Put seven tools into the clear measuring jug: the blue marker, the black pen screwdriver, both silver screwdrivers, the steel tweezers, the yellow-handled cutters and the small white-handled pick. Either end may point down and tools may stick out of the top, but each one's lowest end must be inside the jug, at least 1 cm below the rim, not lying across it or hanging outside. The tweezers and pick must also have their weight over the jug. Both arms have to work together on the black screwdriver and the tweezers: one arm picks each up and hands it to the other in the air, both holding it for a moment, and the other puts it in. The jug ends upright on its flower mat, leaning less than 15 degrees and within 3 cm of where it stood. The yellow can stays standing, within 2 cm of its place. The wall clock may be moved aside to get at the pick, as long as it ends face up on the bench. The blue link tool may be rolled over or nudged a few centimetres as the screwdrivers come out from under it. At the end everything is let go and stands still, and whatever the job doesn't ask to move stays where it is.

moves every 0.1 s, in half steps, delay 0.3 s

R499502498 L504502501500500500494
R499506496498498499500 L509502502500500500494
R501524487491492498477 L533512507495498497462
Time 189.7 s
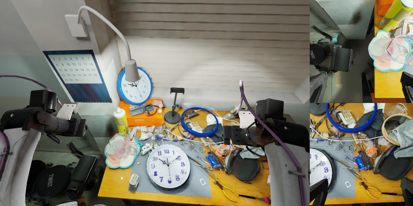C545 R580628328505587550600499492090 L415629339504588547600499495090

R500542477484488496477 L555522511493496496465
R499558469479482493462 L571532517488494495460
R500560463477480494474 L573536521488490495469
R501556460479478492486 L569536522488486495480
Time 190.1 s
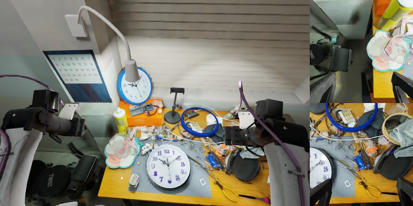C545 R580630327504588548600499494074 L418629339505588547600498493059

R500554458479476492490 L569534522488484495492
R499556454479476492491 L569534522488484495500
R499558454477476492495 L571534523488484495500
R500538465483482492500 L545518518495486497500
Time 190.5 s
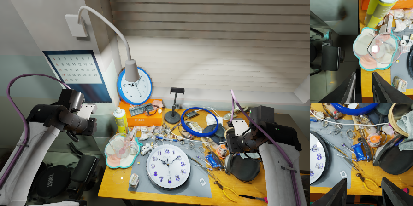C545 R580640323502593537600496504040 L432635342508591540599495491019

R501536466485482492500 L547514520497486497500
R500542465483480492500 L554510522497488497500
R500556456477478492500 L572518527494488495500
R499538467484482494500 L554514522497492497500
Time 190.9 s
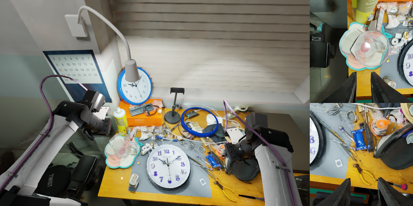C545 R580649318502596526599494514033 L443641344509594533600492495017

R499538469484482494500 L552514520495490497500
R501544468482480495500 L556512521495490497500
R499558461477478494500 L572518525493490496500
R499542467482482495500 L554518516493492498500
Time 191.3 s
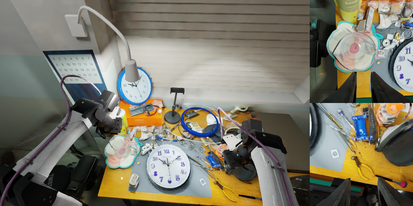C545 R580656313502598518597494523033 L453645346510595529600491496017

R500542471482482495500 L554518514493490496500
R499548473479480493500 L559516516494490495500
R497564468473476493500 L575520520492490494500
R496548472478482496500 L558520512493494496500
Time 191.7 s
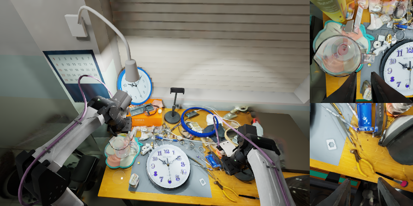C545 R581664309504599509595493532033 L464648349510596525599489499017

R499548475480482495500 L556526513491494496500
R500552477480482495500 L560526512490492495500
R496568472474478495500 L573532516488492495500
R496566472476480495500 L581546512486494496500
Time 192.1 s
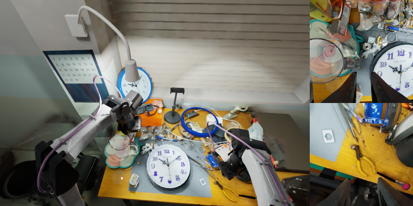C545 R581672306506600501591494540033 L474652351511597522599488502017

R500556477480482495500 L578550511484494494500
R501548481484484496500 L574550510484492494500
R499532484487488498500 L550532508490494495500
R497520484489490499500 L552532506491494496500
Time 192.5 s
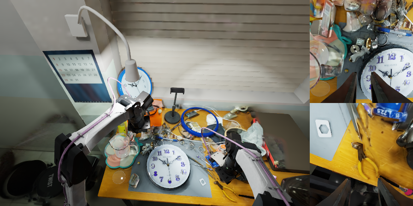C545 R581682303509599491587497548033 L485658354513598517599486504017

R498510486491492498500 L558536506488494495500
R497508484491494498500 L572546511486494496500
R494508481490494501500 L548542501487496498500
R494506479490496501500 L543548496485496500500
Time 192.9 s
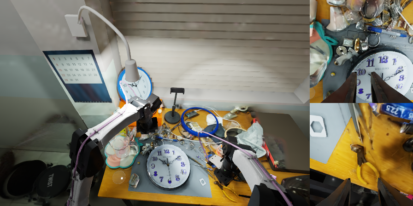C545 R581687303511599488585497552033 L494664357515598513598484507017

R494504479490496501500 L539544497487496499500
R494504479488496501500 L544548502487496499500
R492502479488496503500 L539550497487496499500
R494502479490498503500 L527546492488496501500
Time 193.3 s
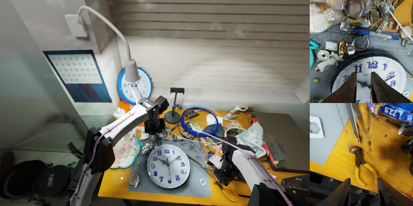C545 R582688304512599489585496553033 L503670359517598509598482509017

R495500483492498502500 L517536493490496501500
R496500487 L515530496494498500500
R498498492 L514526498
L514526498
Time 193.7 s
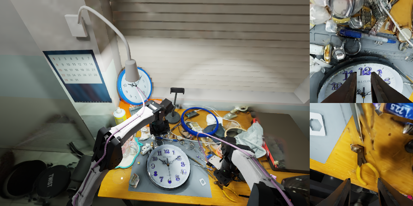C545 R581688302512598486584497554033 L509677360518598506598482511017

L513528496494500502500
L513528496494498502500
L512526497494498502500
L509522495494498502500
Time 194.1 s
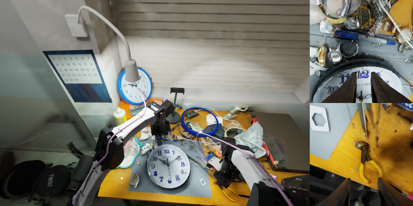C545 R581688301511598484584499555033 L510680360519598505597481512017

L507516496
L505514494
L502512493
L502512493
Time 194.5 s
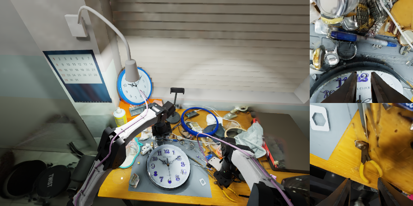C545 R581688301511598484584499555033 L512683360519598504597481513017

L502512493
L502512491
L500510492
L500506494
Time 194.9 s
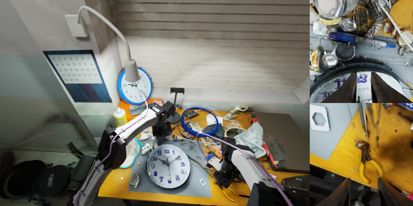C545 R581688301511598484584499555033 L512683361519598504597481513017

hold
hold
hold
hold
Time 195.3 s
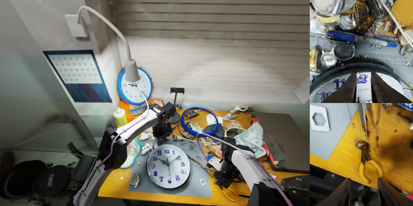C545 R581688301511598484584499555033 L513684360519598503597481513017

hold
hold
hold
L498506501
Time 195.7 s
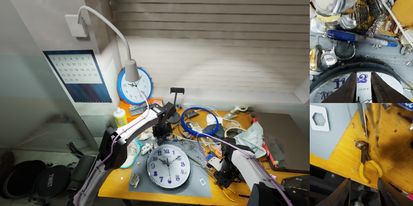C545 R581688301511598484584499555033 L512684360518598503597482513017

L498512501
L497534503
L495554504
L495564506
L500562508503498497500
L506544498505500494500
L508528485505500494500
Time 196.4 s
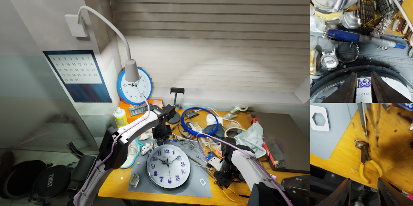C545 R581688301511598484584499555033 L511690359517599501598484514017

L510506476507498494500
L514486461506500492500
L518476447502502493500
L520476440
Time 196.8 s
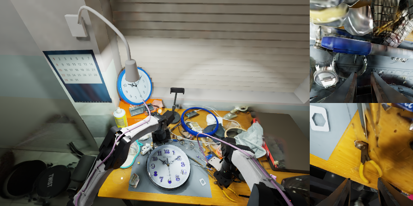C545 R581688301511598485584499555033 L511699359516599501598484515017

L519482443
L513486444495502497500
L510488447493502498500
L507490446493502498500
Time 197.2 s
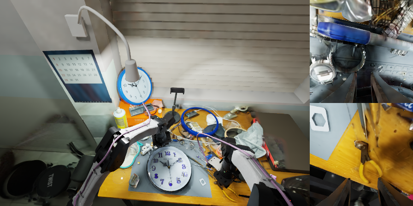C545 R581688301511598485584499555033 L512699356518598506597482515017

L508492441491504498500
L506492442489504499500
L506494442489506499500
L504496443487506499500
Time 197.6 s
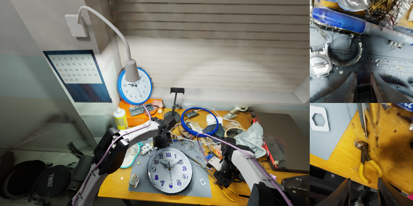C545 R581688301511598485584499555033 L513698354518598508597480515017

L503498445487506499500
L502498448488506501500
L502498449488506501500
L500498450486506502500
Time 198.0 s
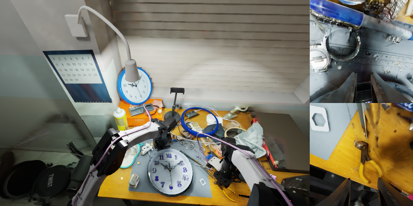C545 R581688301511598485584499555033 L513697352519598509597480515017

L500498450486506502500
L499500454488504501500
L497502459488504501500
L496502466490504501500
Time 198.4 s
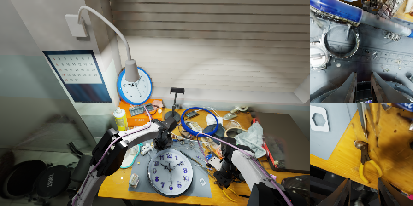C545 R581688301511598485584499555033 L514697351519598509597480515017

L499502473490502501500
L498502478492502500500
L497500484494502502500
L498500486
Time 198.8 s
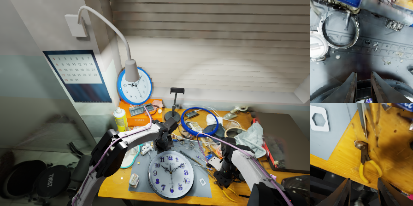C545 R581688301511598485584499555033 L514697348519598507597480514017

L499500490
L499500496
hold
L497498505
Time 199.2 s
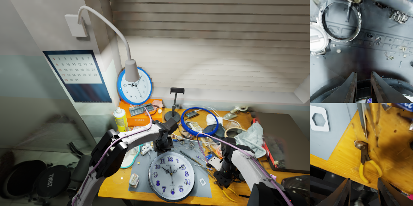C545 R581688301511598485584499555033 L514697346519598504597481514017

L497498505
L499498504
L500498506
L500498506
L500498506
L500498506
L500498506
L498494509
L498488513
L470474511500496506500
L443460506498494515500
L444460508500494515500
L432464501501494516500
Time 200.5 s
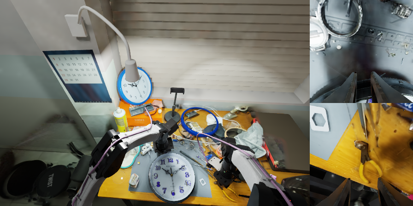C545 R581688301511598485584499555033 L514697345518598502597482514017

L425472501505492517500
L419478500506492519500
L426480505505492517500
L442492515510494512500
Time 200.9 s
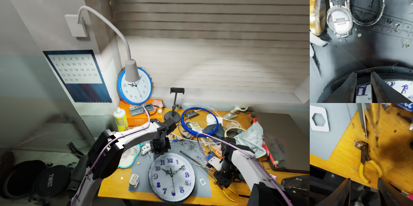C545 R581688301511598485584499555033 L507693341511599498598489516017

L453500524513494509500
L461504530514494506500
L474502539517494501500
L479500543518494499500
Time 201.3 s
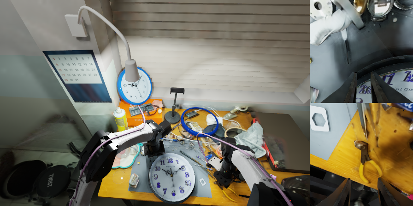C545 R581688301511598485584499555033 L497692335503600493598499517017

L484498544518496499500
L489494547520496498500
L493498548520496498500
L495502547518496497500
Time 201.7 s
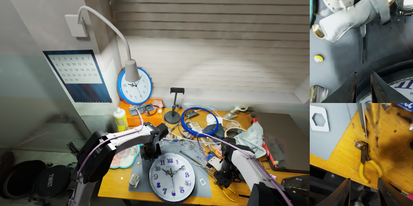C545 R581688301511598485584499555033 L492695333499600492598502518017

L497502549518496497500
L497498549518496497500
L497496547518496497500
L497496547516496497500
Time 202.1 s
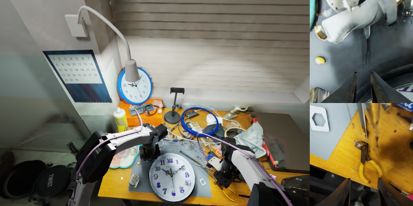C545 R581688301511598485584499555033 L491696333499600492598503518017

L496494545516496499500
L497492547516496497500
L497494540514498498500
L503492530512498499500
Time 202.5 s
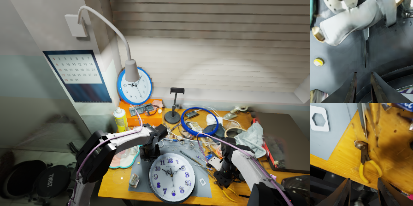C545 R581688301511598485584499555033 L492696333499600493598502519017

L505492517508500498500
L507492508
L506494505
L504496501
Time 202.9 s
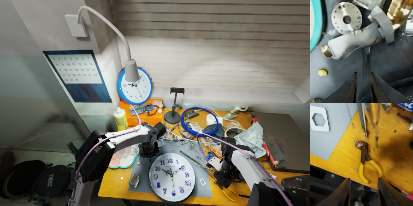C545 R581688301511598485584499555033 L490696338499600498598501520017

L502496499
hold
hold
hold
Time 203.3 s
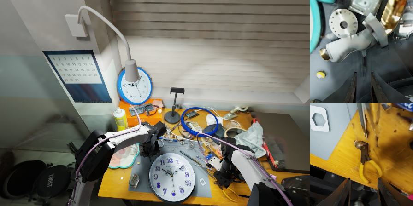C545 R581688301511598485584499555033 L491696339500600500598500520017

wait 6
L499504498
L499506498
L500512500500504500500
L501520502
L499528502498504501504
L498534501
L495538497
L493544496
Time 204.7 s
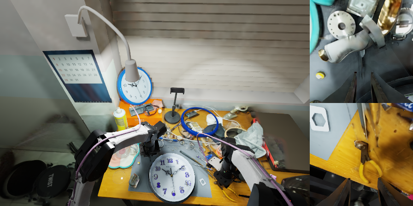C545 R581688301511598485584499555033 L492695339501600501598499519017

L492548494495500506500
L492552494495500506500
L490550495493500506500
L490550493493500506500
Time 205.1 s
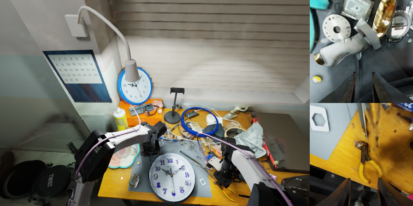C545 R581688301511598485584499555033 L492696340503600502598497518020

L490544493493500506500
L489542491493500506500
L490540493493500506500
L489540491493500506500
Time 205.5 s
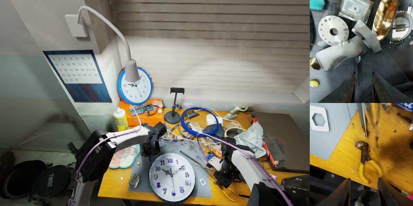C545 R581688301511598485584499555033 L493698340503600503598497517020

L489538491493500506500
L487538491493500506500
L490532493493500506500
L493520496
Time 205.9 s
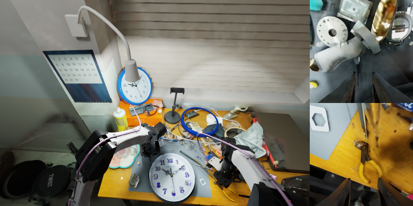C545 R581688301511598485584499555033 L493698340503600503598496517020

L498508499
L498508499
L498508499
L498508499
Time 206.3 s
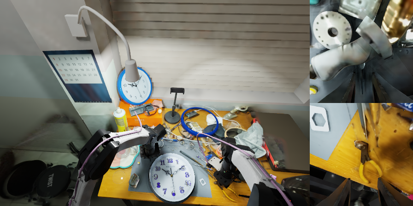C545 R581688301511598485584499555033 L491702339501600501599499517020

L498508499
L498508499
L498508499
L498508499
L498508499
L498508499
L498508499499498502480
L498508499499498502480
L499506498498500501493
L502504499500500500495
L504498493500500500495
L504494486500500500495
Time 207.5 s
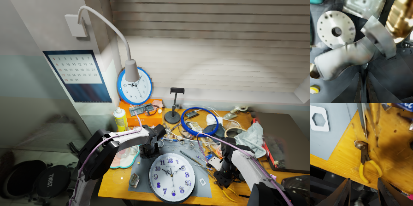C545 R581688301511598485584499555033 L491702339500600500598500517005

L506472477
L505452474
L499418475500504500495
L492386479500508500495
L479356498503522497495
L469342509507534494495
L450346508505546494495
L437354506502552499495
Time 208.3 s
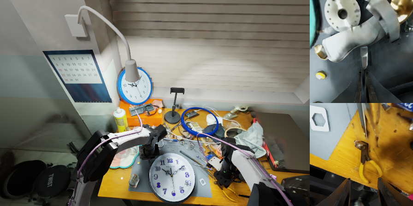C545 R581688301511598485584499555033 L490697336497600498599503515005

L430368503500558500495
L428376502500562500495
L416400504500560500495
L410420507502560499495
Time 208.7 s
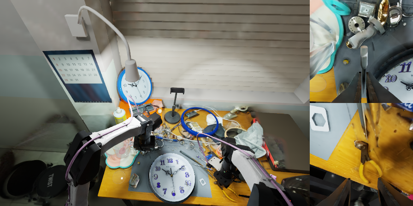C545 R581688301511598485584499555033 L486680340500600500600500499005

L426438503504550499495
L430448503506548498495
L434458502504544499495
L436462502504542499495
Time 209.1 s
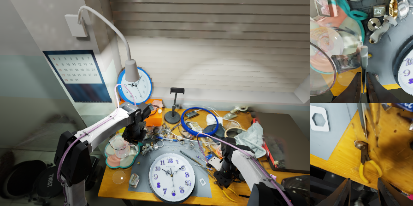C545 R581688301511598485584499555033 L472669344499600498596501471005

L447462503505532496495
L458462500505530496495
L466462497507526496495
L470462496508522498495
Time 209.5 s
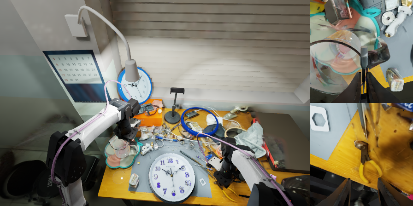C545 R581688301511598485584499555033 L462667347498600497589500454005

L472462496508518498495
L476462495508516498495
L477464494508514498495
L479464493508512498495
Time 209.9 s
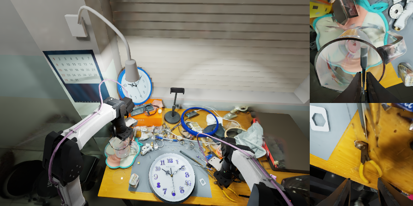C545 R581688301511598485584499555033 L457667348498600497584500445006

L481462493507512496495
L482462495508510498495
L485462492508508498495
L491464490508506498495
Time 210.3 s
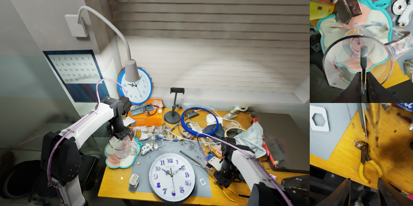C545 R581688301511598485584499555033 L455667349499600497580499440005

L495464489508504498495
L495464489508502498495
L495464489508500498495
L495464489508500498495
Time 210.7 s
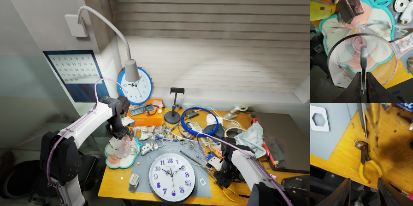C545 R581688301511598485584499555033 L453667350499600497578499438006

L495468491506500498495
L496480493
L498494499
hold
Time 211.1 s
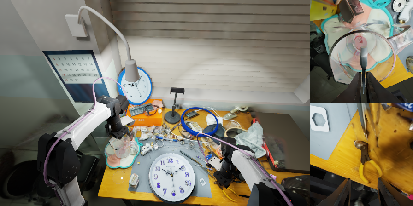C545 R581688301511598485584499555033 L453664349500600500578500437005

L501500504
L502500506
L502500506
L502500506
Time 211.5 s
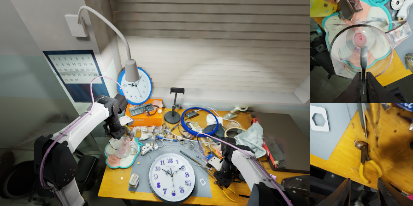C545 R581688301511598485584499555033 L452662348499600500578500437006

L502500506
L501500504
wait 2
L501504502
L501504502
R501508502 L501508502
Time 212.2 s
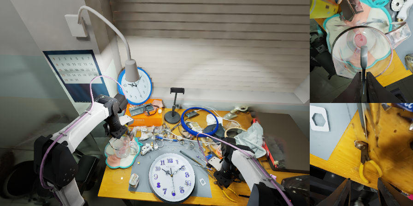C545 R581688301511598485584499555033 L452662348500600501578501437006

R501516502500502500500 L501514502
R502538506 L499540504
R502558506498506501500 L499564504
R502562508 L498588501
R503550510 L501588504
R504534513 L503572510
R503528512 L506562513505502496495
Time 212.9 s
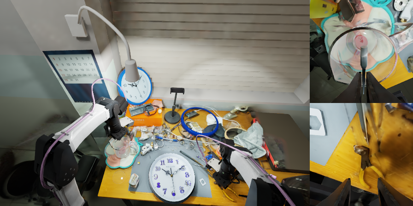C545 R581693301511598483584500555033 L452667348499600500578500438006

R502526506 L505552511505502496495
R501526502 L504550505
R500522500 L503544503
R500518500 L502538501
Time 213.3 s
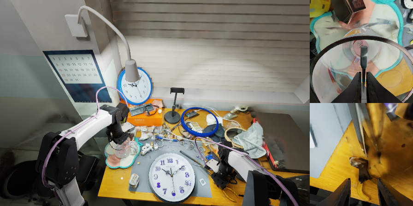C545 R581698302511598485584499554033 L452677348499600500578500437006

R499516498 L502534499
R499514496 L499532498
R501514496 L499532496
R501512496 L498530494
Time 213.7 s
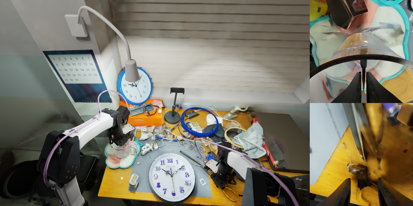C545 R581700302511598485584498554033 L452682349500600501578501437006

R499512496 L500526494
R498510494 L500524494
R500510494 L500520492
R500508494 L499518490
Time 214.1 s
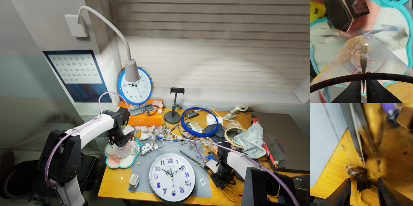C545 R581700303512598486584498554033 L452685350500600502578501437006

R499504498 L499516490496500501514
L499514490496500501514
L499514490496500501511
L499512490
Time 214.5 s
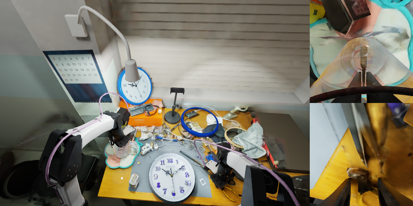C545 R581701302511598484584499554033 L452686350500600502578501437006

L500508494
L501504498
hold
hold
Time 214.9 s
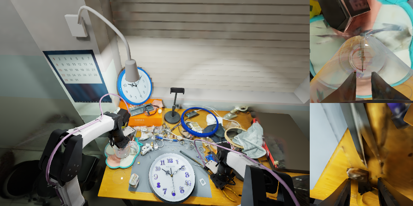C545 R581702302511598484585499553033 L452688349500600501578501437018

hold
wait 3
R500500500500500500468 L500496500
R500500500500500500468 L500492500
R499500498500500500486 L499466498
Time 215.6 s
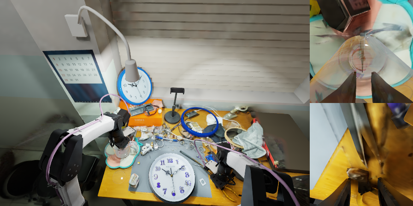C545 R581702302511598484585499553033 L452688349500600501578501437018

R499500498500500500486 L499442498
R499500498500500500486 L500414500
L501394502
L499402496
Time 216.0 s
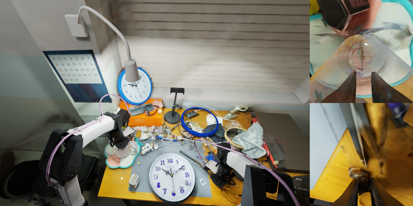C545 R581702302511598484585499553015 L452687349499600500578500437018

R499496498 L495398489
R499492498 L494394485
R499492498 L494402487
R499466498 L487394485506498498506
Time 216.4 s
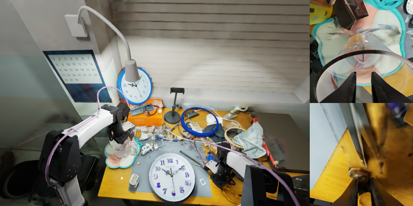C545 R581702302511598484585499553015 L453677350500600500578500437018

R499440498 L477390478505494496506
R485412506503498503490 L456388469516488491516
R471394515508496506490 L434390467525480486513
R448406513508494512490 L427408463527478486512
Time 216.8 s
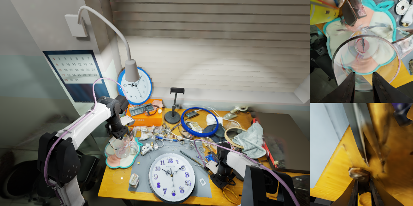C545 R581700301511598483585500553015 L452665351500600501578501437022

R426422509507492517490 L434426465527480484506
R417436507506494519490 L446446472525482485500
R417438514506496521490 L450456477523484485500
R416436520510496522490 L449454483527484484500
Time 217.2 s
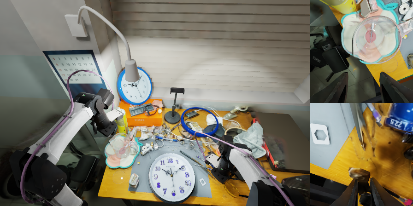C545 R578687305510599489583497555015 L442650347504599513584504446039

R415436524515496523490 L448452486531486485500
R436450516511498518490 L466462491526492488500
R434454517511498518490 L466464491526494488500
R429452521511498518490 L460464493528492488500
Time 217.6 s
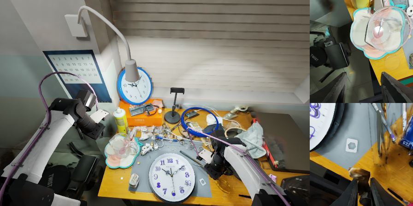C545 R566679308502600493581503559015 L431645342507597522590503457041

R415446529514496521490 L447464488531488485500
R434454525514498519490 L462462492528494490500
R432458524514498519490 L472462496526498490500
R426462525512498519490 L472466498524500491500
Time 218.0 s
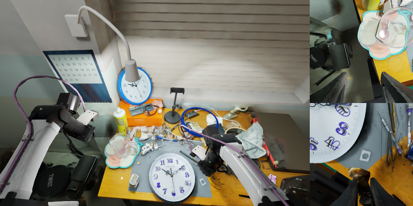C545 R556674310495600497578505562015 L423642339509595531594502466041

R409454532517494522490 L463468494524496491500
R428462531514498519490 L476470495523498493500
R426464534514498519490 L494472500520504496500
R421464537514498521490 L503474503518506497500
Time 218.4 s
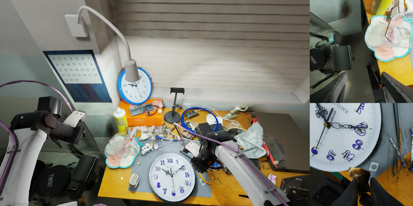C545 R546669313489599502576508564015 L415639337511591539596501473041

R406456544519494524490 L500478506516506497500
R424460539516496520490 L499478504514504498500
R422460539517496522490 L502478506514504498500
R415458539517496522490 L506478505513504501500
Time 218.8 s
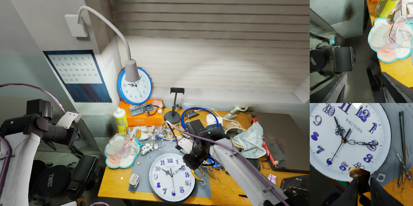C545 R536666316482598505574510567015 L412638335512589543597500474041

R402454543519494524490 L506480505513504501500
R419458538517494522490 L506480505513504501500
R420456540517496524490 L506480505513504501500
R415454539517496524490 L504482505510502499500
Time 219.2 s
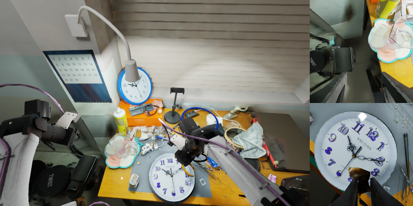C545 R526663319476597509571511569015 L412637335512589544597499474041

R398448542520492525490 L503488503506502500500
R415454537519494524490 L501494504
R415452539519494524490 L499496502
R414450540519494524490
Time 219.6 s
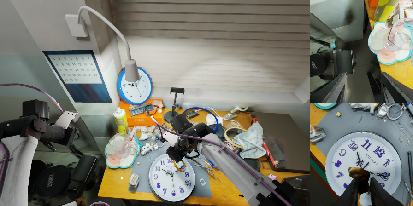C545 R516659323469594513569512571015 L412635335513587547596501473041

R396444544520492527490
R415450537519492524490
R415448537520494525490
R411444538520492525490
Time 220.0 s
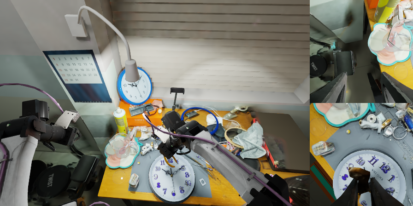C545 R506656327463591517566513574015 L412635336513587548596501472041

R394438543521490529490
R411446536520492525490
R412446534520492527490
R408442535520492527490
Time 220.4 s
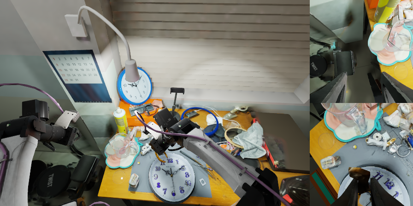C545 R496653330457588520563513577015 L412635336513587548596501473041

R393434541522490531490
R410440534520492527490
R409444532520492527490
R404446534520492527490
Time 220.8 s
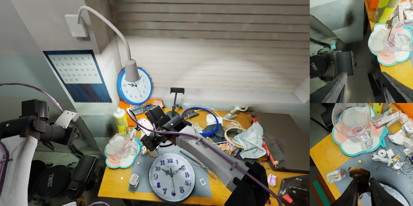C545 R486650334451584523560513579015 L412635336513587548596501473041

R387442541523490531490
R408446533520492527490
R409448530520492527490
R408446533521490529490
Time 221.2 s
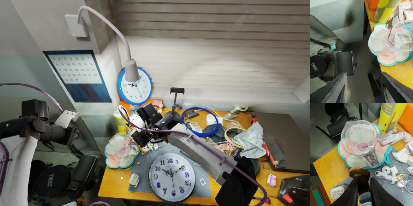C545 R475647338444579526556513581015 L412635336513586549596501473041

R398444536523490531490
R407448531521490529490
R417450524518492528490
R425446522518492526490
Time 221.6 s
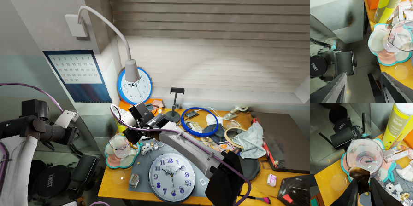C545 R466646341440575528554513583015 L412635336513586549596501473041

R431444520518492526490
R436446516517492524490
R444450514517494522490
R446450514514494521490
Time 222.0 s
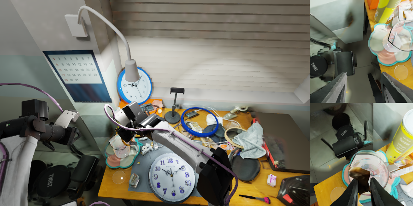C545 R456646345434569529551512585015 L412635336513586549596501473041

R448450513514494521490
R453450511514494519490
R455454509514494519490
R452454508514494519490
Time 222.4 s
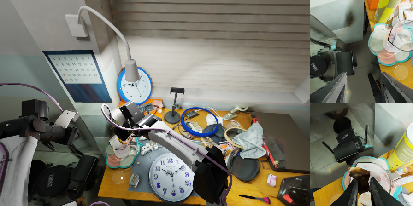C545 R452645347432567530549511586015 L412635336513586549596501473041

R456454506514494519490
R460454505513494517490
R466454506511494518490
R468452505511496518490
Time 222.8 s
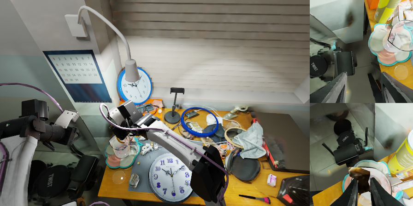C545 R450645348431565531549511587015 L412635336513586549596501473041

R468454505511496518490
R468456505511496516490
R472460504511496516490
R480470502507496510490
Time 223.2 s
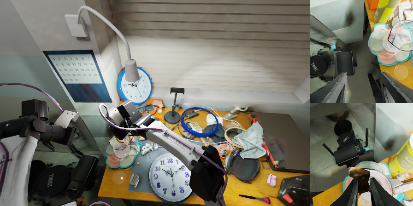C545 R449645348430565531548511587015 L412635336513586549596501473041

R490486501504498507490
R497494503
hold
hold
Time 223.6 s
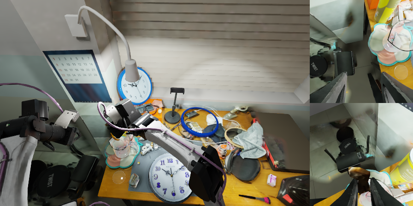C545 R445640348426559532546510588015 L412635336513587548596501473041

R504504499
R504506499
R504506499
R504506499
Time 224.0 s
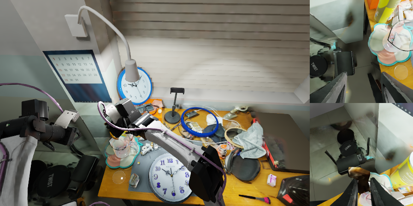C545 R445639349425557532546510588015 L412635336513587548596501473041

R504506499
R504506499
R504504499
R502502499
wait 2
R502506501
R502512501
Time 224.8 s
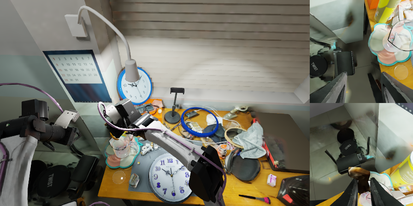C545 R445640348425558532546510588015 L412635336513587548596501473041

R501540502
R497560503
R497572503
R493566506506500505490
R490538509509500508490
R487528512509500510490
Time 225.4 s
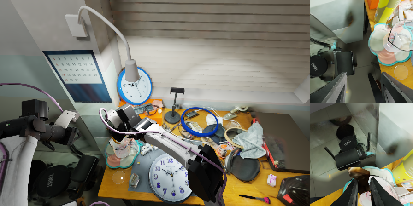C545 R446650348427561530546512588015 L412635336513587548596501473041

R487528512509500508490
R490534509506500507490
R492538509
R492536507
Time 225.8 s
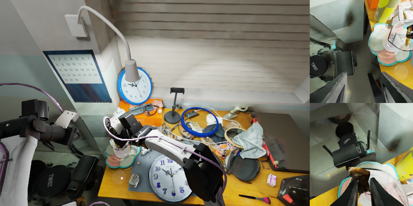C545 R446660347426560531546511588015 L412635336513587548596501473041

R492532507
R493528506
R493526506
R495528506
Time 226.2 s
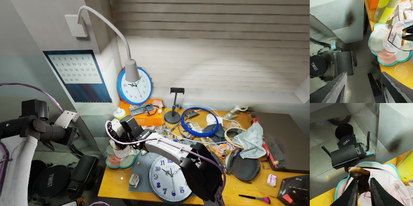C545 R446664348425559532546511588015 L412635336513587548596501473041

R495524504
R497524503
R497524503
R497520503
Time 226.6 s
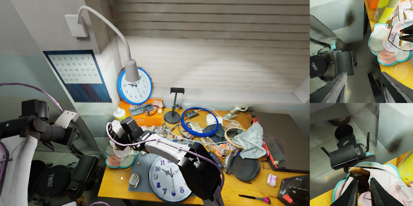C545 R445667348425558532546510588015 L412635336513587548596501473041

R497520503
R497518503499500498514
R497516503499500498514
R499516502499500498512
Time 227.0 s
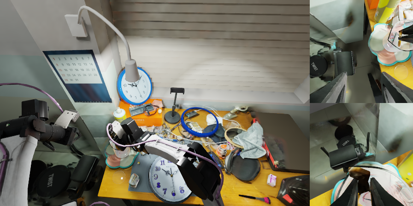C545 R445668348425557532546510588015 L412635336513587548596501473041

R498518501
R498516501
R500512500
R500506500
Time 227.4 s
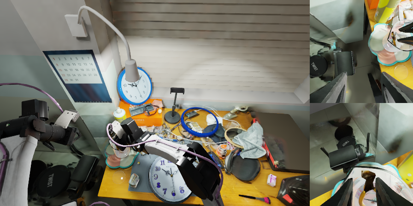C545 R445668348424557532546510588027 L412635336513587548596501473041

hold
hold
hold
hold
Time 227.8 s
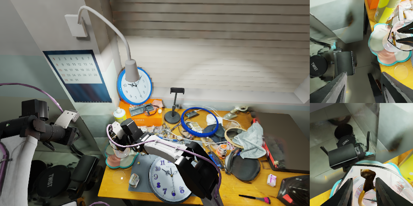C545 R445670349425558532546511588027 L412635336513587548596501473041

hold
R500494500
R500490500
R502462499
R502434499
R508406500499500498500
R518388497
R552410491497502490494
R582432489496504485494
R582454489496502485500
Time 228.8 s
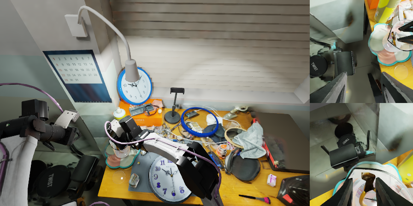C545 R444666349426560531546511588027 L412635336513587548596501473041

R592474494493504481500
R600494492490504478500
R608508484488502474500
R585502484491500482500
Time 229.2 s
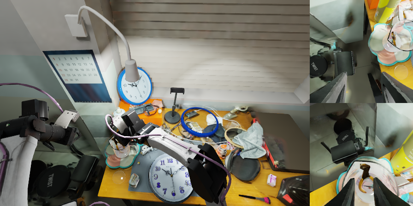C545 R452658348430565530547510587022 L412635336513587548596501473041

R582496482493500483500
R586494481493500481500
R600498479490500478500
R581492485493500483500
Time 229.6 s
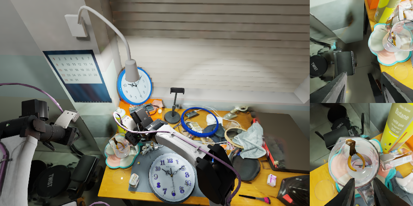C545 R465660348439574528551510586022 L412635336513587548596501473041

R585494484493500483500
R590500478491500482500
R604504476490502478500
R584496482493502481500
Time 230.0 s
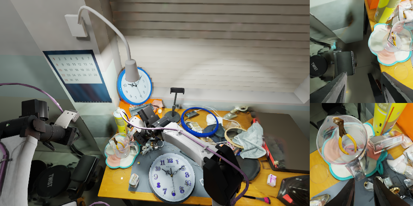C545 R476662347446580525552509585022 L412635336513587548596501473041

R584496482493502481500
R588498479492500479500
R602502477489500476500
R586498479493502481500
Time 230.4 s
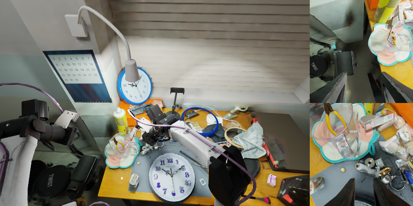C545 R488664346454586522554508584022 L412635336513587548596501473041

R587498477492500479500
R592502473490500478500
R602502473489500476500
R586500475491502482500
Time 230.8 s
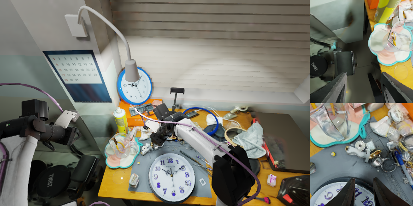C545 R499666346463591518556506582022 L412635336513587548596501473041

R588500473490500480500
R590500472490500478500
R602502471487500477500
R584498474490500480500
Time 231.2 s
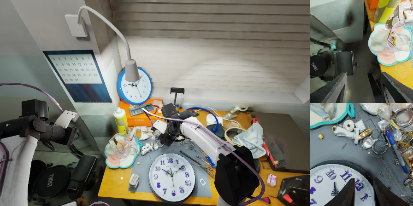C545 R511669345472595515558505581022 L412635336513587548596501473041

R585504469490500480500
R584510467488500479500
R594516467487500477500
R596528472487502477500
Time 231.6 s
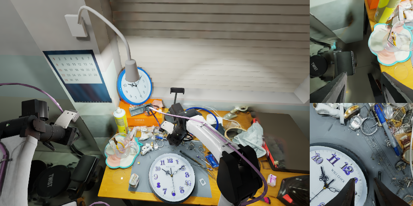C545 R522671345481598511559503580022 L412635336513587548596501473041

R588540473488500479500
R573544473489498482500
R556536478492498486500
R542532486495498491500
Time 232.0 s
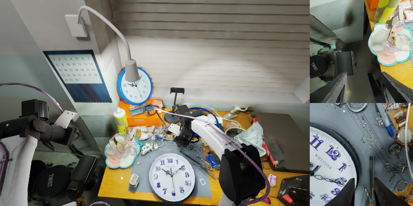C545 R533674344489599507561501580022 L412635336513587548596501473041

R532532489496498493500
R530532487494498495500
R525530486494500495500
R523526485494500495500
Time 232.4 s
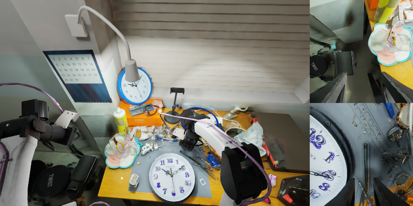C545 R541681342496600504560499580022 L412635336513587548596501473041

R520524484493500496500
R520522484493500496500
R520518484493500496500
R520520482493500496500
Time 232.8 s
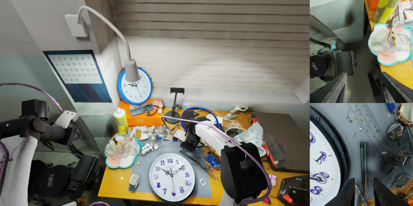C545 R544685342498600505560498580022 L412635336513587548596501473041

R518520482491500496500
R515518481491502496500
R515512481491502498500
R515508479491502498500
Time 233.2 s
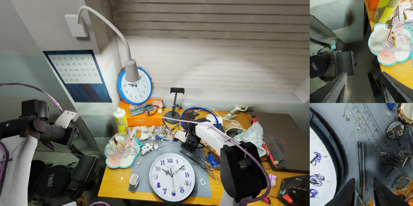C545 R545687342498600505560497580022 L412635336513587548596501473041

R515506479491502498500
R513504480491500498500
R510504478491500498500
R509504481491500498500
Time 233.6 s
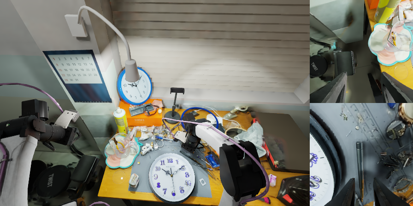C545 R545689342498600505560497580022 L412635336513587548596501473041

R508502483493500498500
R505500488
R502500493
hold
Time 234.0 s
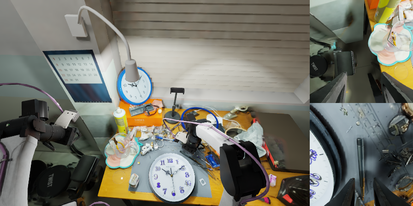C545 R546689341499600503560498580022 L412635336513587548596501473041

hold
hold
hold
R501504502
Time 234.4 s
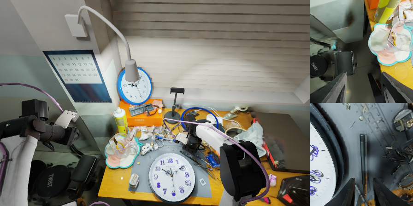C545 R547689340499600501560500580022 L412635336513587548596501473041

R499512502
R499530502
R499542504
R498544507
R497542511
R496534516
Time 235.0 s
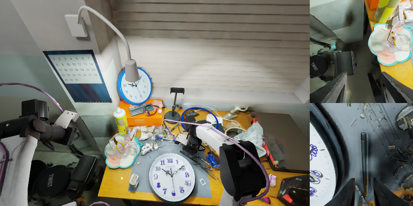C545 R547691339500600500560500580022 L412635336513587548596501473041

R496528516
R497526511
R498526509
R498526509
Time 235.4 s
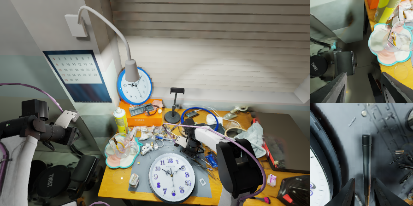C545 R547697339500600500560500580022 L412635336513587548596501473041

R498522509
R498520509
R498518507
R497514505
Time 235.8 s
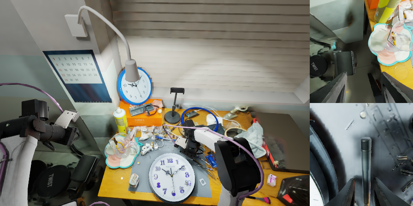C545 R547700339500600501560500580022 L412635336513587548596501473041

R499512504
R499510504
R499510504
R499510504
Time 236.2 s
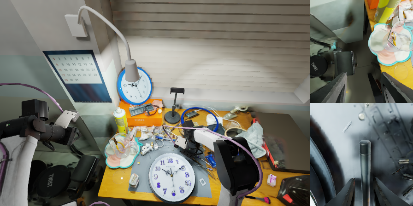C545 R547701339500600501560499580022 L412635336513587548596501473041

R499508502
R499506502
R499506502
R499506502
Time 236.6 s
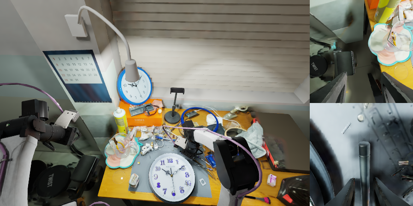C545 R547701340500600501560499580022 L412635336513587548596501473041

R499506502
R501506502
R499506502
R499506502
R499506502
R501506502
R499506502500500500478
R499506502500500500478
R499506502500500500492
R501506502500500500492
R501506502500500500492
R500506500
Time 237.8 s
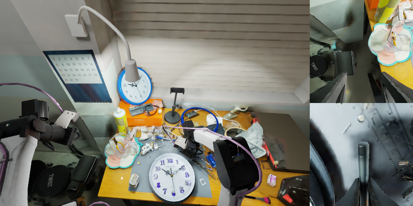C545 R547701340499600501560499580009 L412635336513587548596501473041

R500504500
hold
R495496504
R490488507
R486462510
R485438513
R479414508499506502492 L506502498502500499500
R477398498493512506492 L510502497504502499500
R471402486487524512492 L534506488515508500500
R466412475478532517492 L558510479523512502500
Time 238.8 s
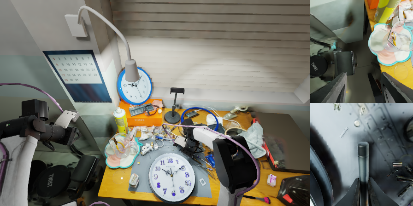C545 R546699342500600500560500580009 L412635336513587548596501473041

R461424467475536520492 L580510473534518503500
R461434465473538520492 L581504479538518503500
R465448464474534518492 L564502490536512502500
R465450464472534518492 L563502494535510500500
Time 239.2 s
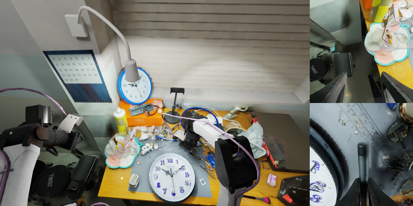C545 R543689343496600497568505573009 L418637332515584552595503468041

R464446469475534520492 L565504496537508500500
R466444475478532519492 L561504495535506500500
R464442475476532519492 L559498495537504500500
R463442473475534520492 L560494497539502499500
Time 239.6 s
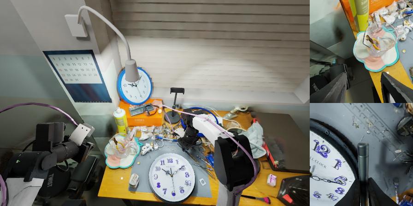C545 R539684341488598487577517561009 L431639326521575563590511457041

R466444475476532519492 L556498498537500498500
R465444473476534519492 L553496497538498495500
R466442475476536519492 L554492499540494495500
R467444478476534519492 L548490501538494493500
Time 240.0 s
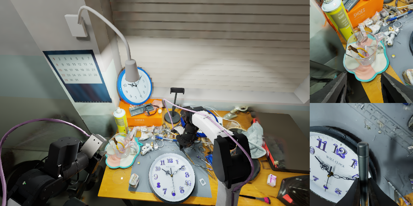C545 R535680340479596480583528548009 L445641321530564570582519447041

R462446478476534519492 L552490500539494491500
R460446476475536520492 L552488500541492490500
R460448476476534519492 L553488497538494489500
R457446479477534521492 L559486495538496489500
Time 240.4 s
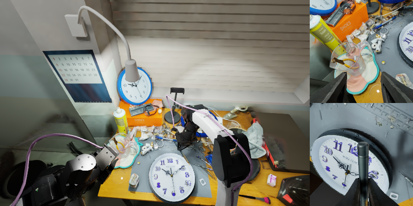C545 R531676338470592475587537532009 L457644316537554575576529442041

R454446478477534521492 L561488495540496488500
R457446479479532521492 L558488494537498489500
R454444478477534521492 L564488492538502489500
R454442476475536522492 L569484493540504488500
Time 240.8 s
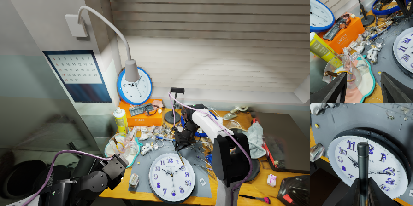C545 R526674336461587472588545515009 L467646313542542580572538442041

R457444475477532521492 L565484494536504488500
R455444473479532521492 L570484498536506488500
R452438476479534523492 L575480508535508484500
R452436478483532521492 L571482509532508482500
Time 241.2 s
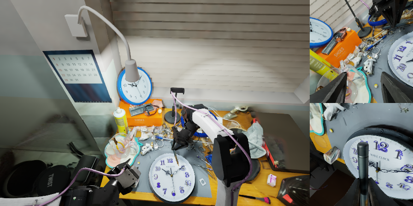C545 R522671335451582470586551496009 L478650310547530583567549445041

R446426480484534523492 L576482511526508482500
R444422479482536526492 L581478512521508479500
R451428483488530524492 L562468511516506477500
R453430482488528524492 L543460506510506476500
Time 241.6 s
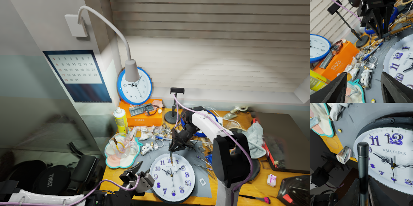C545 R518670333442575469581553476009 L490655310550520584561560449041

R454432486488528522492 L530450504507504475500
R461434486492524521492 L520458503504502478500
R468436489495516518492 L513472502504502486500
R476440490501510516492 L510480505503500489500
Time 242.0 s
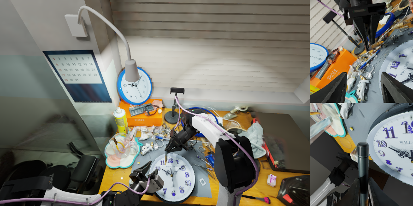C545 R512667332433569472573555460009 L498657312553514584561562451041

R481446491502506514492 L512484511502500491500
R484448488503502512492 L522488525502500491500
R485448485505500511492 L528486533502502491500
R485448485505500511492 L530484531502502491500
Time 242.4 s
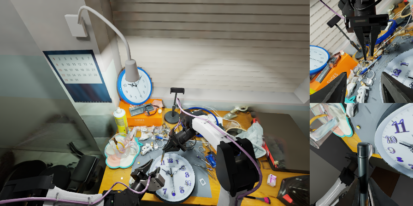C545 R510666332429565475567555451009 L500655312553511584563561452041

R488454487505500511492 L528482525504504491500
R493468490502500508492 L526480519504506491500
R498486494 L524484518504504491500
L521484517502504491500
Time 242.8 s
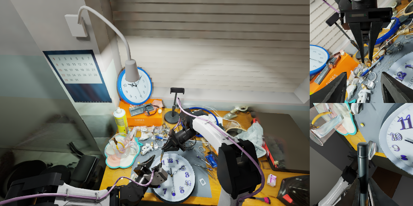C545 R508662331426564477566558452009 L503656318552511585564561453041

L521482515502504491500
R501504502 L518482511502504491500
R501504504 L518484511502502491500
R501504504 L518488511502502493500
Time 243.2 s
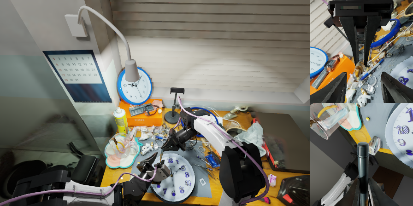C545 R508659330425562477564560451009 L505656321553511584564561452041

R501504504 L513486509502502493500
R501504504 L510484505504502493500
R501504504 L507484502504502491500
R501504504 L506484500504502491500
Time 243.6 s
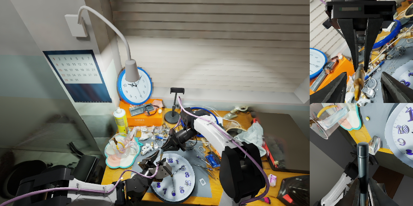C545 R508659330425562477564560451009 L507656323553511584564560452041

R501504504 L506484500502502493500
R501504504 L504486501502502493500
R501502504 L504488501502500493500
R501502502 L504490501
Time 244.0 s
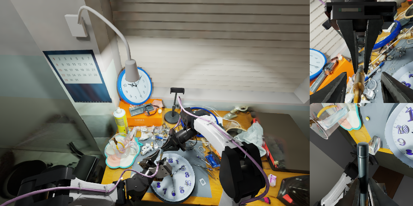C545 R508659330425562477564560451009 L507655323553510584564560452041

L502494499
hold
hold
hold
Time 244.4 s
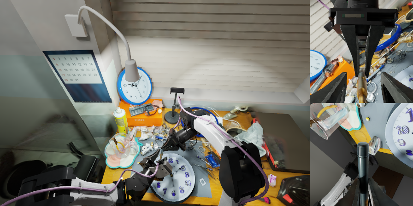C545 R508659330425562477564560452009 L508654324554508584565559452041

hold
L499502498501500502460
L500502500501500502460
L500502500499500502480
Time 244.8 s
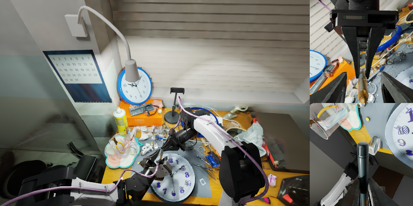C545 R508659330425562477564560452009 L508654324554508584566558452041

L500502500498500501491
L500502500498500501491
L500502500499500502491
hold
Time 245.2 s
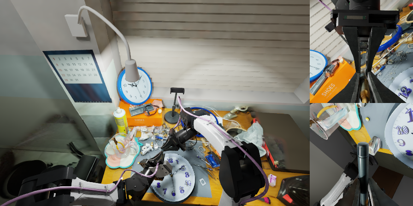C545 R508659330425562477564560452009 L508654324554508584566558453009

hold
hold
hold
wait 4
R501502502499500498522
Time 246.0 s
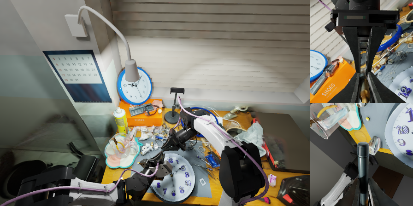C545 R508659330425562477564560452009 L508653324554508584566558452009

R501502502499500498522
R500502500500500500517
L500494500
R504498501 L500490500502500493491
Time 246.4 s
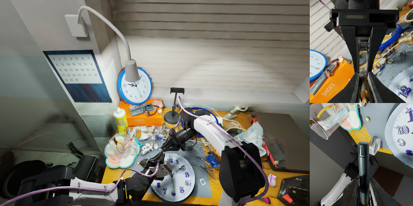C545 R508659330425562477564560452021 L508654324554509584565559452009

R506496500 L500490500502500493491
R522484504499498498500 L496490501500500494491
R538472508 L493490504498500494491
R552474508507488496489 L472486512486496494491
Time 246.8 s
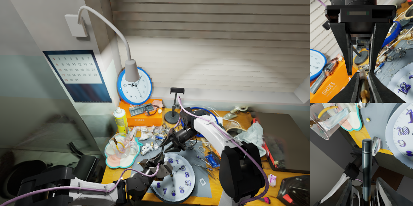C545 R508659330425562477564560452029 L508655324553510584564560452009

R556482498512480492489 L454478522476492490491
R550502486518468491493 L434472531463488488491
R546512478521460488500 L427478536455486490491
R536512479516468491500 L446500524460492499491
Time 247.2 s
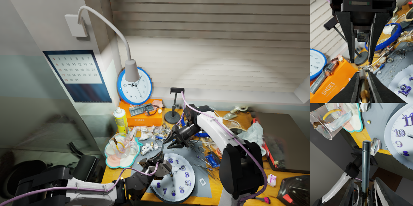C545 R512656333425563478565561455022 L506653325553510584566557451009

R535514484518466491500 L445512520457494502491
R537514485522464490500 L441522519453494503491
R532512489519470493500 L449518517459494503491
R536512488520466490500 L444502516458492498491
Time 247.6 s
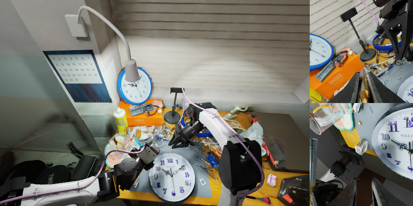C545 R518657332432569474573562471019 L496643331548517586576541449009

R538514487520464490500 L442502517453494497491
R534510488516468491500 L448504513460494497491
R537514489516466489500 L440504515457494496491
R540516488517462487500 L437510512453494495491
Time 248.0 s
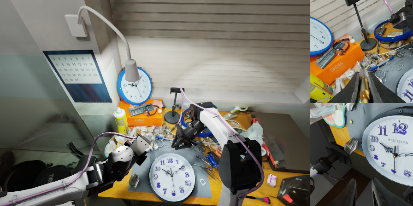C545 R522659331439574472579561490019 L487642336544532584579530447009

R535512490513470488500 L448512509460496497491
R538512489515466485500 L445510510459496493491
R542514488516464485500 L442518508456496492491
R536510488513468488500 L450516508460498493491
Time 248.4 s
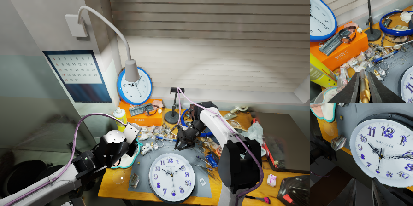C545 R526662331448580471582556509019 L476639342539545580584517449009

R538510487515466485500 L449514511459496493491
R542512486516462485500 L448518509454498492491
R535510486513468488500 L458516506460498493491
R539512485515464485500 L456516505462498492491
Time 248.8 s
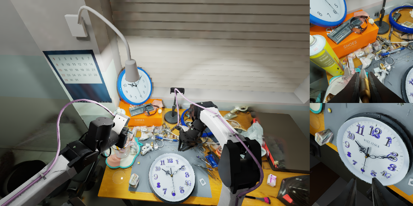C545 R531664330458586471583550526019 L466639346537556574588505453009

R543510483518458484500 L458518500460500491491
R549512484522452483500 L466514499466500491491
R552510485524450483500 L477510494476502495491
R552510487526448482500 L497512482482508497491
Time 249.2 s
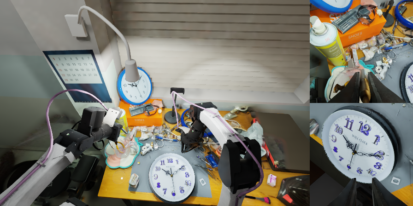C545 R536667330468590470581542541019 L457639350536567565590493458009

R551512489526446482500 L504508484489508499491
R550518492528446482500 L503506489492506500491
R546522495528446482500 L502506491494504502491
R545526497530446483500 L500504494496504501491
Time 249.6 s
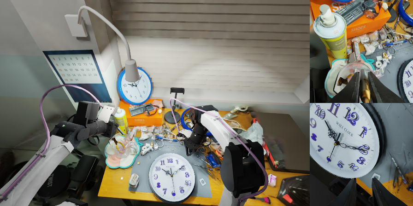C545 R543671328482595474572531562019 L453640351537572559591485461009

R542528500530446483500 L501504496
R541534505531446485500 L501502496
R538534508531450485500
R528524511524462489500
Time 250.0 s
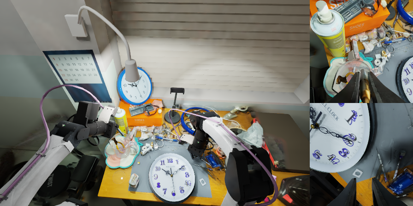C545 R549676327495598482557518580019 L453641351538573557590485460009

R522520512519474493500
R517516514515482496500
R516518504512488497500
R515514500510490497500
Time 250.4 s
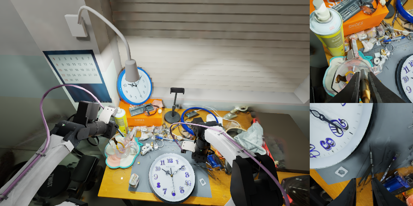C545 R554682326504600492539506592019 L454641350538574556590485459009

R515510500508492498500
R515508502508494498500
R513504501506496498500
R512506497
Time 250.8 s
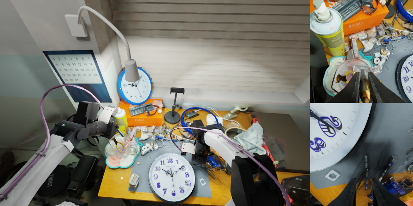C545 R555686327505600496533502594019 L454641350538574556590485459009

R511506495
R510504493
R510500493
R508498493
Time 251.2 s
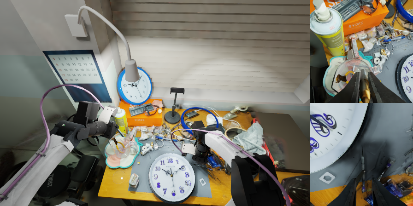C545 R556688328505600499532500595019 L454641350538574556590485459009

R508498491
R508498491
R508496491
R508496491
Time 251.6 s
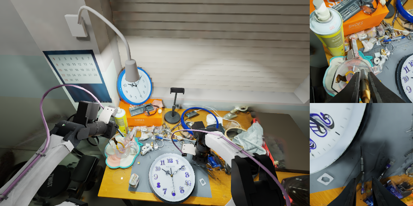C545 R556689328505600500532499595019 L454641350538574556590485459009

R505494494
R503496495
R501498496
R501500496
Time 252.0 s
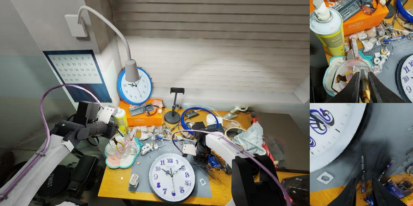C545 R557689328506600500531499595019 L454641350538574556590485459009

R501500496
hold
hold
hold
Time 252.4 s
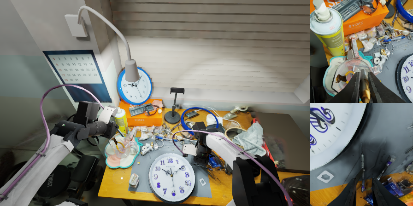C545 R557689327506600500531498595019 L454641350538574556590485459009

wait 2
R500508500 L501508502
R502514499 L501514502
R504534501499500498500 L501544502
R504550507501500496500 L500576500
R503552512 L499598496
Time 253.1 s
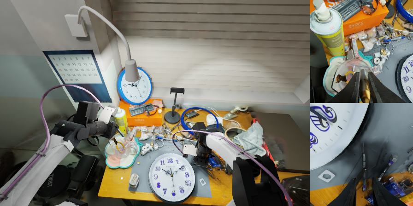C545 R558689326506600499531499595019 L454641350538574556590485459009

R501550512 L500590500
R498538515 L502558508508500498491
R498532515 L503544510510500497491
R498530513 L503538512510500497491
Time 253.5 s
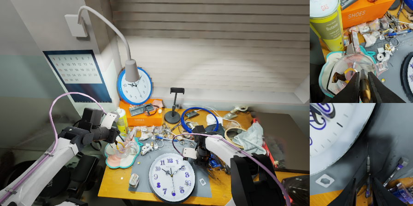C545 R559694325508600498531500595019 L453654349537576553590484459009

R496530509 L502544508506500498491
R498528507 L501542504
R498522507 L501530504
R498520507 L501528502
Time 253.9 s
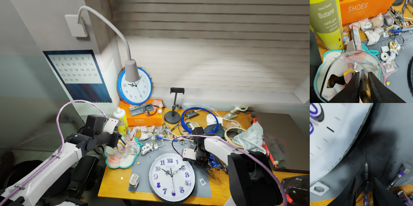C545 R559698326508600499531499595019 L454662350538575555590484459009

R497518505 L500526500
R497520505 L499532496
R497518503 L499536496
R499518502 L499536496
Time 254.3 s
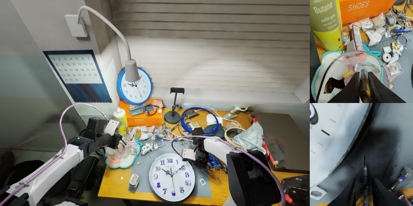C545 R559699327508600500531498595019 L454665351538573556590485459009

R499518502 L499532496
R499516502 L498530494
R498514501 L498524494
R499510502 L498520494
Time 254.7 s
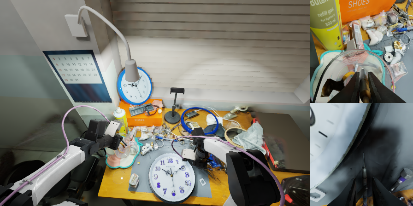C545 R559700327508600500531498595019 L454668351538573556590485459009

R499508502 L498518494498500501514
R499506502 L498518494496500501514
R498504501 L498518492496500501512
L497520490
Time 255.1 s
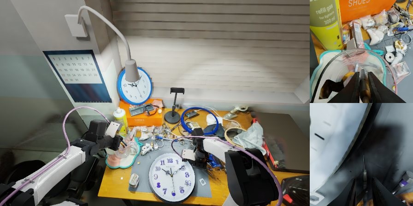C545 R559701327508600499531499595019 L454669351538573557590485459010

L497518490
L498512494
L499506498
hold
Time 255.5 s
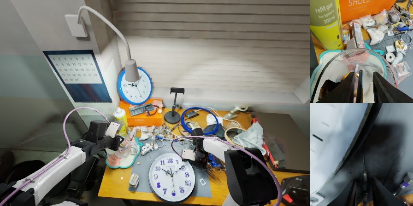C545 R559701327508600499531499595019 L454670351538573556590485459022

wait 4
R495502504 L500494500
R489500505 L500490500
R489502505 L499460498
R489502505 L499430498
R491502505502500501482 L493402498500500500505
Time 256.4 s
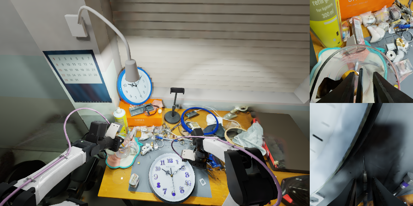C545 R559701327508600498531499595019 L454671351538574556590485459022

R491502505503500503482 L484388494502498501505
R491502505501502504495 L481410485
R492502502 L464432471492498509513
R492502502 L448444463487498512513
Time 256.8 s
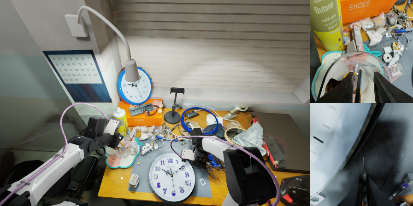C545 R558701327509600498531499595004 L453662352538573556590485460025

R493502504 L436442458487496514506
R491502505 L431442455489496513500
R493502504 L429448450488498516500
R493502504 L427452448488498516500
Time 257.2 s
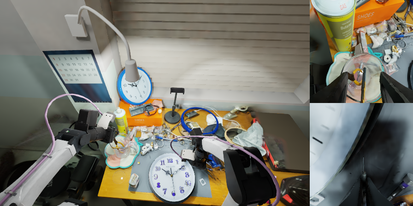C545 R558701327509600498531499595003 L447651351533575557592487463039

R493502504 L449466454489502512500
R495502504 L449470454489504512500
R497502503 L444470452489504512500
R501500502 L430464452491500513500
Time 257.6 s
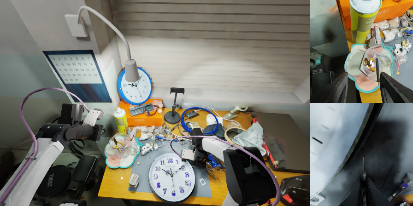C545 R558701327509600498532499595003 L436644348526579556595491469039

L451470460493502510500
R492498507501504504498 L454476457490504509500
R483496513501508504498 L448474457490504509500
R482496516501508504498 L450474462492504509500
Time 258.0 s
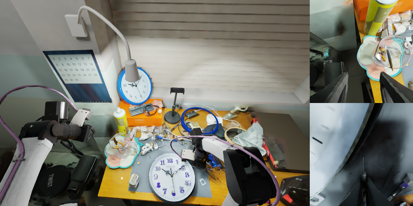C545 R558701327509600498532499595003 L423639343518583553596496474039

R476480524503512503498 L468482470493506506500
R470464527503516503498 L490488474493510504500
R466436526506516507498 L503492480494508502500
R469410515504514507498 L504490486498506499500
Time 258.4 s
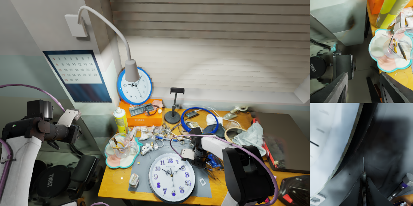C545 R558701327509599496535500594003 L412636339511585551597501477039

R477414498502510506498 L507490490
R464408492505510509498 L507488490
R452406491508510514498 L508488491
R439402497511512518498 L508488491
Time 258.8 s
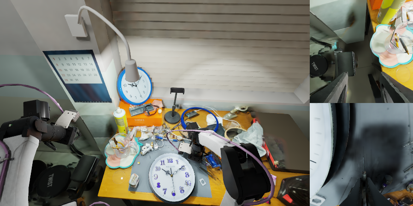C545 R554696333508600499540498591003 L411636337512586549597502475039

R432402503516514518498 L507490494
R428404504516516520498 L505496494
R426406503516516520498 L503498497
R444422500513514517498
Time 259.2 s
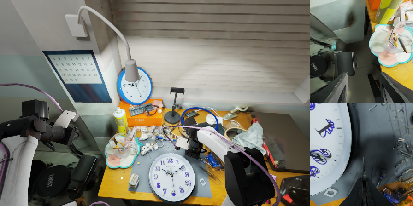C545 R547686334504600503544496590003 L412635337513586549596501474039

R440426503514514519498
R435428504516516518498
R419422509519516522498
R436430508518512520498
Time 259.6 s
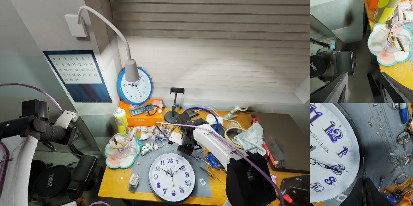C545 R537678336497600509549493587003 L412635336513587548596500473039

R434432511518514520498
R432432516519516522498
R414424521523516522498
R430434518520514519498
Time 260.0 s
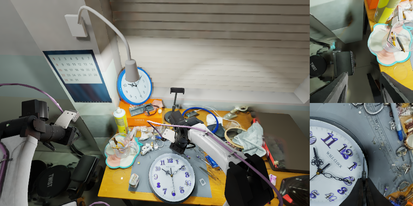C545 R527673337492599514554492584003 L412635336513586548596500473039

R433440519518516520498
R431444522518516520498
R418438526521516521498
R432444524520514517498
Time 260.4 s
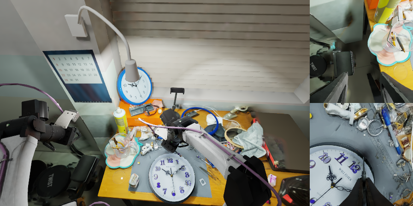C545 R516666338486597522559491581003 L412635336513586548596500473039

R432442526520516517498
R431442528520518519498
R417436530523518521498
R434442525520514519498
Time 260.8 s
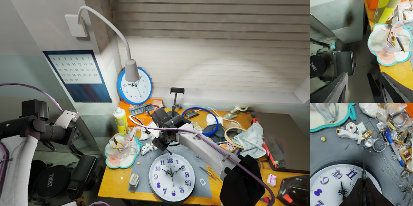C545 R504662340480594527563491577003 L412635336513586548596500473039

R434438525522516519498
R433436528522518519498
R418430532525518522498
R432436526520514519498
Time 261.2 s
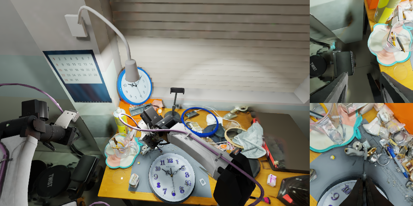C545 R493659342476591534568490573003 L412635336513586548596500473039

R435440527521516521498
R432440530523518521498
R415438531525518522498
R431444526523514521498
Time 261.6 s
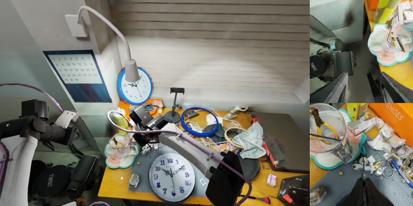C545 R482655345473587541572490569003 L412635336513586549596500473039

R431446526523516521498
R432446530523518522498
R420444533526518524498
R431446526523516522498
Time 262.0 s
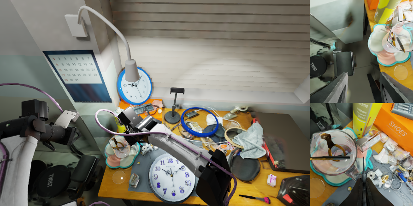C545 R471653347471583548576490564003 L412635336513586549596500473039

R443448525521514521498
R453446526518514520498
R459444524518514520498
R462446519518512518498
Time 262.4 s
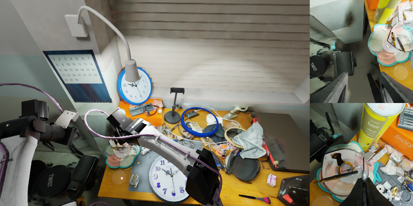C545 R460653349469578554580490559003 L412635336513586549596500473039

R468450513517510514498
R471450515515508515498
R475450515515508515498
R481450514514508513498
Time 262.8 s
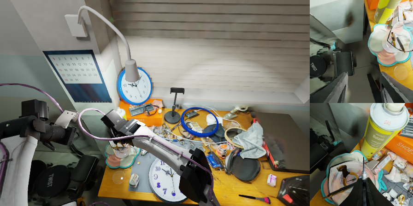C545 R454652352468574559583492555003 L412635336513586549596500473039

R481450512514506513498
R476450511514506513498
R480452510512506513498
R486454508512506511498
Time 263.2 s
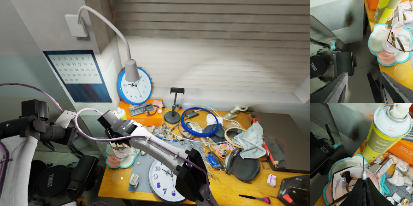C545 R451651353468573561584492554003 L412635336513586549596500473039

R493456506509504510498
R495454506509504510498
R495454506509504510498
R495454506509504510498
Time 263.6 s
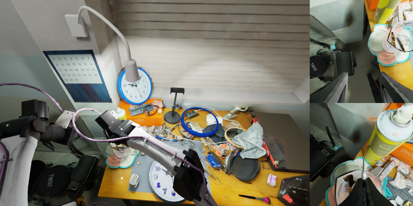C545 R449651353468571562585492553003 L412635336513586549596500473039

R495460506509502510498
R497470503506502507498
R498478501506500505498
R500480500
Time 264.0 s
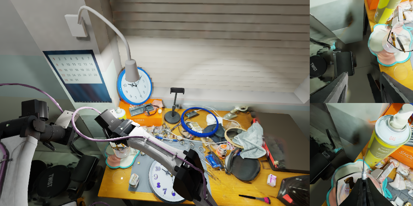C545 R449649354467570564585493552003 L412635336513586549596500473039

R500484500
R502486499
R504488499
R503488497
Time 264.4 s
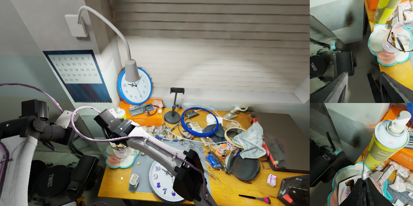C545 R448648354467568565586493551003 L412635336513586549596500473039

R505490496
R503496497
R504504499
R502508499
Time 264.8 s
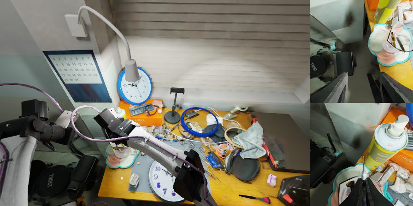C545 R448646354466567566586494551003 L412635336513586549596500473039

R500510500
R500506500
R500504500
R500504500
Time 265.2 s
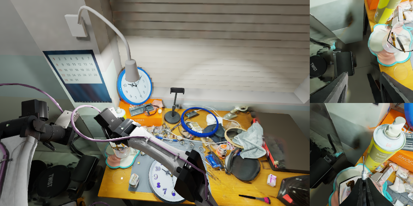C545 R449645354466567566586494551003 L412635336513586549596500473039

R500504500
R500504500
R500504500
R500504500
R500510500
R502516499
R502542499
R502558499
R501566502
R493554506505500509498
R488530508508500512498
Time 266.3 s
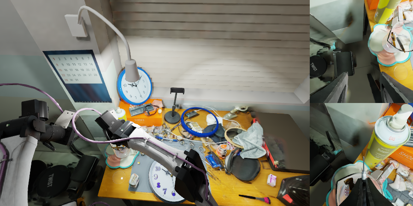C545 R449652353468569565585492551003 L412635336513586549596500473039

R484514511508500514498
R484508511508500514498
R488510510505500511498
R492510507505500509498
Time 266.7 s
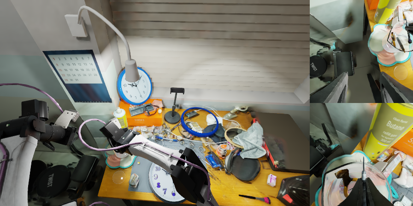C545 R451666352469571563585491551003 L412635336513586549596500473039

R492508507504500507498
R493512506504500505498
R493512504
R495516504
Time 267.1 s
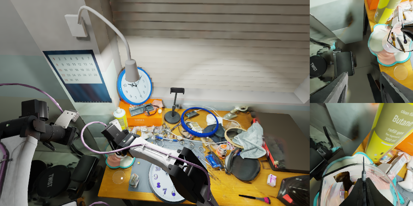C545 R450669353467569565585492551003 L412635336513586549596500473039

R497518503
R497518503
R497516503
R497514503
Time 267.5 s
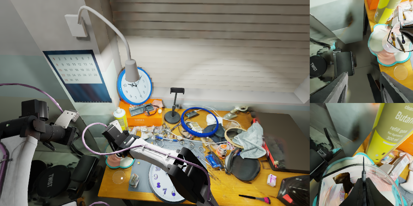C545 R450670353466568565586493551003 L412635336513586549596500473039

R497514503
R499514502500500500514
R499514502498500501514
R498514501498500501511
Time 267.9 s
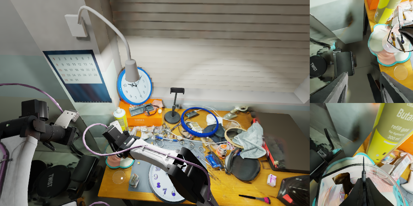C545 R449671353466567566586493551003 L412635336513586549596500473039

R500514500
R500514500
R502514499
R500512500
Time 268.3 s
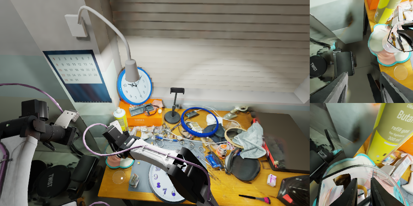C545 R449671354465566566586494551016 L412635336513586549596500473039

R500512500
R500510500
R500508500
hold
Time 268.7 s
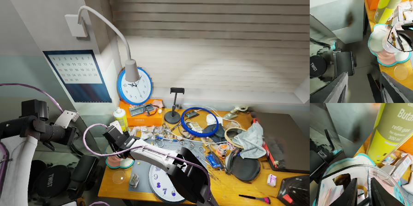C545 R449671354465566566586494551016 L412635336513586549596500473039

hold
hold
hold
R500494500
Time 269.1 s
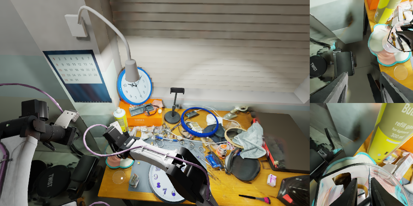C545 R449673353465567565585494552016 L412635336513586549596500473039

R500490500
R502462499
R502434499
R506402498
R510378497501500502500
R544402485495498497507
R574422475491496492507
R574442476491496492500
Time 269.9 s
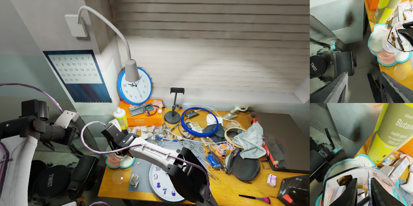C545 R448667354466568565585494552016 L412635336513586549596500473039

R583458476491496492500
R582474474490494493500
R594488465487492489500
R570478476492494494500
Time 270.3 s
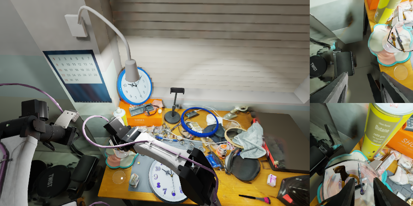C545 R456659352467572562585493553022 L412635336513586549596500473039

R568470476493492496500
R569470474493490496500
R588480466490490493500
R572476475493492496500
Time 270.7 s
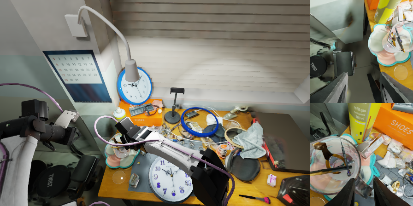C545 R467662348471578556584492554022 L412635336513586549596500473039

R569476474493492496500
R571480471492490494500
R588488464489490491500
R571482471492492494500
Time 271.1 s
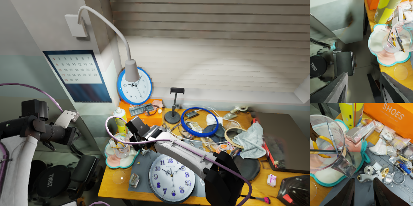C545 R478662346473582550582492556022 L412635336513586549596500473039

R568482470492490494500
R572486467490490495500
R587492462487488491500
R572488469490492493500
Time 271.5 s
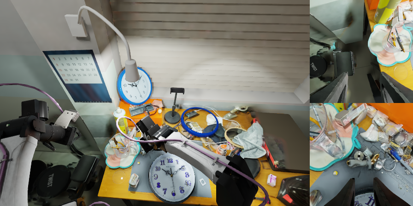C545 R490663343476586545581492559022 L412635336513586549596500473039

R570486467491490492500
R572492462490488493500
R587496456487488491500
R572492467490490493500
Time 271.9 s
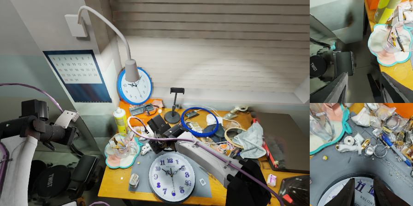C545 R502665340478589539579493561022 L412635336513586549596500473039

R567490466490488493500
R571494463488488493500
R585500455485486490500
R570494461488490493500
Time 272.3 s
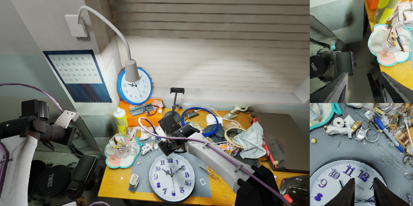C545 R513666337482592533577493563022 L412635336513586549596500473039

R565494458488488493500
R569496457487486491500
R584502451485486490500
R567496460487488491500
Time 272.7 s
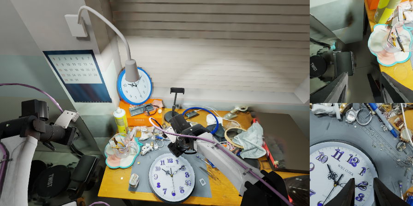C545 R525667334485595527576493565022 L412635336513586549596500473039

R564496456488486493500
R568498455486486494500
R583502449483486492500
R564498456486488494500
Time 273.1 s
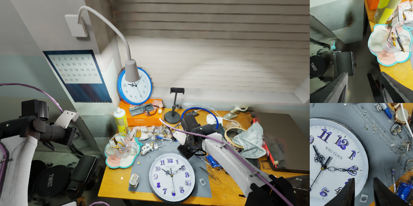C545 R536669331489597521574494567022 L412635336513586549596500473039

R559502454485486492500
R564506455485486492500
R577514451483486490500
R578528453485488490500
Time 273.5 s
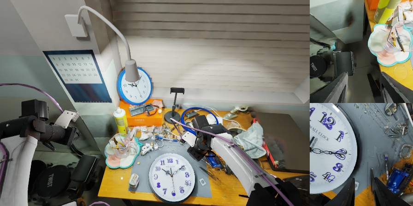C545 R547671328493599515573495568022 L412635336513586549596500473039

R566538456487486491500
R555542461490486493500
R542530473494488493500
R531526485496490495500
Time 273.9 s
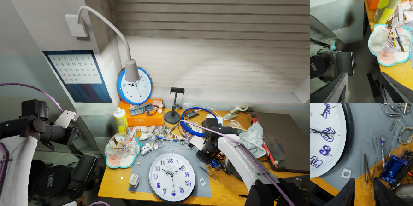C545 R559676324496600507570498571022 L412635336513586549596500473039

R521526488497490497500
R519528486497492497500
R516524485495494497500
R515518485495496497500
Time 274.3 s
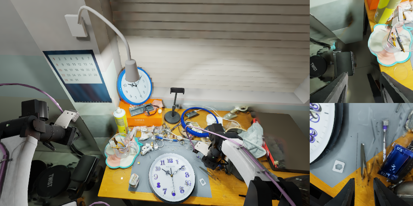C545 R565682321498600504568498573022 L412635336513586549596500473039

R513514488
R510514485
R508512483
R508512483
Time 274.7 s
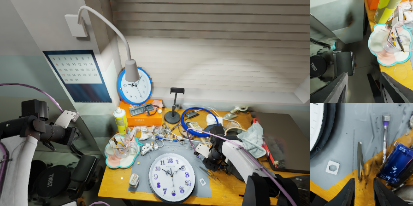C545 R568686321499600504567498574022 L412635336513586549596500473039

R508512483
R506508484
R504504484
R504500484
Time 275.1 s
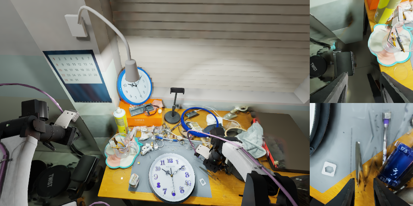C545 R569688321500600504567497574022 L412635336513586549596500473039

R503498482494498500500
R503498480494498500500
R503498480494498500500
R501498481494498500500
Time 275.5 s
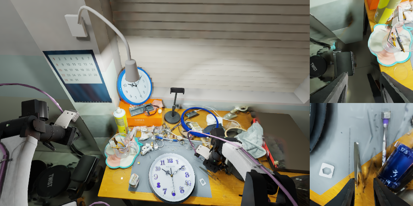C545 R569689321500600504567497575022 L412635336513586549596500473039

R499498484
R499496490
R500496494
R500494500
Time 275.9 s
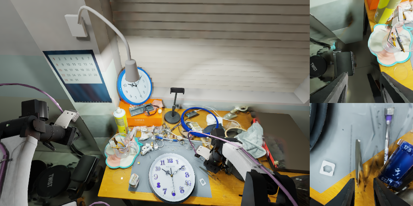C545 R569690319500600503566498575022 L412635336513586549596500473039

R501494502
R501496504
R501498504
hold
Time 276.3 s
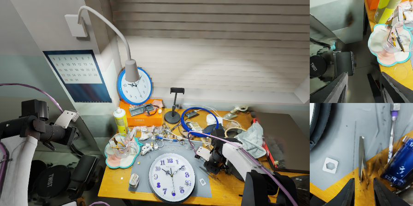C545 R569690318500600501566500575022 L412635336513586549596500473039

hold
R499506502
R499514502
R497532503502498499500
R495544504500496500500
R493546506
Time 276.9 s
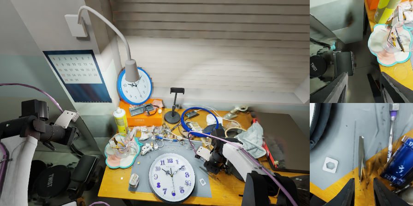C545 R569689318500600501566499575022 L412635336513586549596500473039

R495542510
R496538509
R496532507
R496530507
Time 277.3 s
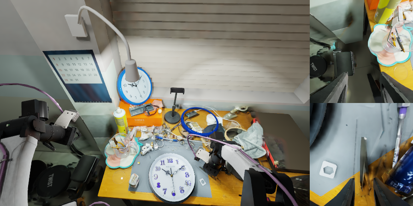C545 R569694317500600501566500575022 L412635336513586549596500473039

R496528507
R495530506
R495526504
R494524502
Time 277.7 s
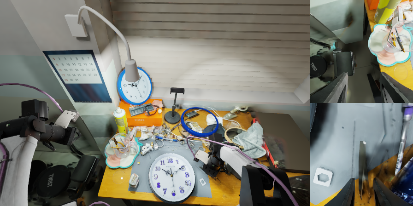C545 R569698318500600502566499575022 L412635336513586549596500473039

R495520504
R496518501
R496516499
R496514499
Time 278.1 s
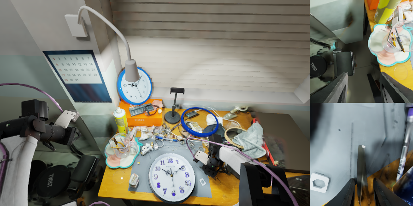C545 R569700318500600502566498575022 L412635336513586549596500473039

R496512499
R496512499
R495510497
R496506499
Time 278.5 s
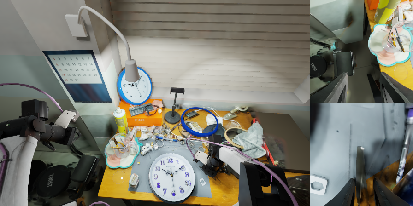C545 R569701319500600503566498576022 L412635336513586549596500473039

R496506499
R496506499
R496506499
R496506499
R496506499
R496506499
R496506499
R496506499
R496506499
R496506499500498500478
R496506499500498500478
R496506501500498500489
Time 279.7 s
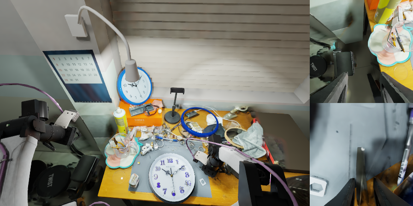C545 R569701318500600502565499576022 L412635336513586549596500473039

R498506501500498500489
R498506501500498500489
R498506499
R498502499
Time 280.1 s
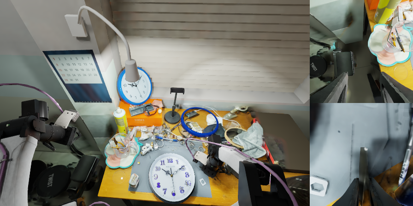C545 R569701318500600501565499576012 L412635336513586549596500473039

R498498499
R498474499
R498448499
R490422501497504503490 L503502497502502501500
R483398505497508505490 L509502495
R466404506489520512490 L534508488513508502500
R450418494480530516490 L557516480521512502500
R442436486473536520490 L574518475528516502500
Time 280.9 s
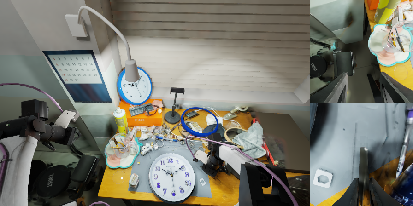C545 R569696319500600501564499576012 L412635336513586549596501473039

R441450482469540522490 L575512478534514503500
R449460481471536521490 L562508491532510501500
R449460483473538520490 L560510493532508501500
R447454488475538520490 L562510497534508501500
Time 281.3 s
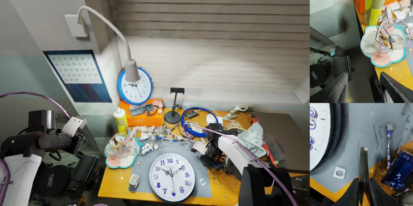C545 R563685322495600497572506570012 L422637331517581556593506464039

R450456492476534517490 L559510495534506501500
R446454493476534519490 L557508496533504499500
R445452491475536520490 L560502497537500498500
R450454492475534520490 L554504501532500497500
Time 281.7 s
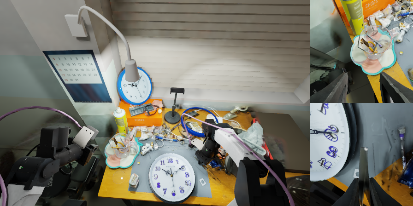C545 R556681322486598487580519556012 L435640325524572566588513454039

R446454493475536520490 L552504500534496496500
R442456494473536520490 L551498502536494496500
R444458493474534518490 L550498500536494496500
R441458496475534520490 L552498500536494496500
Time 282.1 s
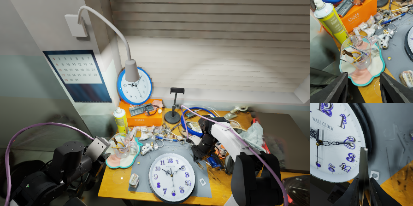C545 R549677323477596481586529542012 L448642320533561572581521445039

R441460496473536520490 L554496499540492493500
R443462498475534520490 L548494501538492493500
R439462499475534520490 L554494499538494493500
R437460499475536520490 L560494499538496493500
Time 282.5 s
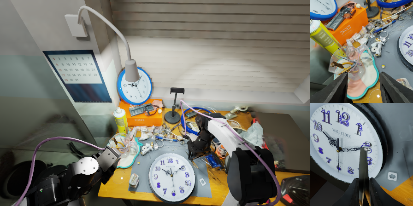C545 R542673324468592476588538527012 L460645316539550577575531442039

R442460500476534519490 L557496496535498492500
R440458503475536520490 L565496494537502491500
R437458506473536520490 L569492495539502491500
R441460505475534520490 L563490496537504491500
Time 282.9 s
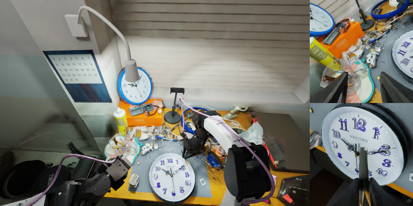C545 R534671325458586473588546510012 L470647313544538581571540443039

R439460505475534520490 L570490503535506490500
R438458508475536522490 L572488512534506488500
R441460511477532521490 L570486513532508487500
R434458517478536523490 L575484516527508484500
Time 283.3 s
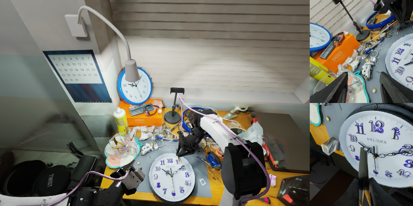C545 R527668326448581471585552493012 L482652310548527583566552445039

R429454521476540524490 L576488518522506483500
R442458517479532521490 L558476514515504481500
R444458516481530520490 L540470509511504480500
R448460515481530520490 L527456507508502477500
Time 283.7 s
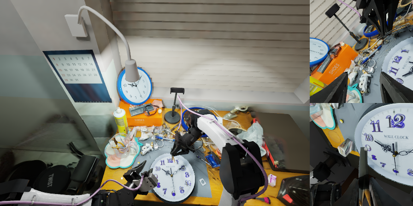C545 R519666327439574472579556474012 L494657312552518584561561449039

R456464513485526519490 L519466507505500482500
R467466508488520516490 L512482505504500491500
R480468504493512512490 L509488510502500493500
R486468502497508511490 L510490514502500493500
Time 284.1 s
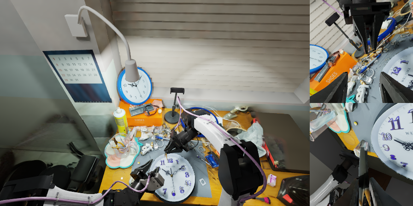C545 R512663329432568474572557461012 L499656313554512583563561451039

R489470499498504509490 L521494529
R491472498498504509490 L527494536
R491472496500502508490 L529492535
R493472496500502508490 L527490528503502495500
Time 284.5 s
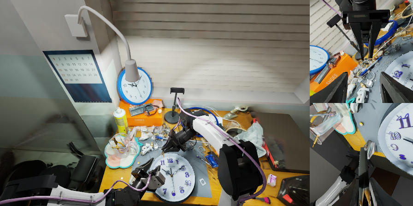C545 R509663330428565476567557453012 L500655314554510584564560452039

R493474498502502508490 L525490522503504495500
R496476499502500506490 L523492521
R498482499 L518494520
R500490500 L518494518
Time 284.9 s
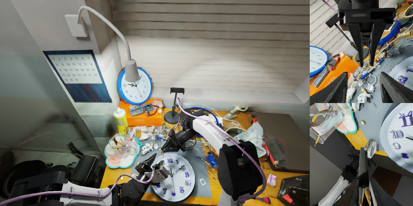C545 R508662330426563476566558451012 L504655320553510584565560453039

R500494500 L515494516
R500496500 L515494516
L515494516
L512494513
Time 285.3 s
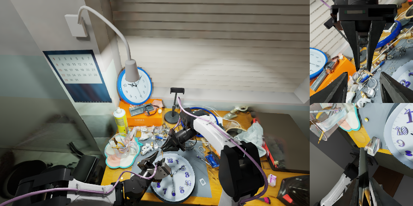C545 R508660330425562476564559451012 L506655323553510584564560452039

L510494507
L507494504
L505494503
L505494503
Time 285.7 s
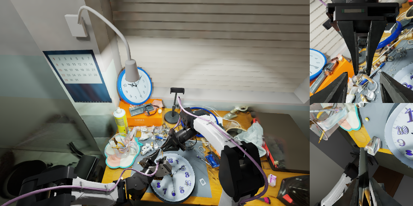C545 R508659330425562476564559451012 L507656325553510584564560452039

L505494503
L503494503
L503496503
L501496502
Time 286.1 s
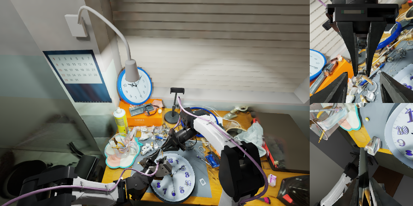C545 R508659330425562476564559451012 L508655325554510584564559452039

hold
hold
hold
L500500500500500500461
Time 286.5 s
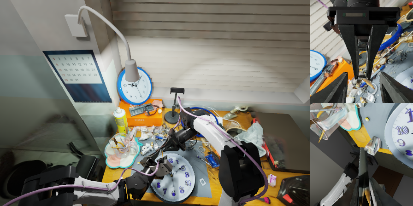C545 R508659330425562476564559452012 L508655325554508584565559452039

L500500500500500500461
L500500500500500500484
L500500500500500500487
L500500500500500500487
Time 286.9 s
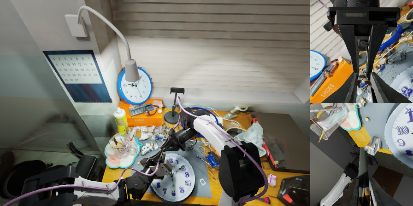C545 R508659330425562476564559452012 L508655325554508584565559452015

L500500500500500500487
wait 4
R502500501500500500522
R501500502500500500522
R501500502500500500518
hold
R504500501
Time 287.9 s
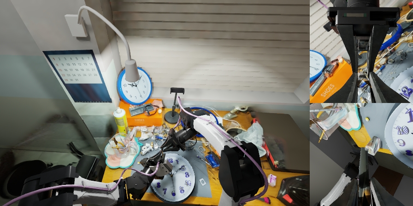C545 R508659330425562476564560452015 L508655325554508584565559452014

R509498502
R524486505499500498495 L496500501496498499490
R538476510501500498495 L492498502
R555482511507494494487 L476492511484496501490
R565494508507486490490 L459484518473494500490
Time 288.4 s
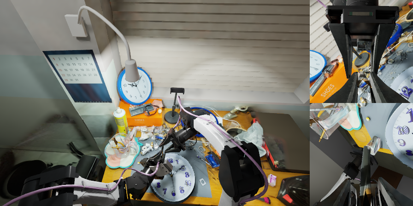C545 R508658330425562476564560453032 L508655325554508584565559452014

R565516500512474484493 L441474527460490499490
R563536496515466479500 L435482527451490502490
R564550492516462477500 L428504525442492508490
R567552493520460475500 L425524520435492514490
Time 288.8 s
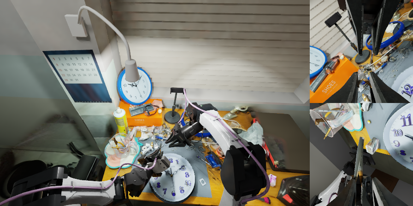C545 R515652333427565480567563460019 L505651328552513584568554450014

R570550497522458475500 L423532514432494517490
R571548500521458473500 L424532510430494516490
R571548500519456472500 L421530506431496514490
R573550502517456472500 L420528502431496512490
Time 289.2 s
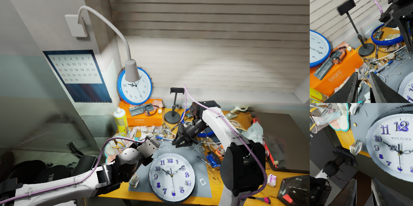C545 R523656332437574477578560481018 L494642336547529584574540445014

R573550502516456470500 L418530499430496510490
R575550501516456470500 L422532497431496507490
R575550501516456470500 L426540496429496508490
R575548501519458472500 L427544492429498508490
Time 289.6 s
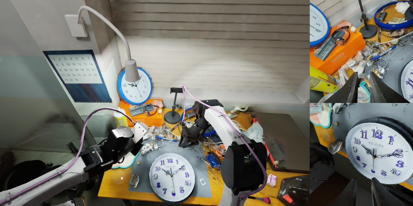C545 R532660333452584477586551507018 L482640343541553575577525441014

R575550501521458473500 L426538490429498506490
R575546501524458474500 L428530489430498503490
R573540506528456475500 L435526485437500504490
R571538509530456475500 L444526479440502503490
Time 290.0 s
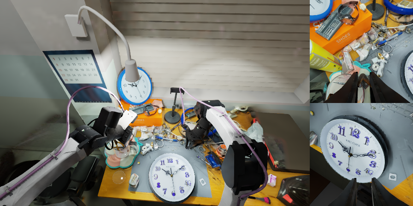C545 R540664334466591478588540528018 L470641348535570562581510442014

R568550512530456475500 L463524467452506501490
R566558512530458475500 L479520462465506502490
R563566515528460475500 L492518459475508501490
R557564519525466478500 L498512465484508501490
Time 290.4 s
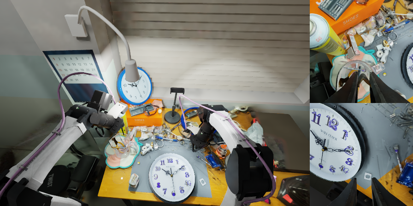C545 R550670333482597485582523553018 L458642354532585541585494447014

R548552522522472481500 L497510474488506501490
R540546522517482487500 L498508480490504501490
R532540518514488490500 L499506482492504502490
R526538511508494493500 L499506484492502502490
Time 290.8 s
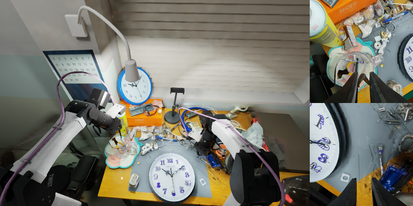C545 R558678333494600494571509570018 L456644352533589533584489446014

R523534506507496494500 L498506486492502502490
R520530505505498494500 L499504490
R519530501 L500502494
R518526499
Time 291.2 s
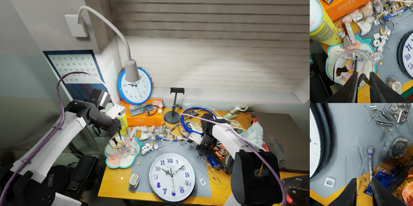C545 R561683335498600500566502575018 L456644350532590530583488446014

R518528497
R515528496
R515526494
R512524492
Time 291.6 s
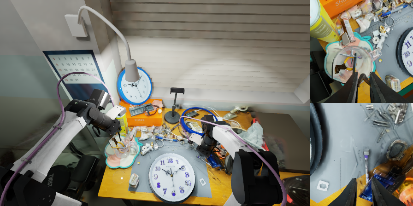C545 R563686336499600502564499577018 L456645349532590528583487446014

R512522492
R510522491495504497500
R511522488495504497500
R510518491495502497500
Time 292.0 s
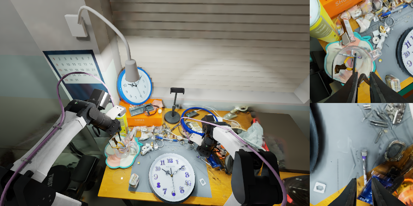C545 R563686337499600504564498577018 L456645349532590528583487446014

R507514494
R502508499
R499508498
R499504498
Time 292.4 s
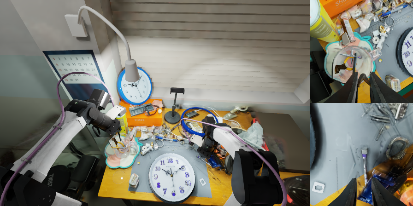C545 R564688336500600503565498576018 L456645349532590528583487446014

hold
hold
hold
R499508498 L501506502
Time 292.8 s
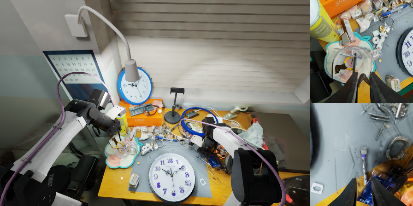C545 R565689336500600502565498576018 L456645349532590528583487446014

R499514498 L501514502
R502534499 L501542502
R501550504 L500574500
R502550506 L499594496
R503538510 L501586502
R502520514506500500500 L502558508510500497490
R503514516506500500500 L503546512512500497490
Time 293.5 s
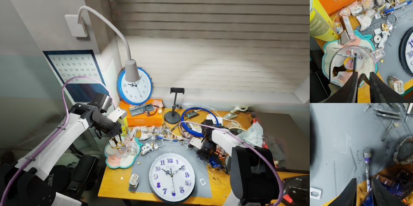C545 R565695334500600499565500576018 L456653349531591526583487446014

R501516510 L503538512512500497490
R502518506 L502536508510500497490
R501516504 L501532504508500498490
R502510506 L501528502506500498490
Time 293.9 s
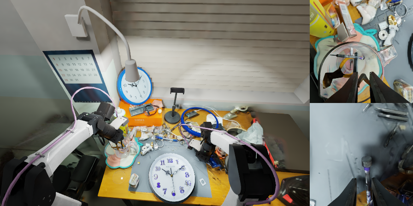C545 R565699335500600500565499576018 L456664349531592525583486446014

R502506506 L500524500
R501504504 L499522498
R501504502 L499524496
R501504502 L498526494
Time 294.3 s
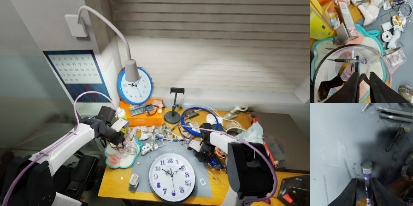C545 R565701335500600501565499576018 L456670350532591527583487446014

R501504504 L498526494
R501504502 L498524494
R501504502 L498520494
R501504502 L498518492
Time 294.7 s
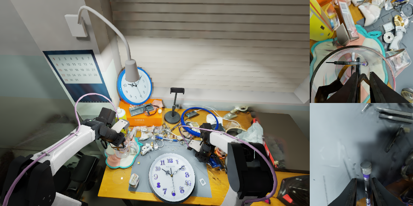C545 R565701335500600501565499576018 L456672350532590529583488446013

R501504502 L498516492498500501514
R501504502 L495516491498500501514
R501504502 L495514491498500501512
R502504499 L498506494
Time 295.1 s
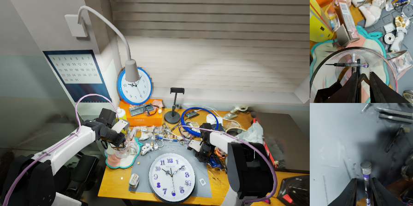C545 R565701335500600501565499576018 L456673351533590530583488446014

R502504499
R500504500
R500504500
R500504500
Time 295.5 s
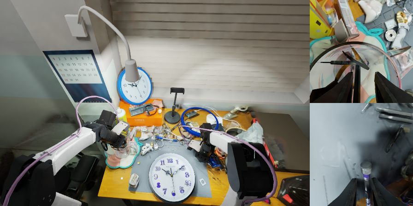C545 R565701335500600501565499576018 L456675350532590528583487446026

R502504499
R502504499
R500504500
R500504500
R502504499
R502504499
R500504500
R500504500
R502504499
R502504499
R500504500
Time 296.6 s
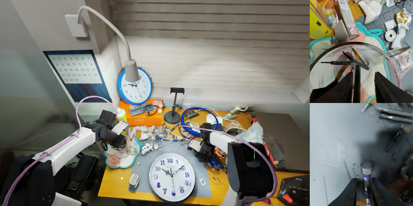C545 R565701335500600501565499576018 L456675350532590529583488446026

R500504500
R502504499
R502504499500500500483
R502504499500500500483
R502504501500500500495
R502504501
R502504501
R502504501
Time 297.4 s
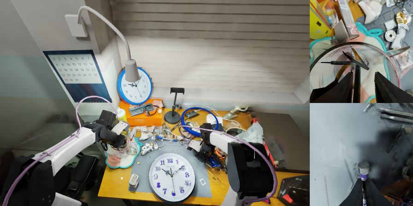C545 R564701335499600501565500576003 L456675350532590529583488446026

hold
R501502502
R490500501 L500496500
R480496502 L500492500
R469482501 L500464500
R459468501 L501436502
R459440501501502502498 L503402503
R469410501499506504498 L502384501
R470396503494518508498 L510404483510502499505
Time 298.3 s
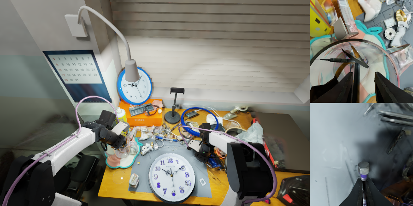C545 R563701335500600501564499577003 L456674349532591527583487446026

R460392497491526513498 L515428466516504499505
R444408487483534520498 L528462446527508500510
R436422473474540524498 L534480446535506500508
R433428469470544525498 L538490452544504500507
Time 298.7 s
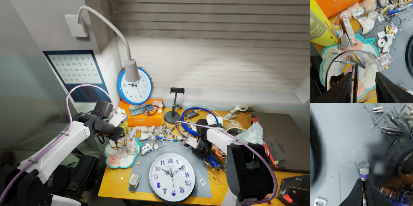C545 R559693337499600500567501574003 L457657350534588533582489444029

R431434470466546526498 L541484469551502498500
R428440467464546527498 L542476480557500494500
R428438467464548527498 L543470483560498493500
R427436469464548527498 L543466483560496491500
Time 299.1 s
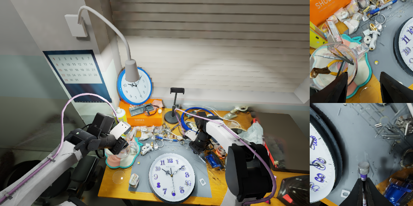C545 R552683337490599494578512561003 L463655336538582543576499435040

R425436472465548529498 L543462483561496489500
R421440473465548529498 L539460485561494487500
R419444471465548529498 L539458485561492487500
R416444474467548528498 L539456483560492485500
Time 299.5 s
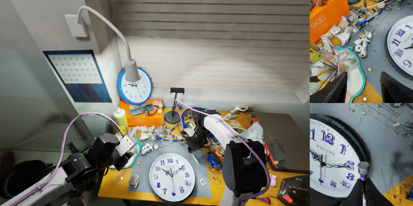C545 R545678336478596485587526543003 L471655327544570556570513429040

R415446479467548528498 L538454481560490485500
R415444481467548528498 L536452479560490483500
R415444485467548528498 L538448479561490482500
R415442485467548530498 L546454485561490480500
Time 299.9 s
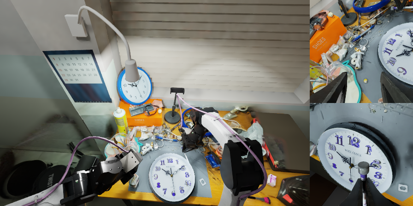C545 R534673333462590478590542515003 L480654317552551569563532429040

R413442488469548530498 L555460490561492480500
R416440489471548529498 L566472506555492480500
R415438487472548531498 L570474513549494475500
R422432489477544529498 L554456516537494471500
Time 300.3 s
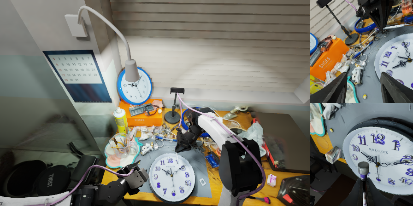C545 R524669332447582476585551488003 L488653309558529576560549436040

R427430492481540528498 L535440513527494465500
R445438497488528522498 L513430511517494464500
R460446497493520519498 L503448510511492472500
R472454498496512516498 L501466512505492482500
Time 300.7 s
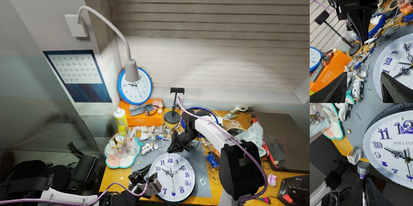C545 R514667330435573478574555462003 L498660309559516579555564446040

R479458493499506513498 L504482515503494489500
R483458492501502510498 L515488531502494493500
R485458490503500510498 L524488541502494491500
R485460490505498509498 L528484540502496491500
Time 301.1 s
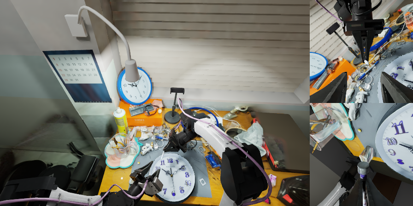C545 R510665331429568482567556451003 L500654310560505580562560450040

R485460490505498509498 L530480531501500489500
R487464491504498507498 L528478525501500489500
R492474494502498506498 L526480524501500489500
R497486497 L525484522502500491500
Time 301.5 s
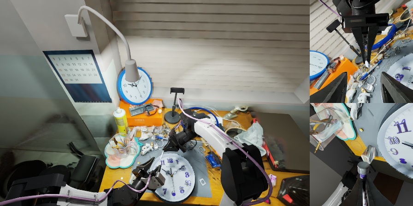C545 R509663331428567483566557450003 L502655315557506582563561452040

R498492501 L521484521502500491500
L520484519502500491500
L520482519503498489500
L520484519503498489500
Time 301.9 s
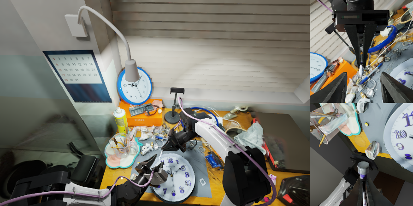C545 R508660330426565483564559451003 L504655318558506581563561451040

L515484516502498491500
L512482513501498489500
L509480510501498489500
L509482508502498491500
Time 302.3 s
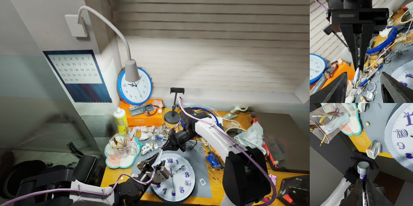C545 R508659330426565483564560451003 L506655320558506581562561451040

L507482508502498491500
L507482508502498491500
L506484507502498491500
L503492503500498494500
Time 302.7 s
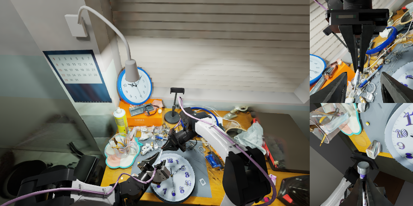C545 R508659330426565483564560451003 L507655320559505581562561451040

hold
hold
hold
hold
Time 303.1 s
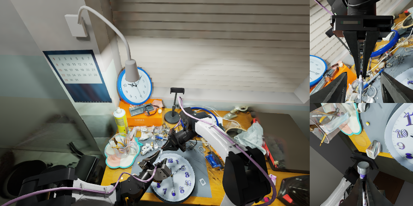C545 R508659330426565483564560452003 L508653321558503581565559452040

hold
hold
L500502500500500500460
L500500500500500500460
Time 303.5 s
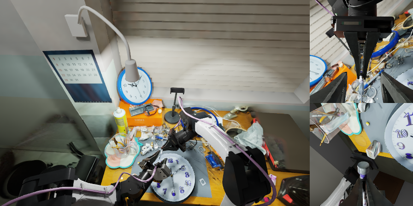C545 R508659330426565483564560452003 L508652321558502581565558452040

L500500500500500500482
hold
hold
hold
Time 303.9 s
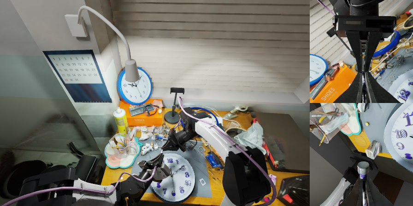C545 R508659330426565483564560452003 L507652321558502582566558452003

R501502502500502500522
R501502502500502500522
R500502500500502500516
hold
R504500499
R508496498
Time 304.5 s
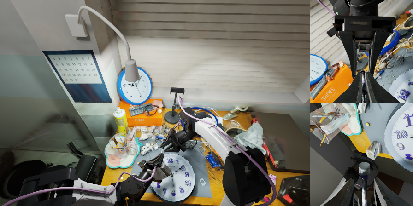C545 R508659330426565483564560452024 L507652321558502582566558452003

R521484502499498498500 L498502501
R537472506 L495500504496498501497
R539472514507488496500 L481496512486496502497
R538484516511480495500 L466488520475494501497
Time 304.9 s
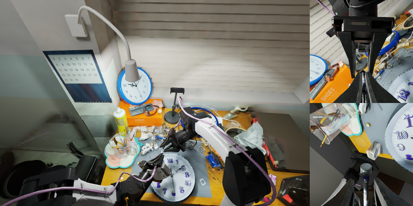C545 R508659330426565483564560452024 L507652321558502582566558452003

R523506514516466491500 L448474530465490500497
R514520513519458488500 L441478534456490500497
R510526514523454485500 L437498533448490507497
R510526514525452485500 L436520529443492512497
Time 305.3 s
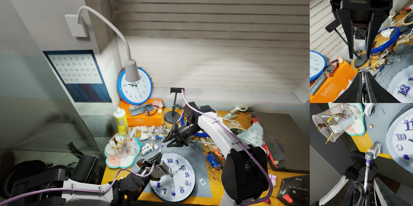C545 R511654334427566483566563459024 L504651323556508582567555449003

R507526510527450484500 L434530523440494515497
R505528511529450483500 L433528519438494516497
R508528512529450483500 L430522518439494513497
R508528514529450483500 L432516516439496511497
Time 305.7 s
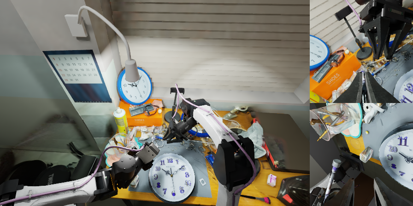C545 R511656339433571478575564481024 L495643331551523583572541444003

R509528516529450483500 L429518512438496509497
R509528516529452483500 L430518510440496509497
R509528516529452485500 L434522509440496507497
R509528518529452485500 L437530506438498508497
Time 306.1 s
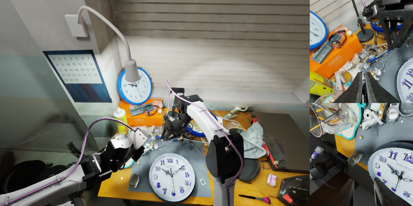C545 R510659343442578476579561509024 L484642338545546576575527440003

R510528520529450485500 L437530506437498506497
R509530523529450483500 L437524504439498505497
R509530523529450483500 L438518501441500505497
R508530521528450482500 L437516499441500505497
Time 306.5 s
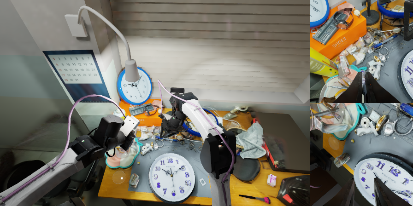C545 R509661347450584477577555533024 L474642344539564566579514440003

R509530523528450482500 L444516495445502503497
R509530524527450480500 L449516490449502502497
R509530524527450480500 L469516480461506503497
R511530524527450480500 L482512474473508501497
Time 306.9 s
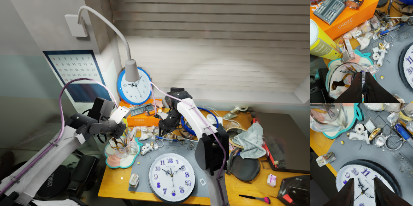C545 R508664352460590482567542561024 L461643351534582546583496445003

R512532526527450480500 L494508473484508501497
R509532533528450482500 L498502478490506501497
R507536538530450481500 L498500486494506502497
R505540538530450481500 L497502490496504501497
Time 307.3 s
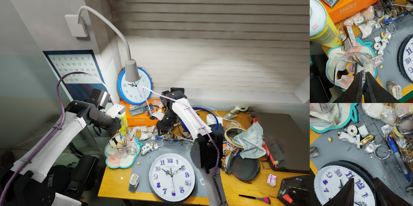C545 R507667356470594487553528580024 L456644352533589532584487447003

R505548538530452481500 L498502492
R504554536526454482500 L498502492
R508550527518466484500 L498502494
R507546525513476488500
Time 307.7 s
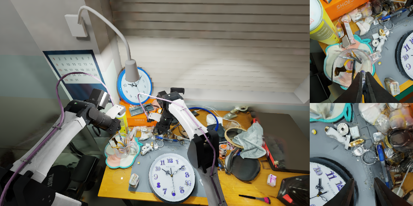C545 R506671361477597495534512593024 L456644350534589530584486447003

R508544521507484490500
R507546517504490491500
R507548510502492491500
R509544508500494492500
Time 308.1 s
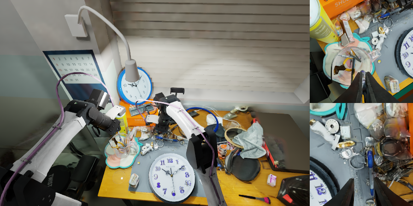C545 R506675365481598502519502598024 L456645349534590528583486446003

R508540506500494492500
R507532504500494492500
R509534504500496492500
R509536502498498492500
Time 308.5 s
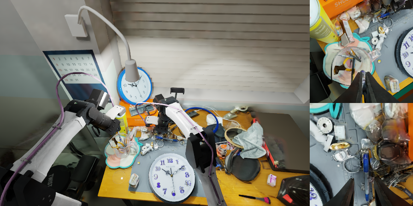C545 R505679367482598503516500599024 L456645349534590528583486446003

R510534499498498492500
R510530497498498492500
R512526497498498492500
R512522497498498492500
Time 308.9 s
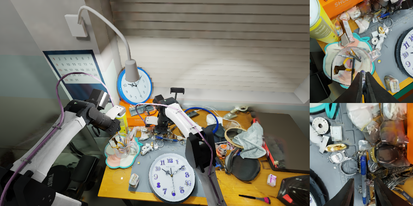C545 R505681368482598504514498599024 L456645349534590528583486446003

R510518497498498492500
R512518497496498493500
R509518495496498493500
R507516494496500495500
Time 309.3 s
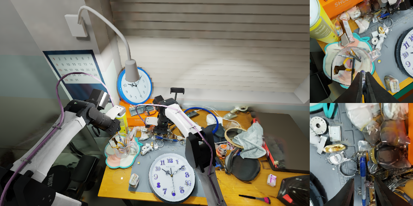C545 R505682368482598504514498599024 L456645349534590528583486446003

R505508494
R503502495
hold
R499496498
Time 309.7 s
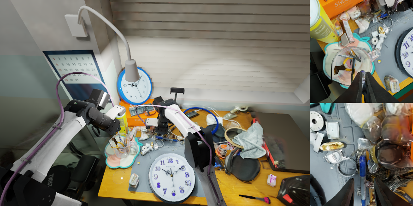C545 R506685368485599503513499599024 L456645349534590528583486446003

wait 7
R500504500 L500508500
R500512500 L500514500
R501530502 L500544500
R498542507 L499576498
R495530512505500503500 L499566496
R494520516507500504500 L500558500
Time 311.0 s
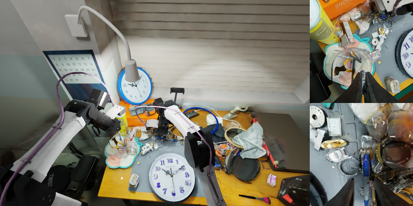C545 R507687366486599501513501599024 L456645350534590529583486446003

R493514519509500504500 L502556508510500497497
R494518514506500505500 L501560502508500498497
R495518512 L501558502506500498497
R495516512505500503500 L502544508508500498497
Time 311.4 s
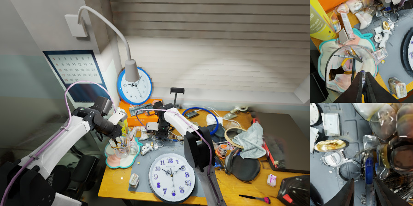C545 R507692366487599500513501599024 L456657349533591526583485446003

R496518509 L502542508508500498497
R498518509 L501540504
R496514509 L501536502
R498514507 L500532500
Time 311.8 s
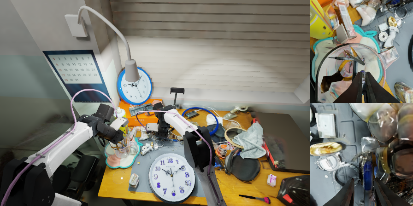C545 R507695366486599502513500599024 L456667349533591526583485446003

R498514507 L499530498
R497512505 L499530496
R498512507 L498532494
R499512504 L498528494
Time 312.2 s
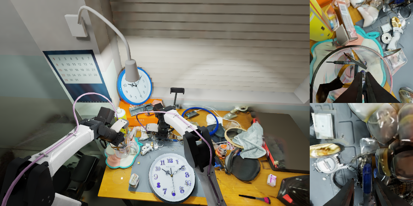C545 R507696367486599502513500599024 L456671350534590529583486446003

R499512504 L498528492
R499512504 L498526492
R499510504 L497524490
R499510504 L498522492
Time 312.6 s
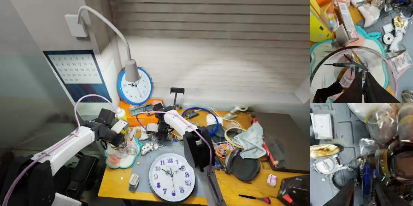C545 R507696367486599503513499599024 L456673351534589530583486446003

R501508502 L498518492496500501514
R501508502 L498516492496500501514
R500504500 L498516492498500501511
L497516490
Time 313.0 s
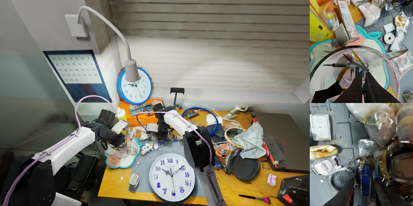C545 R506696367485599503513499599024 L456674351534589530583486446003

L497514490
L498508494
hold
hold
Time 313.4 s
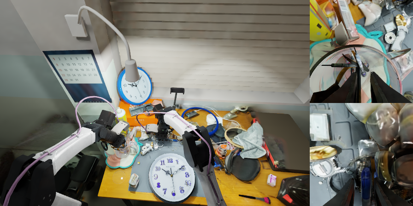C545 R506698367486599503513499599024 L456676350534589529583486446016

hold
hold
hold
hold
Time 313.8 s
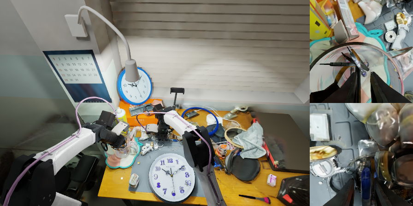C545 R506698367486599503513499599024 L456676350534590529583486446016

R500498500500500500476
R500498500500500500476
R500494500500500500492
R500488500500500500492
R500470500500500500492
R500450500
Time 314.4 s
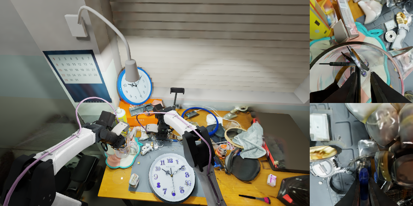C545 R506698367486599503513499599009 L456676350534590529583486446016

R501448502
R502458499
R503472495
R503478495
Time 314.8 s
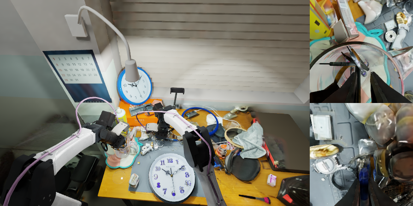C545 R506696367486599502513500599009 L456676350534590529583486446016

R500478500
R499478502
R499478504
R499480504
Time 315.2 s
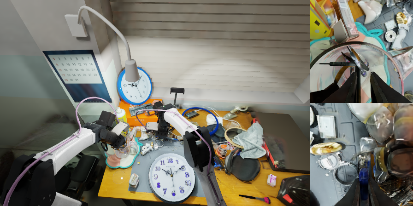C545 R507693367486599501513501599009 L456676350534590529583486446016

R499482504
R501486502
R501486502
R499486502
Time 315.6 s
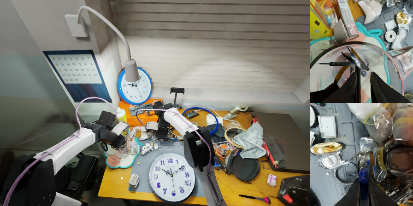C545 R507692367486599501513500599009 L456676350534590529583486446016

R499486502
R499488502
R499488502
R499492502
R500496500
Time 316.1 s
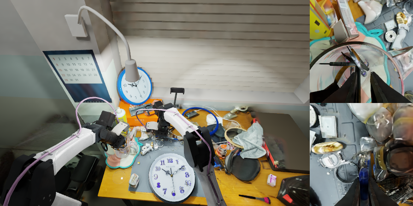C545 R507692367486599501513500599009 L456676350534590529583486446016

hold
hold
hold
hold
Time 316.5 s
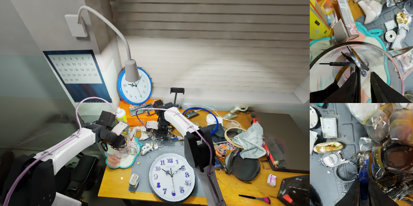C545 R506690367486599503513499599009 L456676350534590529583486446016

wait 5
L500494500
L500490500
L499464498
L500436500
R498496501501500502492 L501406502
R494492500501502504492 L499390502
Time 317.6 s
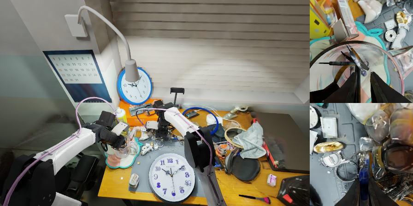C545 R506690367486599503513499599009 L456676349534590528583486446016

R493490498 L496408495
R476464495504506515492 L476416482499496502513
R459438489507510525492 L457418475497492505513
R437406483511516538492 L425412465502484508519
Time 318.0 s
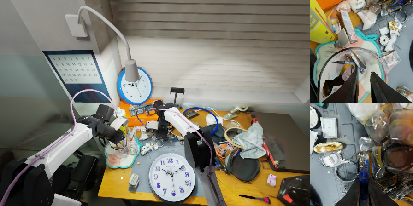C545 R506690367485599503513499599009 L456664351534589530583486446016

R418382484515518546492 L403408461509480510512
R415388485513518546492 L400428458509480510507
R419404488510516543492 L407444460507482510500
R430424489507516540492 L419456465505486511500
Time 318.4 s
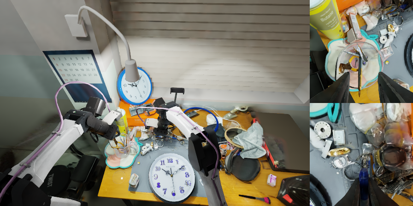C545 R503680365475597508519497598009 L449651349532589533586487451037

R450458494502514529492 L446470478505492509500
R451452495504512528492 L446470478507494510500
R445440497506514529492 L438468478509492510500
R438424493510514535492 L422464475509488510500
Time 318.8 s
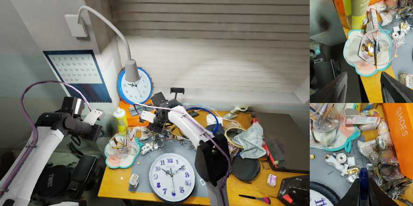C545 R493665363459590517526493596009 L435644344525588540592491461040

R447436497508510529492 L444468481509494508500
R445432497509510531492 L456470484506498507500
R444432500509512533492 L458472485506500505500
R438426495510514535492 L449470483507498504500
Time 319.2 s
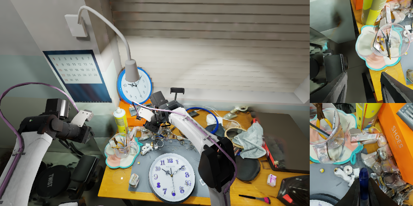C545 R487656360449583523534495594009 L423640340518588544595496470040

R448440498508510529492 L467474487507500504500
R437440499511512532492 L487478491507504504500
R427448498510514535492 L499480496507506502500
R419454494510514535492 L498480499506504500500
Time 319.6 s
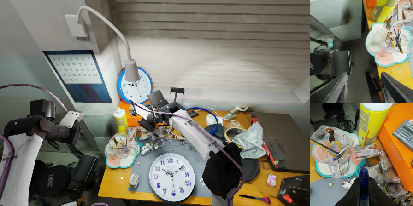C545 R481647358440575529539496592009 L414638337513588546597499475040

R407456494513516538492 L498482501504504501500
R408458499517520539492 L500482500504504501500
R414462504517520539492 L502484501504504501500
R429462512516520533492 L503486503
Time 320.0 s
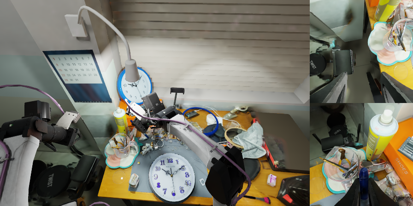C545 R471642354432566533543499590009 L412637336513587547597500474040

R439460518515518531492 L503486503
R447460519515518529492 L503484503
R453470516514516525492 L501488504
R456478513512512521492 L501492502
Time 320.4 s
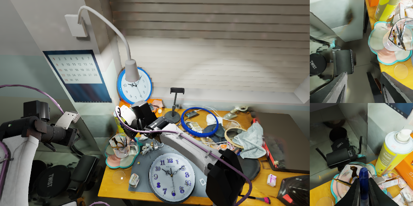C545 R459641351427555539548502588009 L412637336513587547596500474040

R462480513511512518492
R467484514509510516492
R468490513508510514492
R472496512506508513492
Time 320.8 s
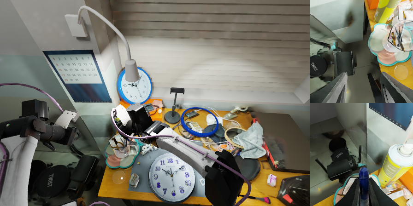C545 R454638350424547544552503586009 L412635336513586548596501473040

R472500512505508511492
R470502511505508511492
R472504512505508509492
R477508513504506507492
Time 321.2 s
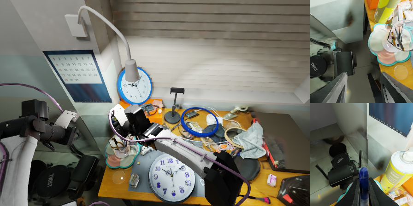C545 R451635350423542547553504585009 L412635336513586548596501473040

R482512516504506505492
R484514517503506503492
R486516517503506503492
R485516515
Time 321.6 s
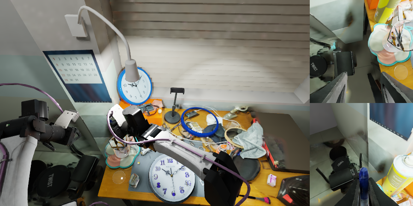C545 R449634349422540548554504584009 L412635336513586549596501473040

R485516513
R488516510
R493508504
hold
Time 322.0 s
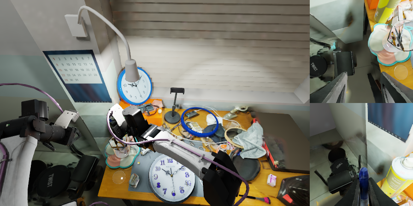C545 R448634350422538550555504583009 L412635336513586549596501473040

R500492500
R502494499
R501496498
R501496498
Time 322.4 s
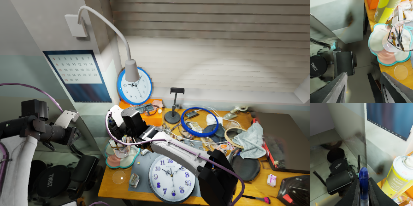C545 R447636351423538551556504582009 L412635336513586549596501473040

R501496498
R501496498
R502496499
R501496498
R502496499
R502504499
R501510498
R501538498
R501560498
R500576500
R495574504
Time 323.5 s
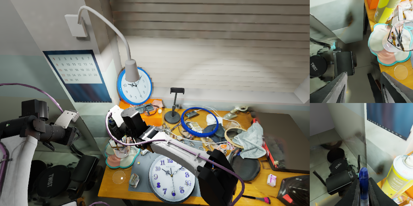C545 R447638351423538551556504582009 L412635336513586548596501473040

R492558507
R490556507
R492550507
R492546507
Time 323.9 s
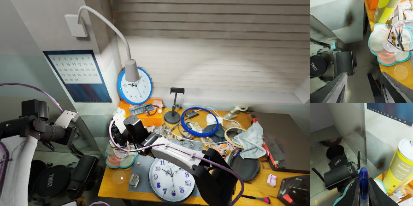C545 R449649350423540550557504582009 L412635336513586548596501473040

R493542506
R493538504
R495534504
R495532504
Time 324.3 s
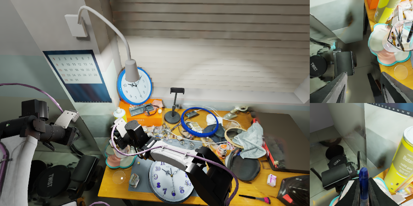C545 R448656351423538551556504582009 L412635336513586548596501473040

R494534502
R496534501
R496534501
R496532501
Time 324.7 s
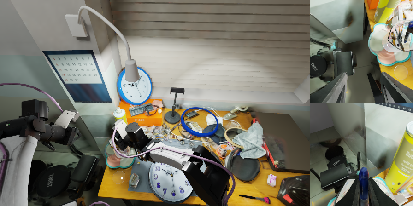C545 R448659351423537551556504582009 L412635336513586548596501473040

R496528501
R498526501
R498522501498498499514
R498522501497498497514
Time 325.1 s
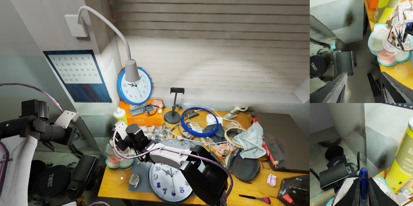C545 R448661351422537551556504582009 L412635336513586548596501473040

R498522501497500497512
R498522501
R501520502
R500512500
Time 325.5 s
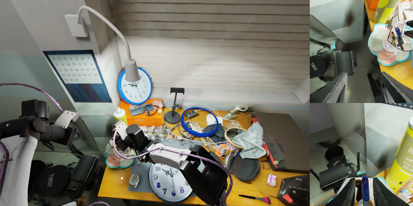C545 R448662351422537551556504582021 L412635336513586548596501473040

R500504500
hold
hold
hold
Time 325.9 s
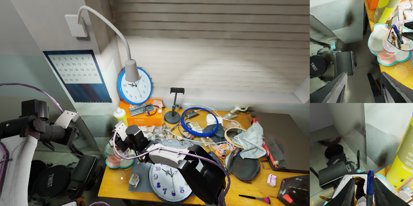C545 R448664351423538551556504582022 L412635336513586548596501473040

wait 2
R500496500
R500490500
R500464500
R502438499
R509404495
R517366493
R547352482506500507500
R574354475506500507500
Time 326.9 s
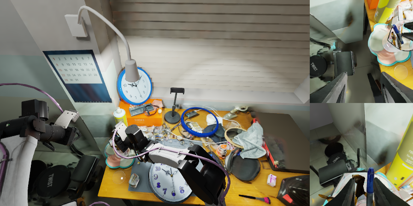C545 R448665351424541550557504582022 L412635336513586548596501473040

R578392473
R569438478
R549478484
R537496483496496493500
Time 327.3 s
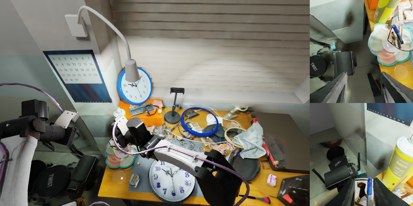C545 R452646348422537551557504582022 L412635336513586548596501473040

R533490486498496494500
R534472488
R532462489
R528462490
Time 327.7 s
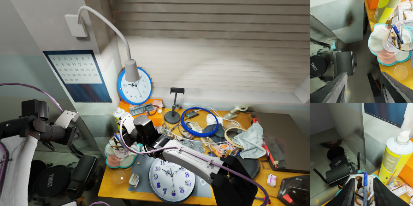C545 R459643346423539551557505582022 L412635336513586548596501473040

R526466490
R526472490
R524474491
R521474492
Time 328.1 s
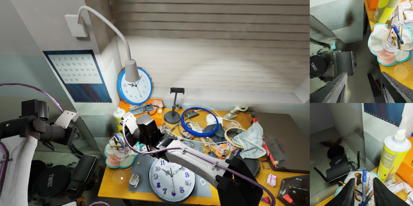C545 R461641345423539551557505582022 L412635336513586548596501473040

R517474495
R515476496
R515476496
R513478496
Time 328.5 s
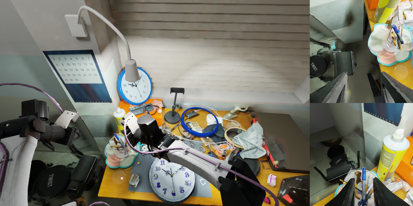C545 R462641345423539550557505582022 L412635336513586548596501473040

R507484496
R503496497
R500506500
R500506500
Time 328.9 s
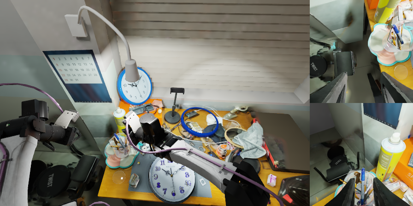C545 R464637345423538551556504583022 L412635336513586548596501473040

R501504502
R501504502
hold
hold
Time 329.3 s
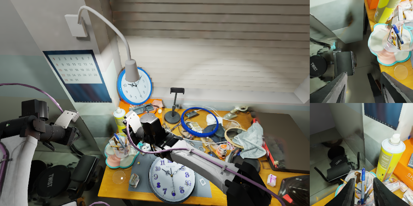C545 R464637344422538550556504583022 L412635336513586548596501473040

hold
hold
hold
hold
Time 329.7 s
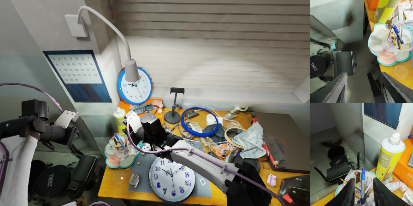C545 R465637344422538550556504583022 L412635336513586548596501473040

hold
hold
hold
hold
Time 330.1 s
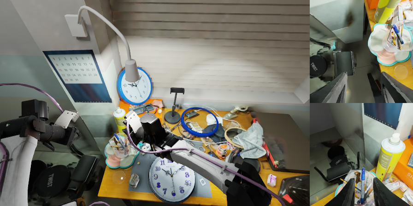C545 R465637344422538550556504583022 L412635336513586548596501473040

hold
hold
hold
hold
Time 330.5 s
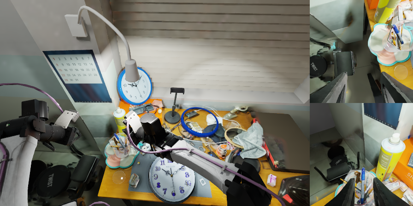C545 R465637344422538550556504583022 L412635336513586548596501473040

done
